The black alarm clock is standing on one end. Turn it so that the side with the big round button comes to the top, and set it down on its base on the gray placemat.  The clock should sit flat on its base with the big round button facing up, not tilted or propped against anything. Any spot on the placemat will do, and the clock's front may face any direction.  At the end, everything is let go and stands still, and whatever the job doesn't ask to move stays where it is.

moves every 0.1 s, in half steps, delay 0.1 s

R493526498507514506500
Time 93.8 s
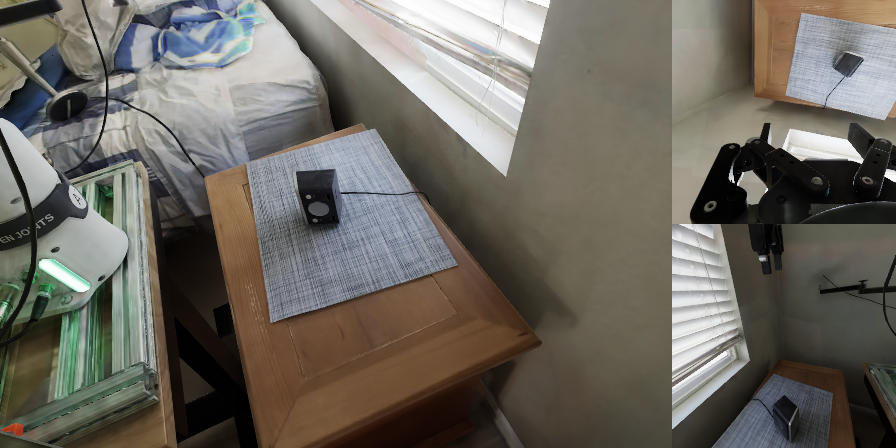C547 R495511360513598483458522588087e374437331

R487550499513528512500
R481574496520540518500
R481586495521548522500
R482590492523550521500
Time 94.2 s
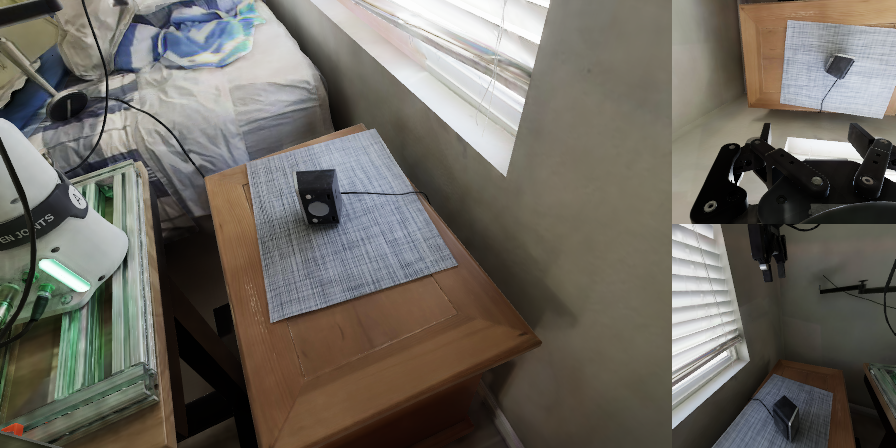C547 R493518360506599487468514594087e376436331

R482590492522552519500
R484588493524552519500
R484588493524552517500
R484590491524552517500
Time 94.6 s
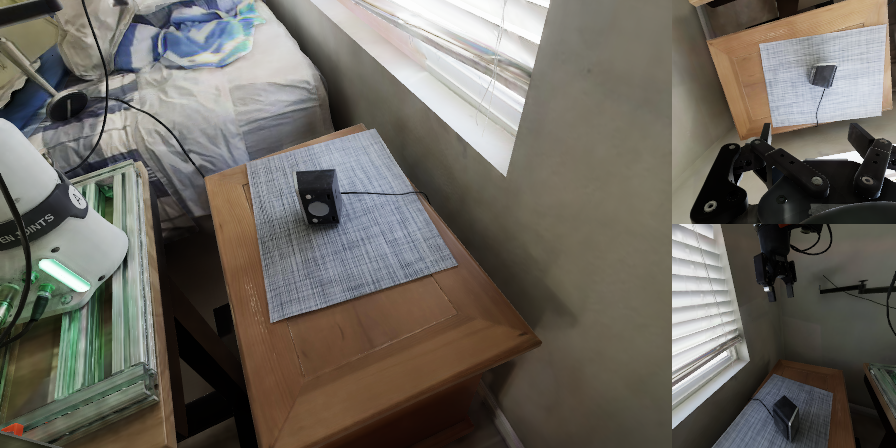C547 R489531359492600498491502600087e381436332

R482590492522552517500
R482592492522552519500
R482592492522552519500
R484592491522552517500
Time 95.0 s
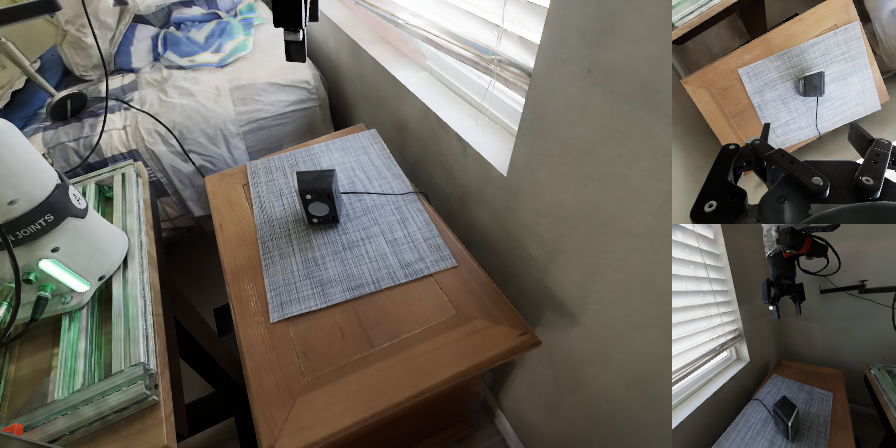C547 R484546357481597514519490598087e387436333

R485592489522554517500
R484590491522554517500
R484590491522554517500
R486590491522552517500
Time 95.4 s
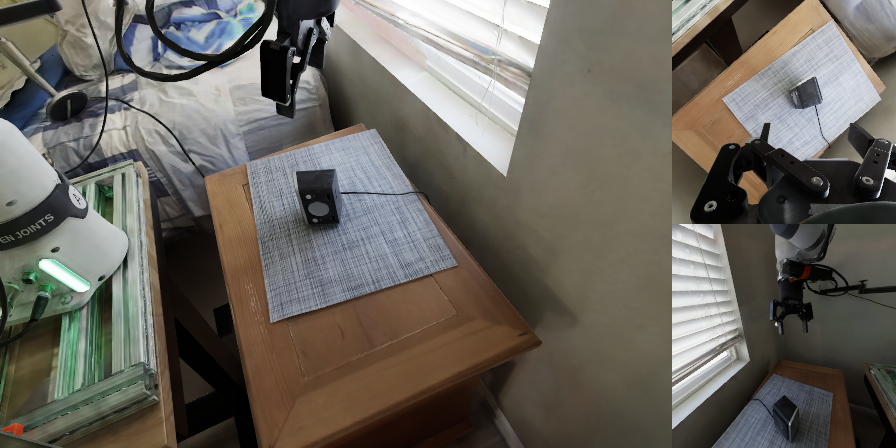C547 R481558356477593528541483590087e393436333

R486590491521552520500
R488590490521552520500
R489590489520550518500
R490590491520550518500
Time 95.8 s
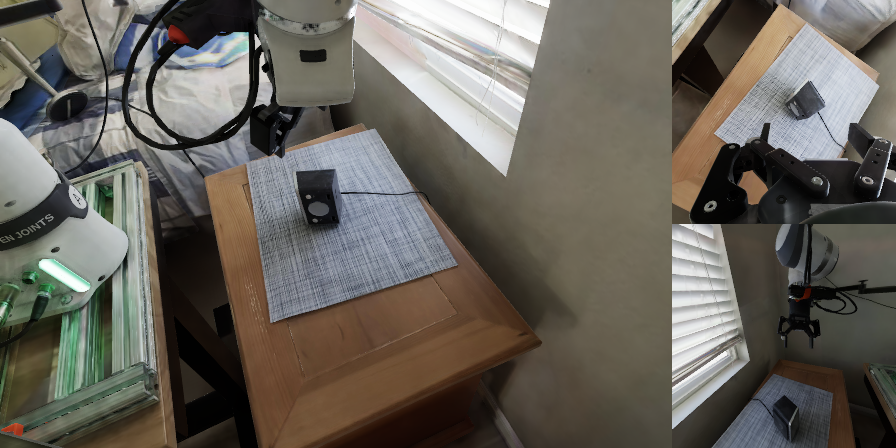C547 R478571356476587544564480574087e402437334

R490588491522550517500
R493588492522550517500
R495586493520548518500
R496586495520548518500
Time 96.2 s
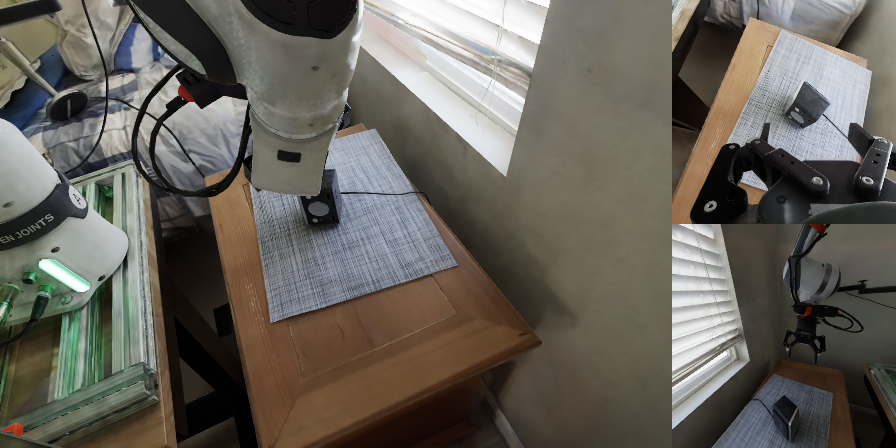C547 R475583356480578559583481553087e414440335

R497584497520548518500
R498582501520548518500
R497576503521548520500
R500552504518534514500
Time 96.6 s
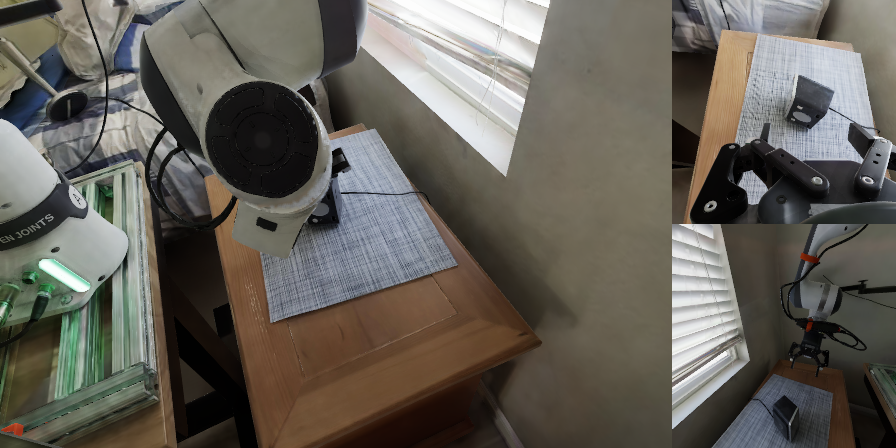C547 R473597356490570570596487526087e427446335

R505544509518530513500
R513536512517530511500
R517532515516530509500
R515526511515522505500
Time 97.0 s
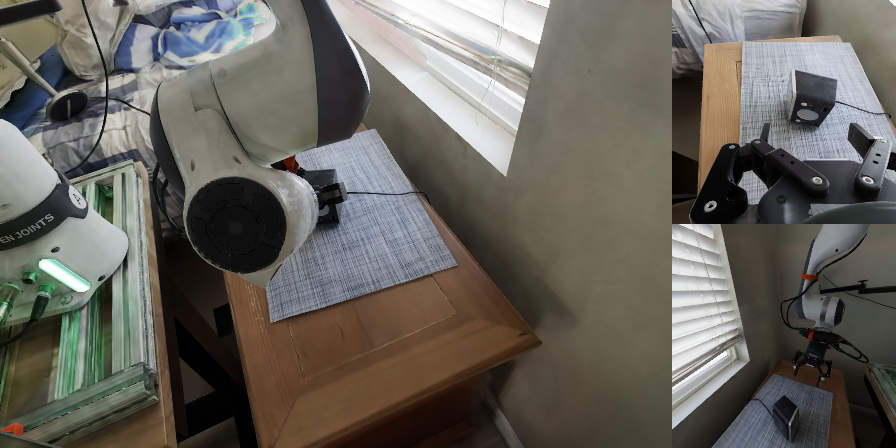C547 R471603357495566575599493512087e435450335

R514522509513518506500
R516518509512518504500
R517516511512518504500
R517516511512518504500
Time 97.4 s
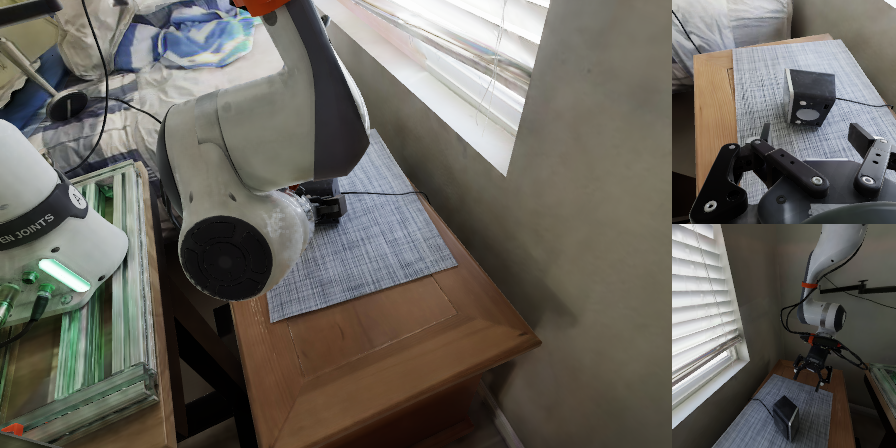C547 R471606358500563578600497503087e439454334

R514518509512518504500
R514518509512518504500
R516514507509514501500
R515508505508510499500
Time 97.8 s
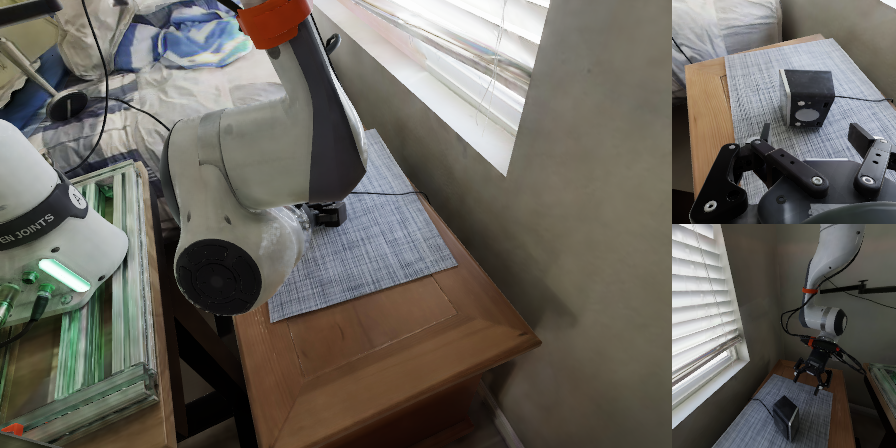C547 R471609359504560580600500495087e442456333

R517502504506506498500
R516498502506504498500
R516496502505504496500
R514496503505504496500
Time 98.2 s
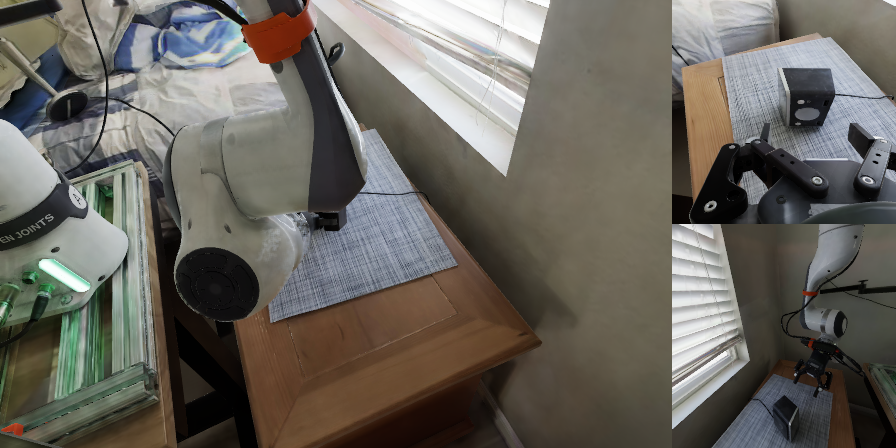C547 R472610360505559581600501493087e443458333

R511498502504504499500
R506500500
hold
hold
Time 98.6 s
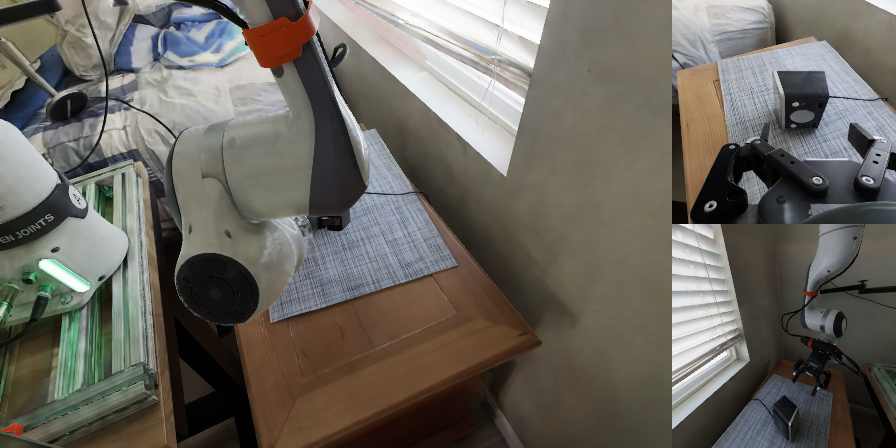C547 R473610360507558581600500491087e444458332

hold
hold
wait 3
R499516526
R500532549
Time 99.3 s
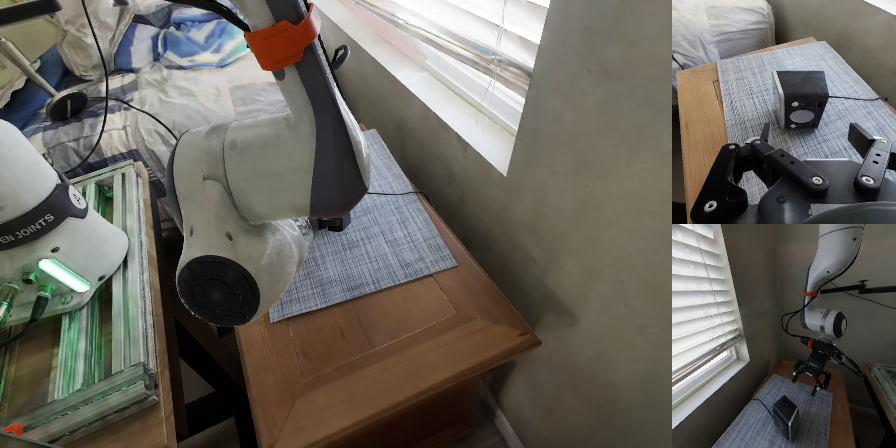C547 R474610360507557582600500491087e444459332

R498542561499498498500
R496550562
R497554553494496500500
R499550543494496502500
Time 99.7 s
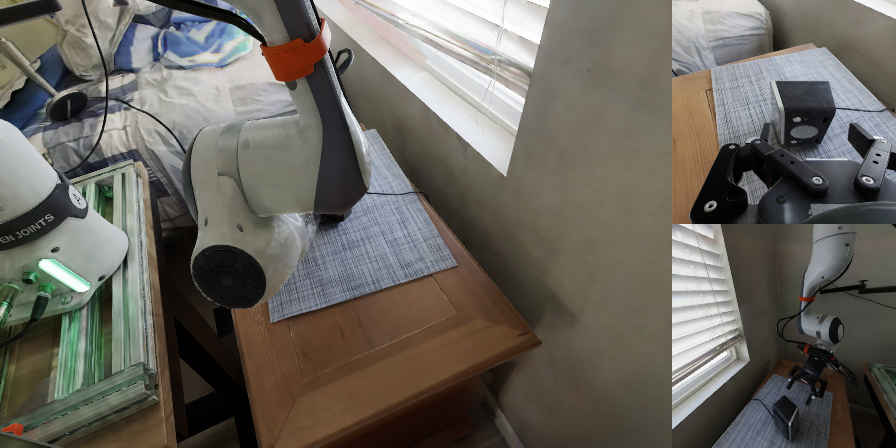C547 R474613369509555583600499490087e447461334

R500544534493498503500
R500536522492498501500
R499532515492498501500
R499528513492498501500
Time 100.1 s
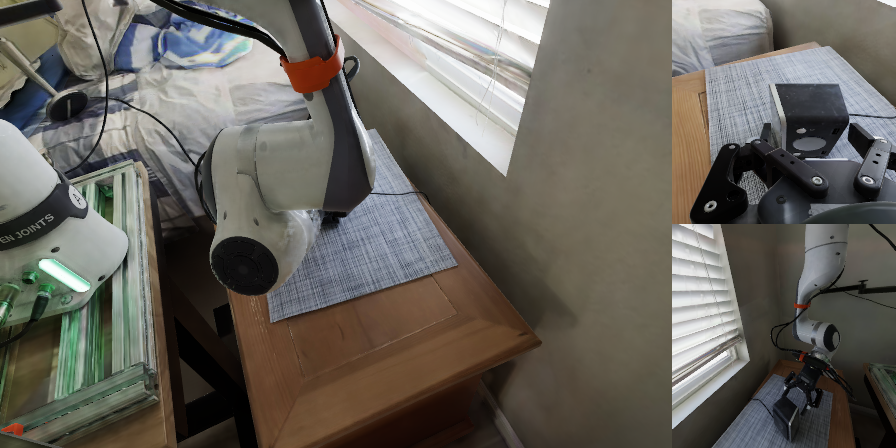C547 R474618376508554583600499491087e451466337

R500526511492498501500
R498526511492498501500
R498524511492496501500
R496524512492496501500
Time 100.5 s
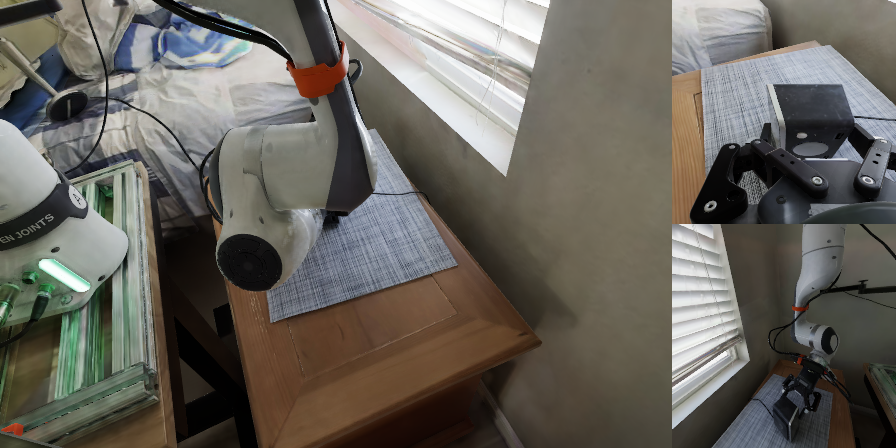C547 R475620378509554583600499490087e452467338

R497522508492496501500
R497520503492498501500
R495516498492498501500
R496514495492498501500
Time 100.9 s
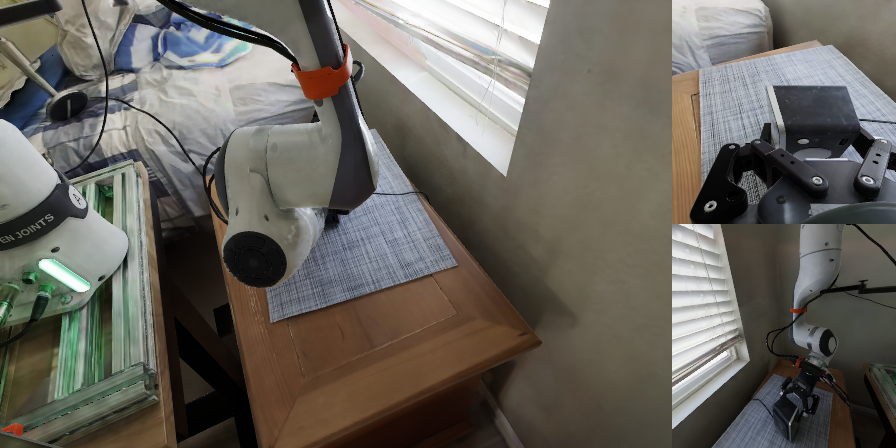C547 R475621380508554584600499491087e453468339

R496512495492498501500
R496512495492498501500
R495510498494498500500
R496506500
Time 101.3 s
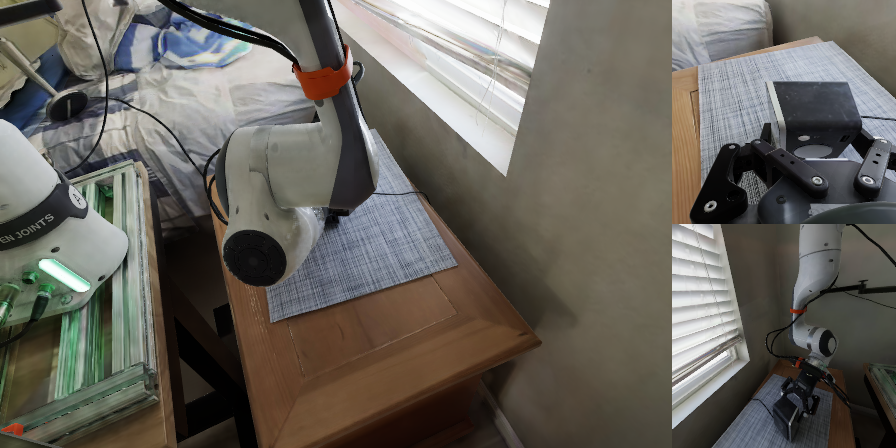C547 R475622379508556582600499491087e453469340

hold
hold
hold
hold
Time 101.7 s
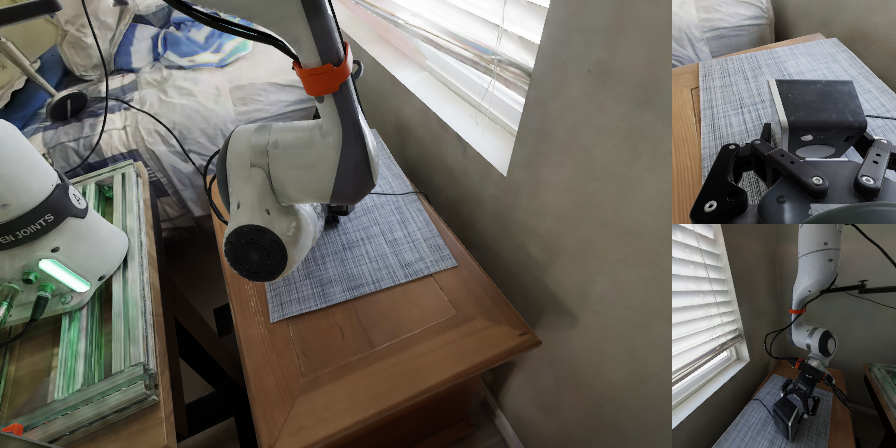C547 R474623380507557582600499492087e453469340

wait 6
R499498498500500500460
R499498498500500500460
R500498500500500500460
R500498500500500500460
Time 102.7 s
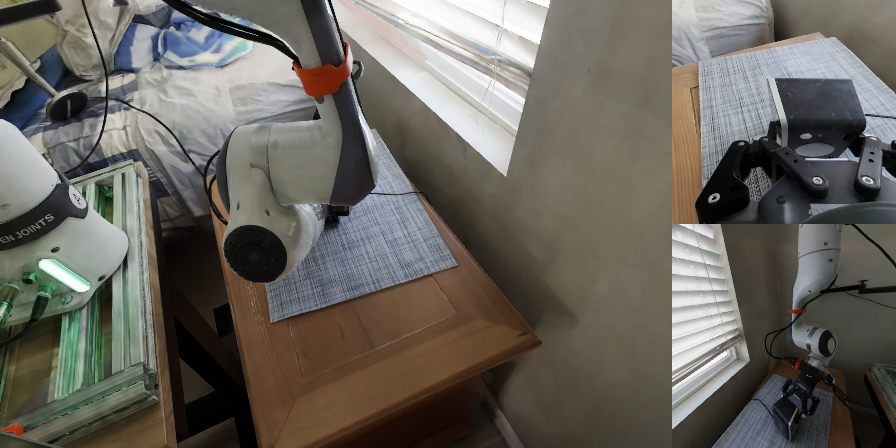C547 R474623379507558581600499492075e453469340

R500498500500500500460
R500498500500500500460
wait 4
R500470500488500502490
R499442498474502506490
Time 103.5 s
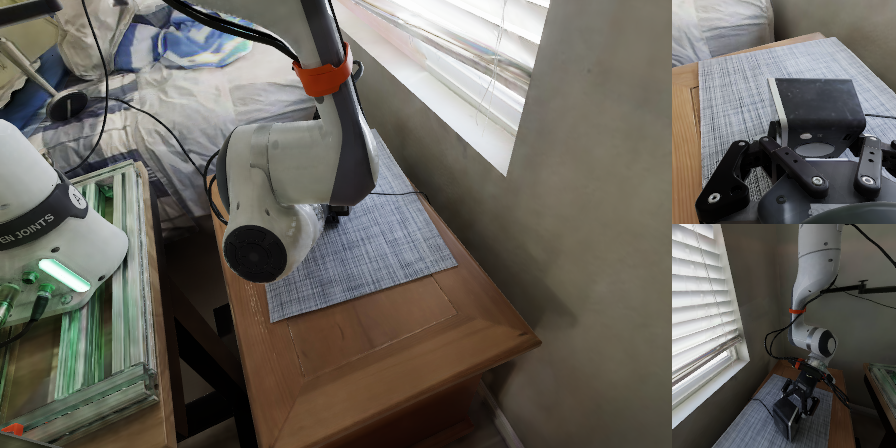C547 R474623379507558581600499492075e452468341

R497434499460504507490
R498426507452504508490
R495432515448506509490
R491442514446506510490
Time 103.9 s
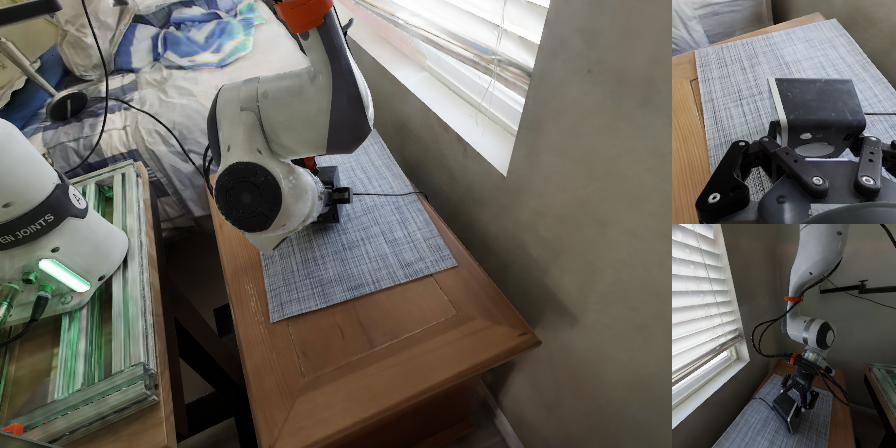C547 R476617377506575566600500491075e442458346

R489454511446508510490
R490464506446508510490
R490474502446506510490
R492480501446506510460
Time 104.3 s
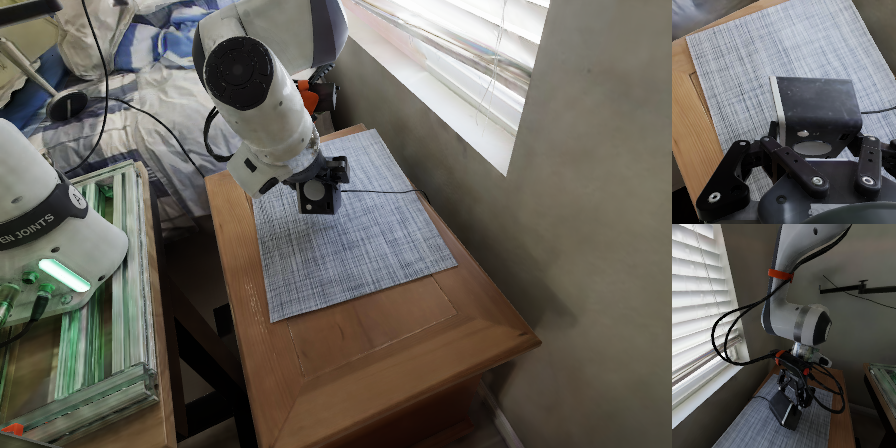C547 R475613378504591541599502487065e431451354

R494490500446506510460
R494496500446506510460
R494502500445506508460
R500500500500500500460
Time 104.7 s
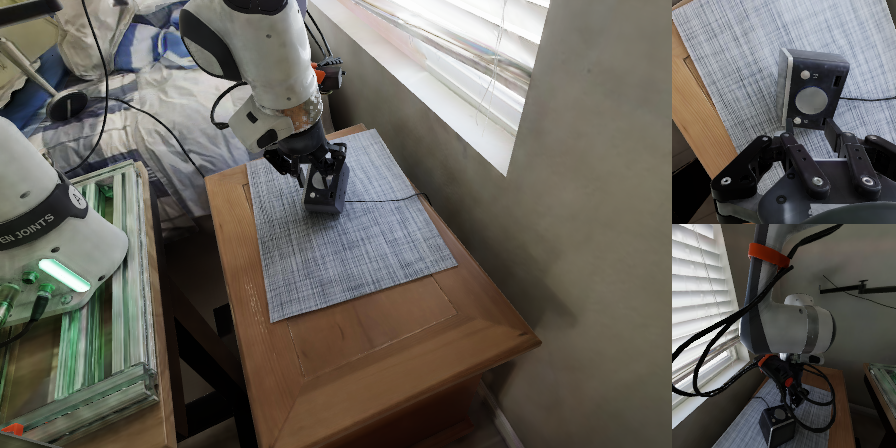C547 R475612378499598519599504485036e427449359

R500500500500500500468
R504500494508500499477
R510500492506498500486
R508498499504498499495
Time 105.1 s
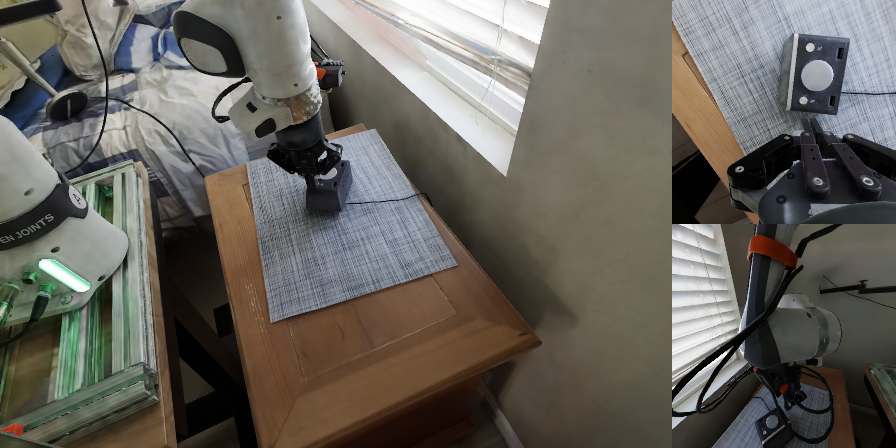C547 R474612377499599515599504483003e425449361

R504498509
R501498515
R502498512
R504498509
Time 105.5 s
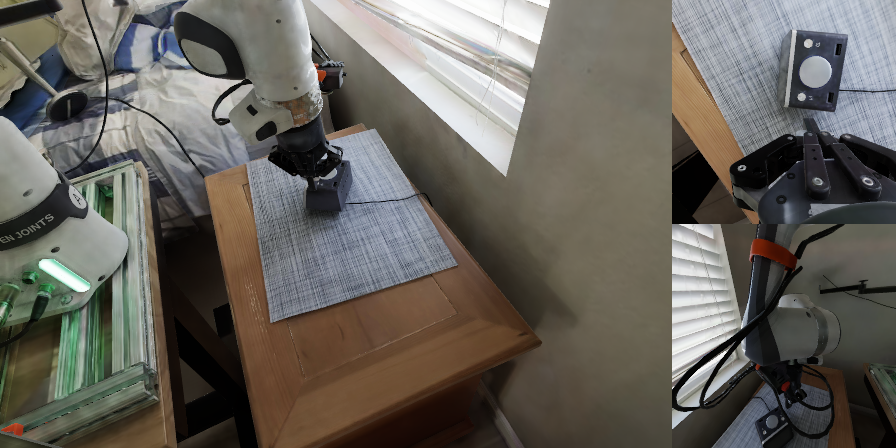C547 R474612377499599515599504484000e426449360

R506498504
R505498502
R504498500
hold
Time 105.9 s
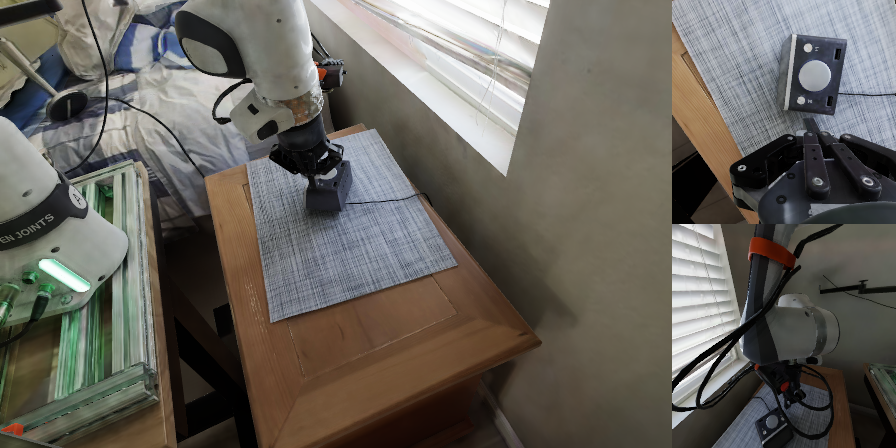C547 R475612378499599516599504485000e426449360

hold
hold
hold
R505502518502504499540
R508502533501508497540
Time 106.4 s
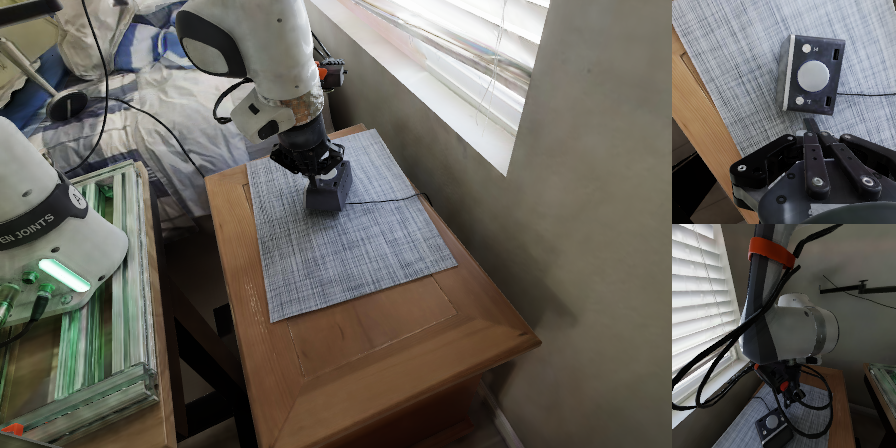C547 R475612378499599516599503484003e426449360

R513504544502510495540
R515506546500510496540
R513512540499510496540
R509514524497508499540
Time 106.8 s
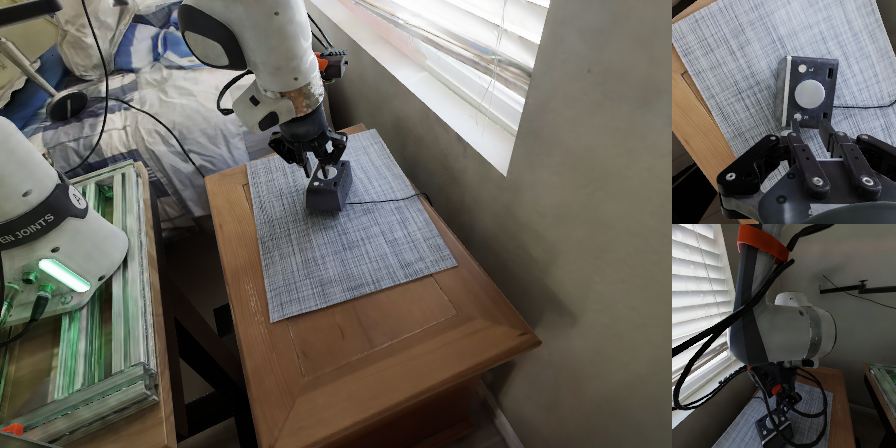C547 R476610384502598519598502481032e426449361

R507518519497508499540
R506518517497508499540
R507518519497508499533
R508516521497508499525
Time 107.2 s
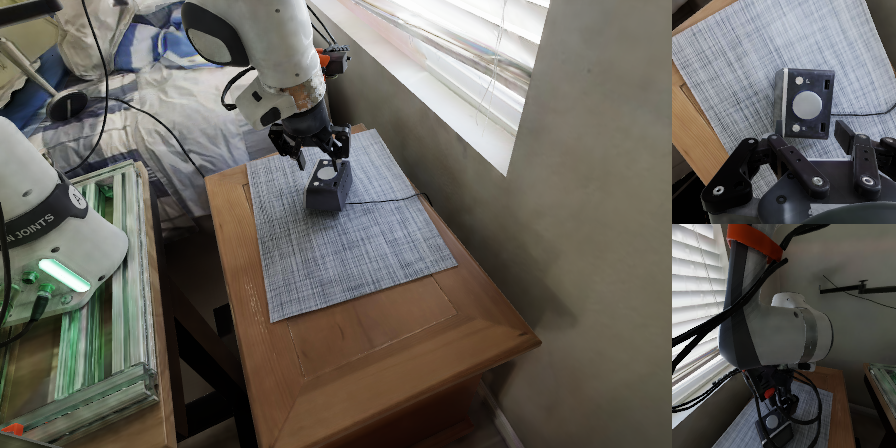C547 R477611387503598520598501479066e426450362

R508516521497508497516
R507516519497508497508
R503516514496506500500
R503516507496504500500
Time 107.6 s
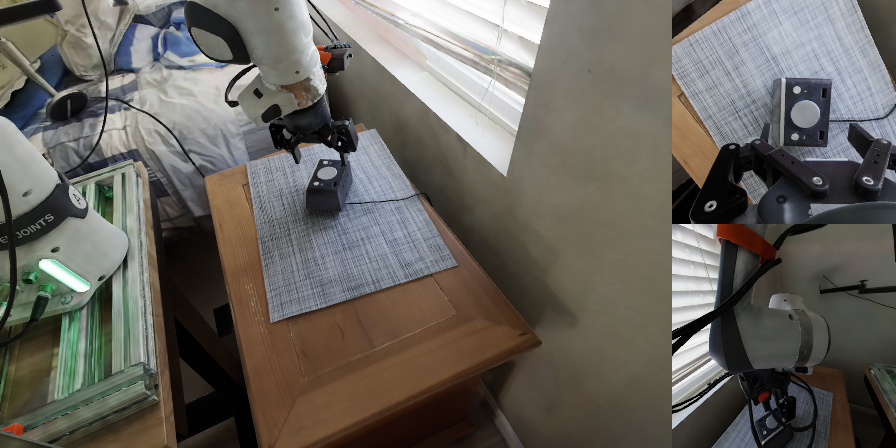C547 R478611390505598520597500477087e427451363

R501516504
R503516501
R501514502
R501514502
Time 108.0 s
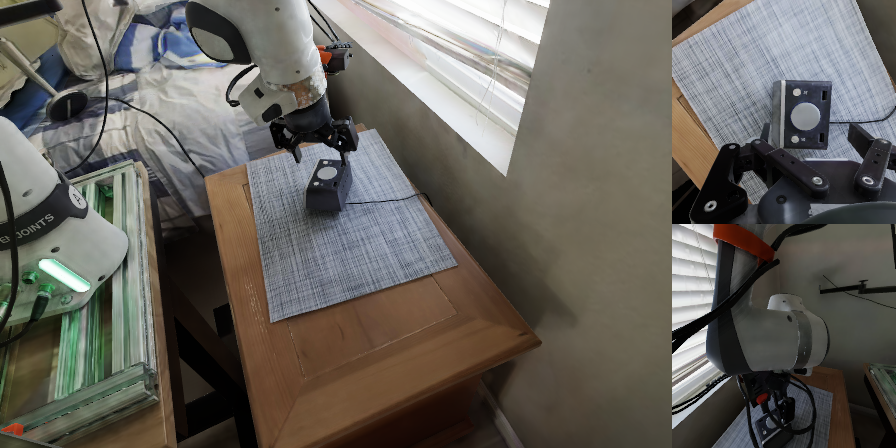C547 R478611390505598520597500477087e427451363

R501512502
R500510500
R502506499
R503502497
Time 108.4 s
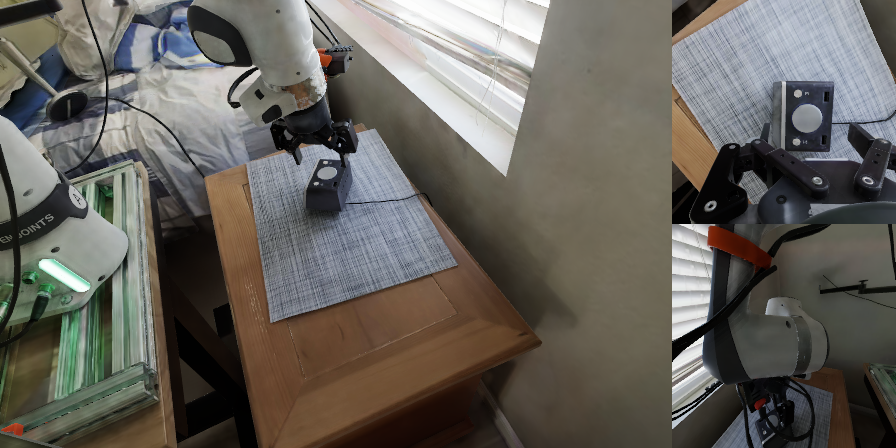C547 R478613391505598518597499475087e428452365

R503498497
R503496497
hold
hold
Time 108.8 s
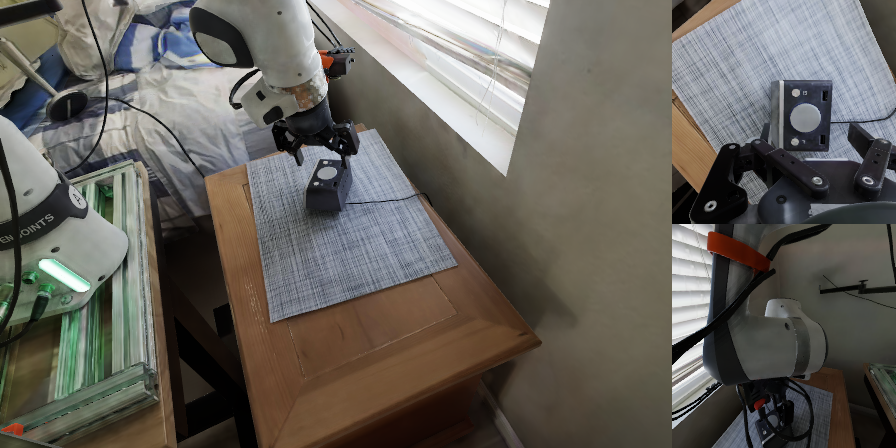C547 R479613390506598518597499475087e428453365

R496496501
R496498501
R496498501
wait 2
R497518503
R496534506
R497548508499500503500
R503552507
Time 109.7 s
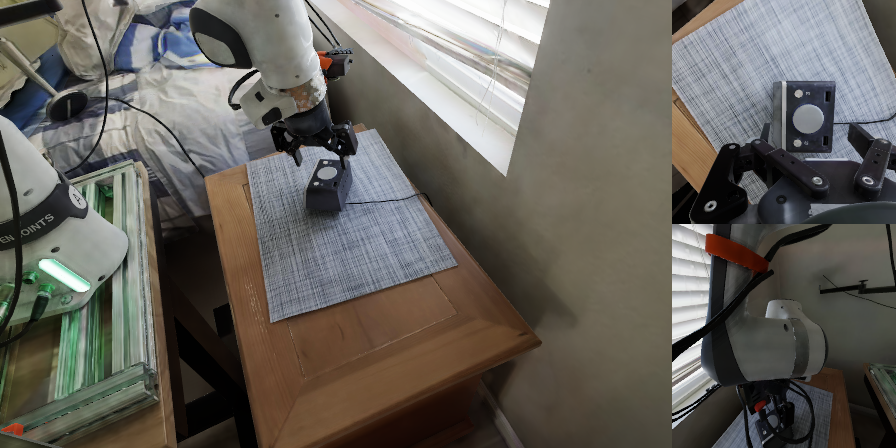C547 R477615391505598518597500475087e429454366

R507552506
R510548505
R510542503
R511536502
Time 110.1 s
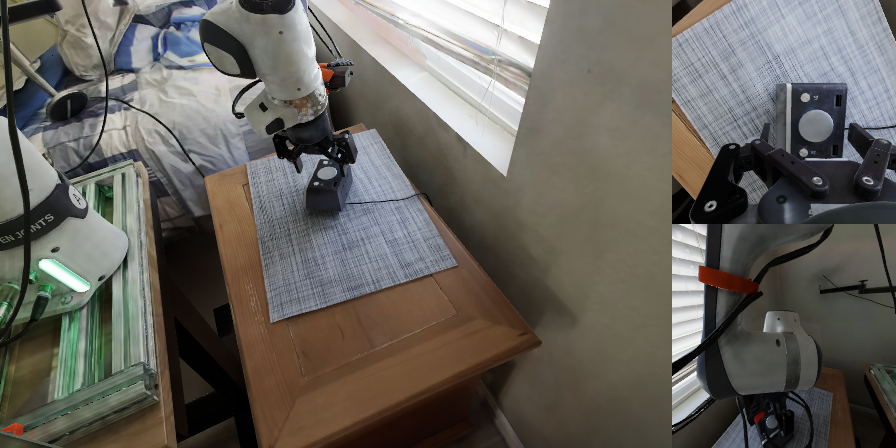C547 R477620392504598517597501475087e433458368

R511532502
R510530503
R510530503
R507524502
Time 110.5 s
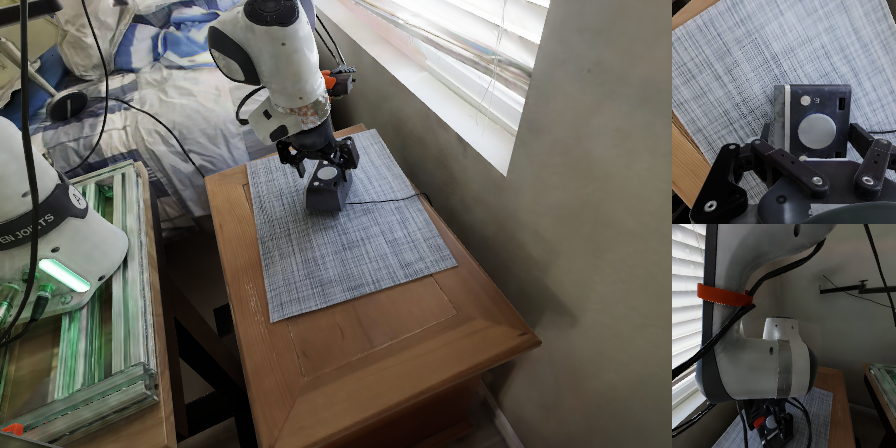C547 R478623393504598517597501475087e436460369

R507518502
R506514500
R506510500
R506510500
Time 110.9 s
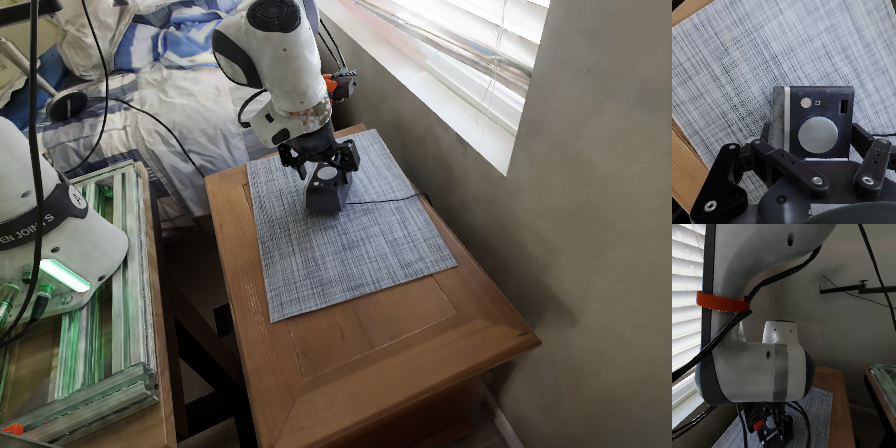C547 R478624393504598517597501475087e437462369

R506508498
R506508498
R504508499
R502504499
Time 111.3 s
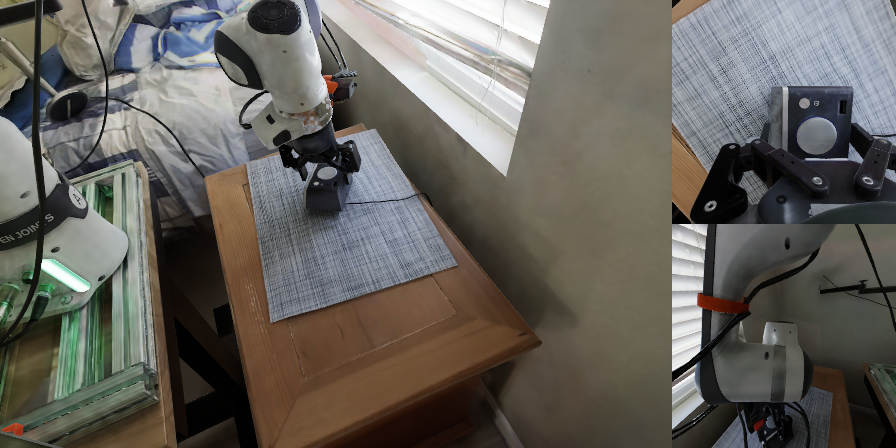C547 R478625393504598517597500475087e438462369

hold
hold
hold
hold
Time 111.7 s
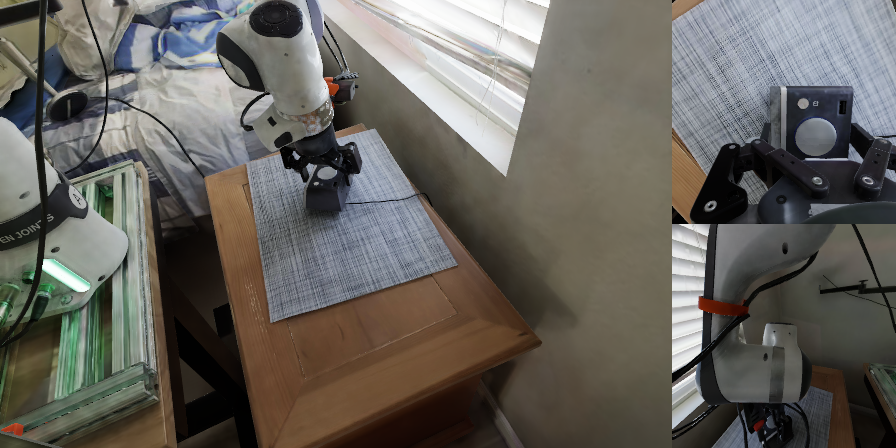C547 R479626393504598517597500475087e439463369

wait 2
R500498500500500500460
R500498500500500500460
R500498500500500500460
R500498500500500500460
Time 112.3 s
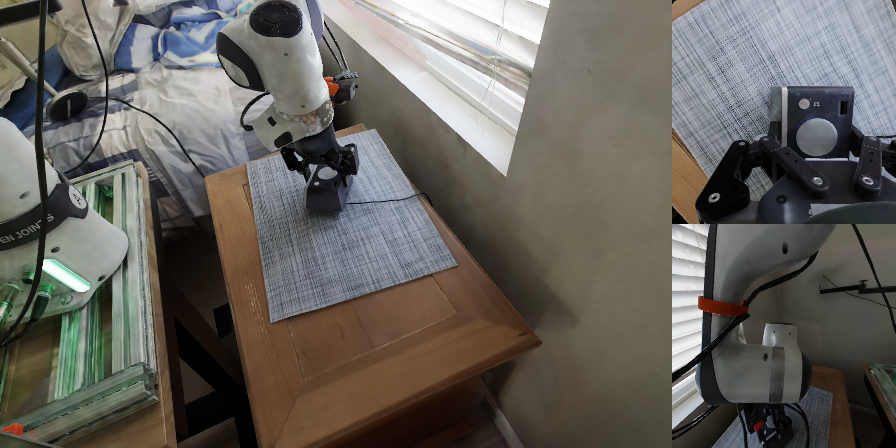C547 R479626393504598517597500475074e439463369

R498498501500500500460
R498498501500500500460
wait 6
R499482498
R499466496
R499454481
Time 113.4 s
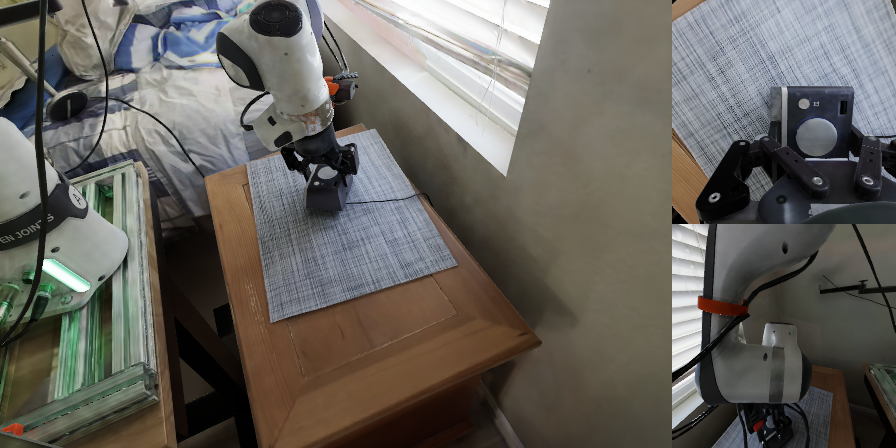C547 R479625393505598517597500475074e439463369

R499448468
R494458472
R488472481
R486484491
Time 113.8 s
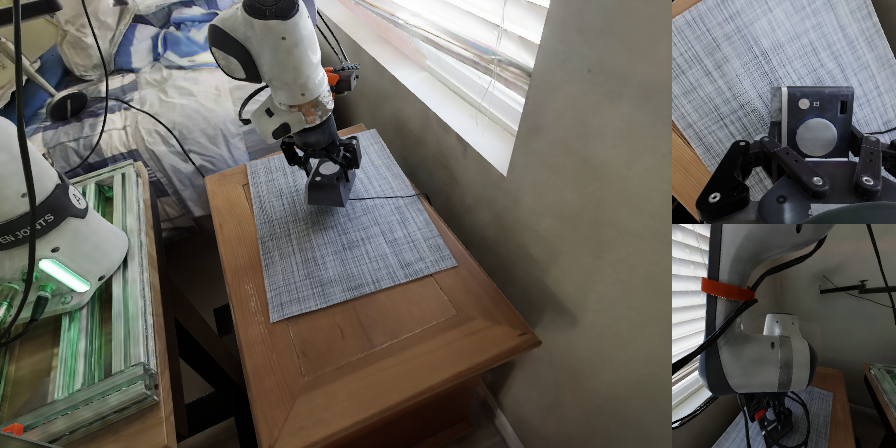C547 R481620389507598516597498474074e435459367

R486492497
R489496498
R489496500
R493494498
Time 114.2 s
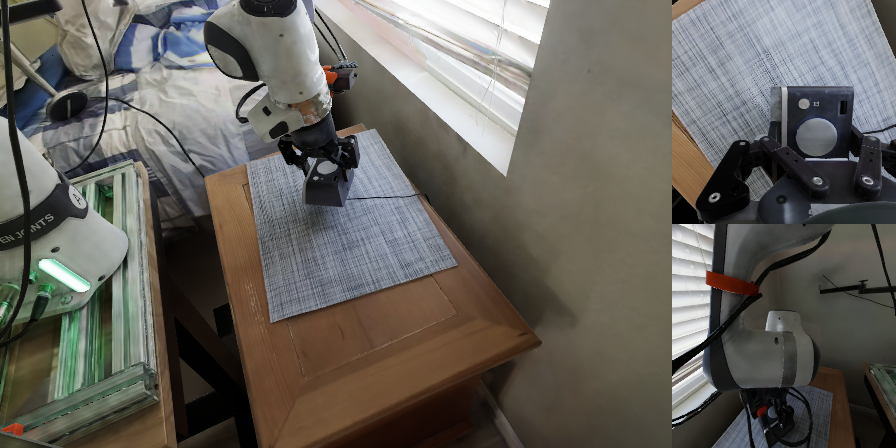C547 R480619389506598517597499475074e434457367

R496494500
R498496501
hold
hold
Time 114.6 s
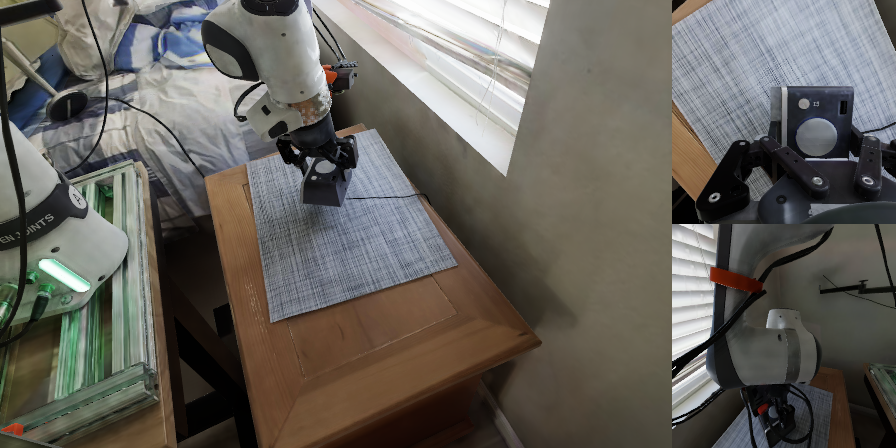C547 R479618389504598518597500475074e433457366

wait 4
R502514499
R502524499
R502532499
R502530499
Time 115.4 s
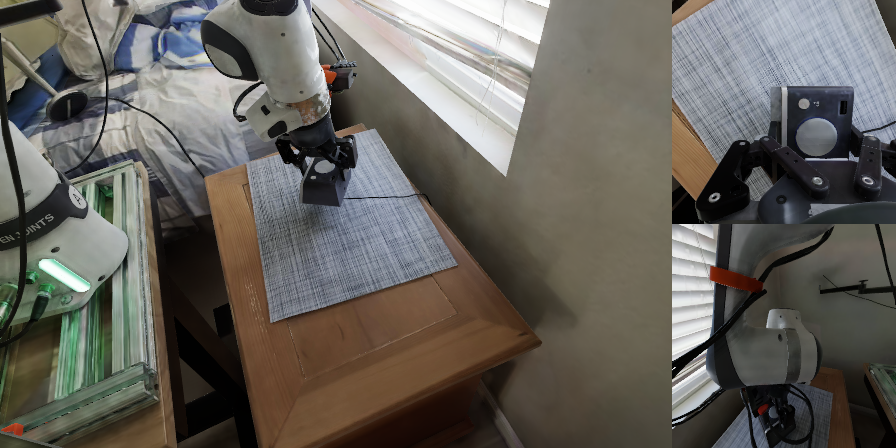C547 R478619389504598517597501475074e433457366

R507532502
R511532502500500496490
R514534503
R515536501
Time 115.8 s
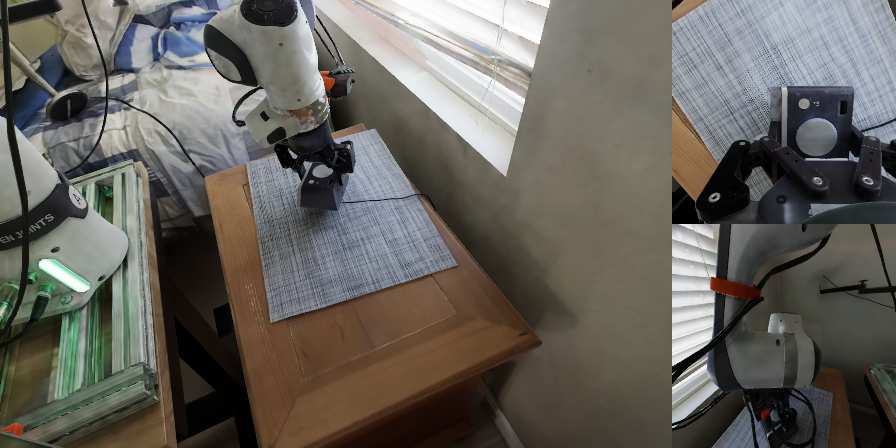C547 R477621389503598518597501475074e435458367

R515538499
R515532499
R513526499
R513520499
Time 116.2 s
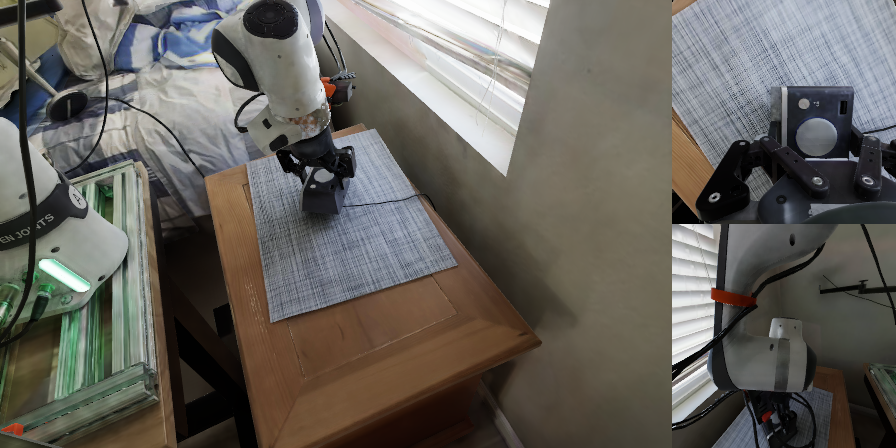C547 R477624389503598519597501475074e438461367

R513514499
R513512499
R513512499
R510512498
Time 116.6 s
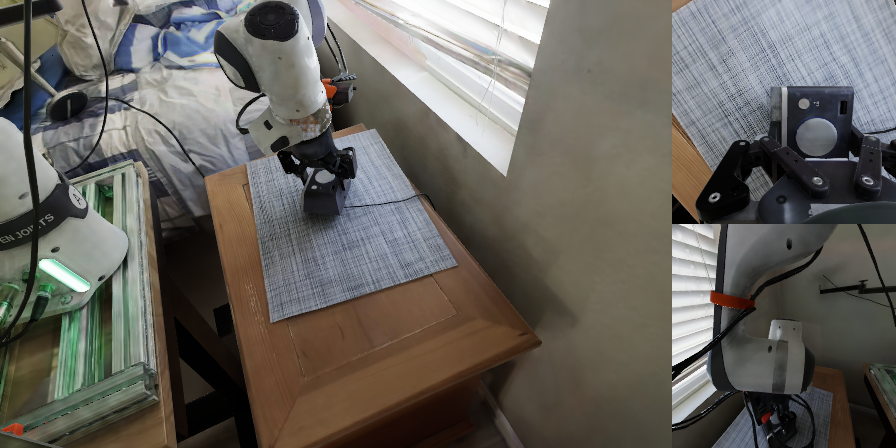C547 R478625389504598518597500475074e439462367

R506512498
R504508499
R502504499
hold
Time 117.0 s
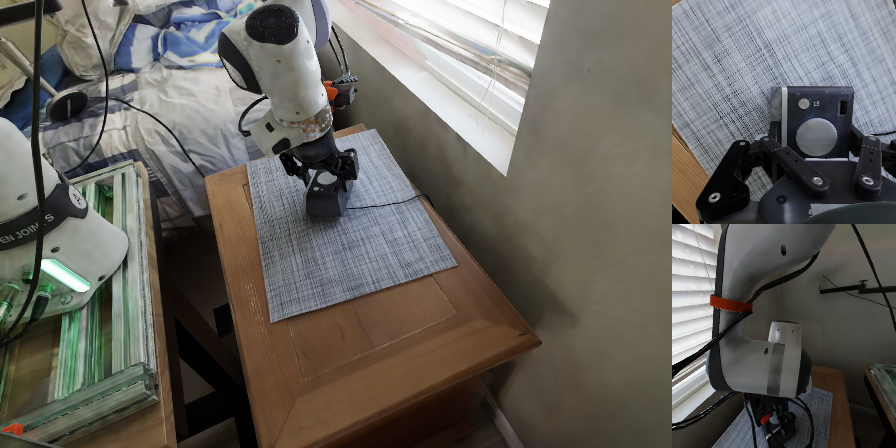C547 R479626389505598518597499475074e440463367

hold
R502504499
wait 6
R502504499500500500514
R502504499500500500513
R502504499500500500513
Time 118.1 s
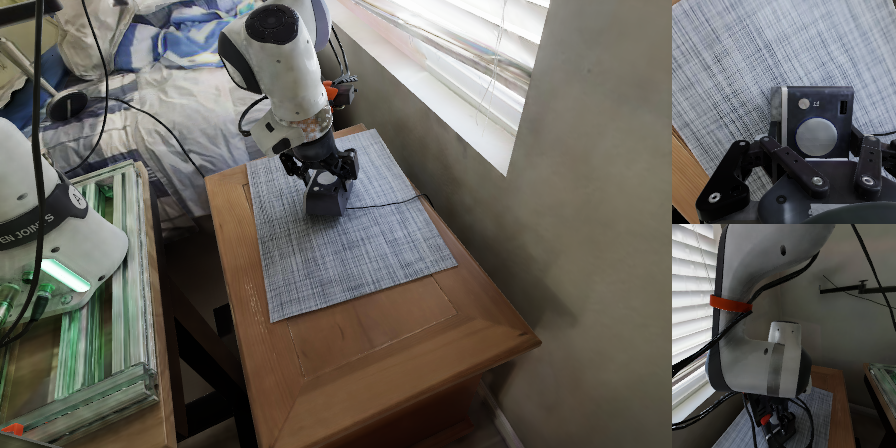C547 R479626389505598518597499475077e440463367

R500502500500500500507
R497498499
R496492500
R497490499
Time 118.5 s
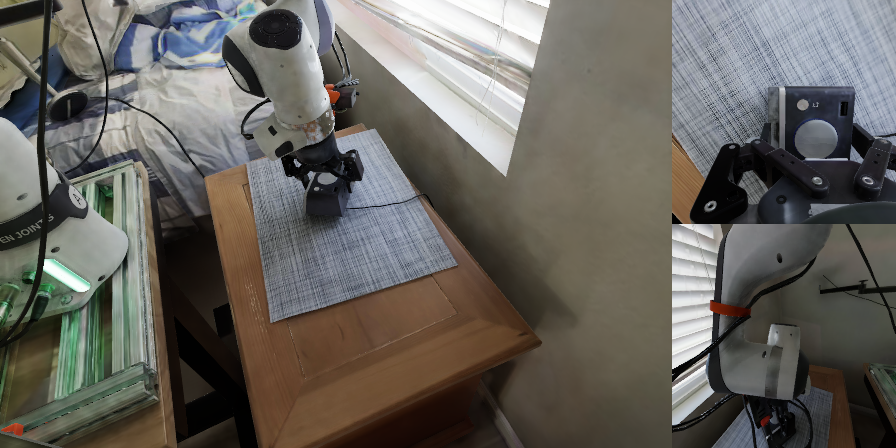C547 R479628389505598517597499475087e442464367

R498490501
R498490501
R498490501
R496490501
R494446496
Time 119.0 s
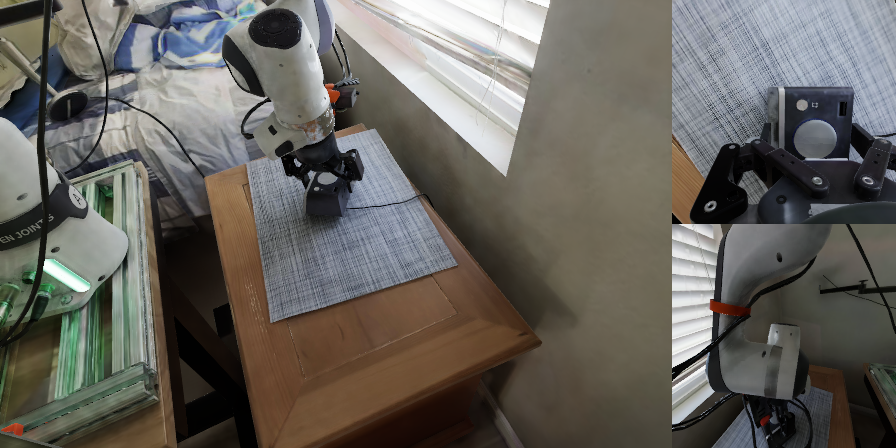C547 R480627389506598517597499475087e441464367

R492402490
R486360486
R476332488
R464366495504502505500
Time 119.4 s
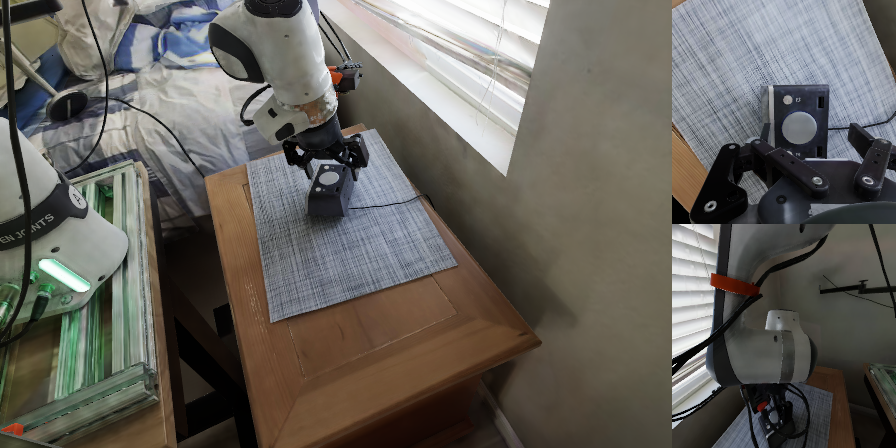C547 R483616387508598516597496476087e434456364

R456414498505502507500
R456462498503502507500
R467494493499502509500
R477508496497500510500
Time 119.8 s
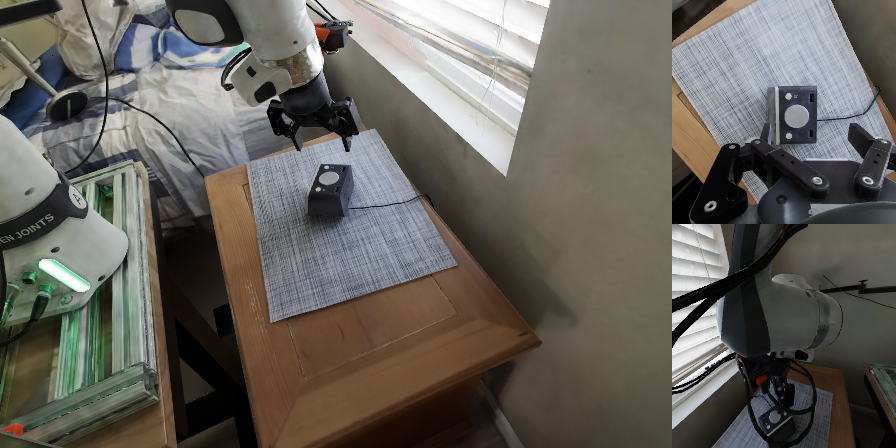C547 R480601387509598519597496475087e419445358

R482510498499500509500
R490506502498500507500
R494504502
hold
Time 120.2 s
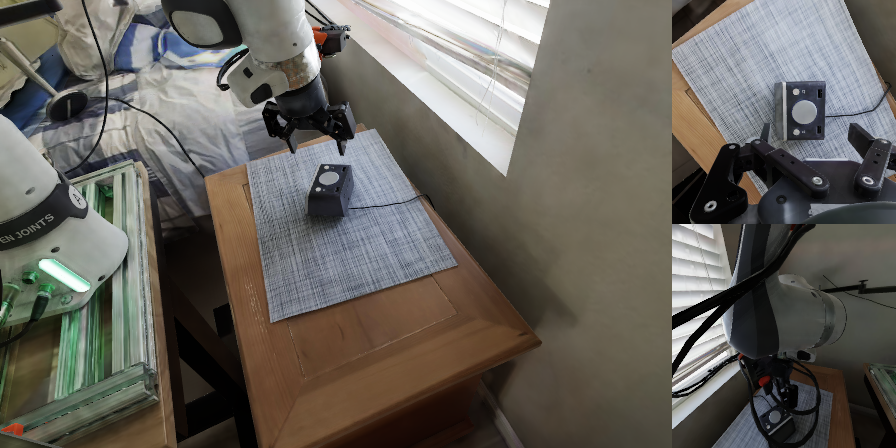C547 R478602387506598518597499475087e419445358

hold
hold
hold
hold
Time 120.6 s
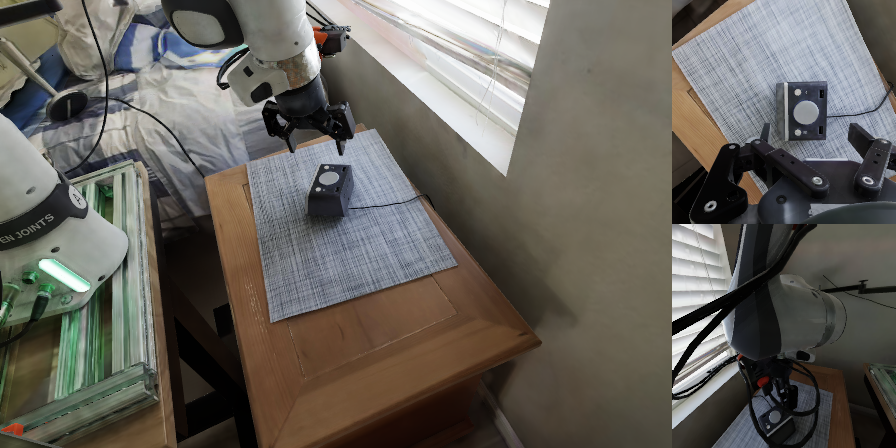C547 R478602387505598518597500475087e419445358

hold
hold
hold
hold
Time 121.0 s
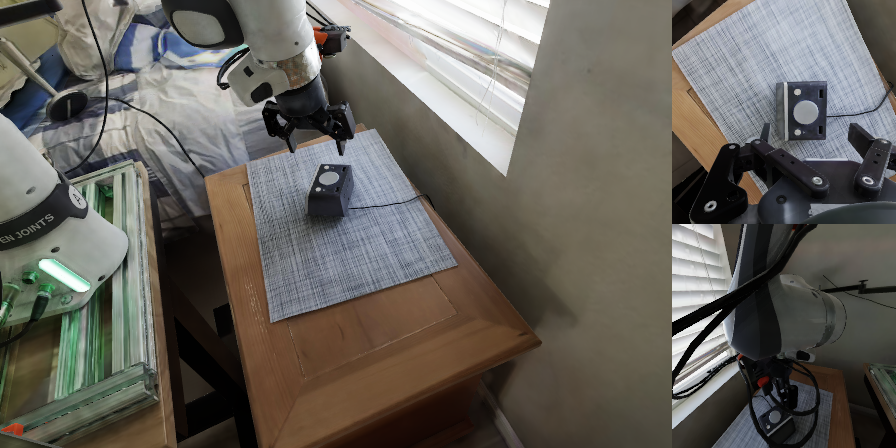C547 R478602387505598518597500475087e419445358

hold
hold
hold
hold
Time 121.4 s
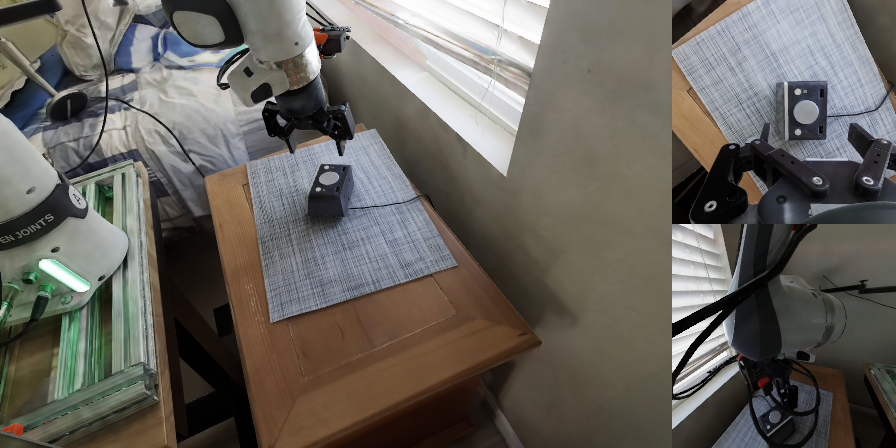C547 R478603387505598517597500475087e419445358

hold
hold
hold
hold
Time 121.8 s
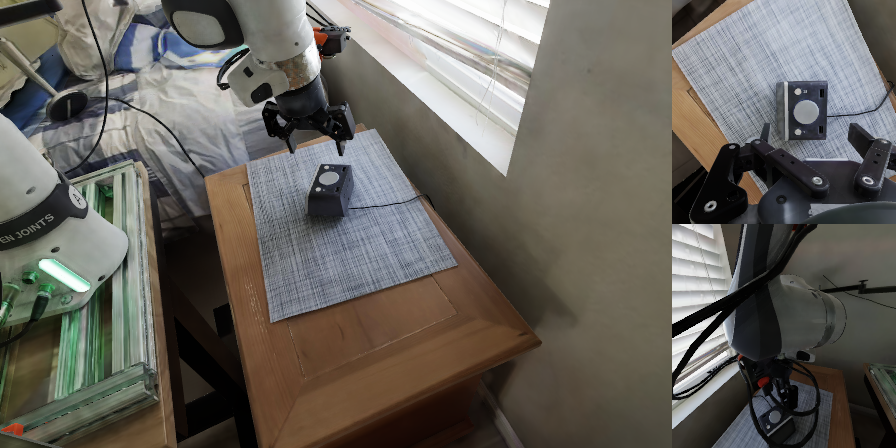C547 R478603387505598517597500475087e419445358

done
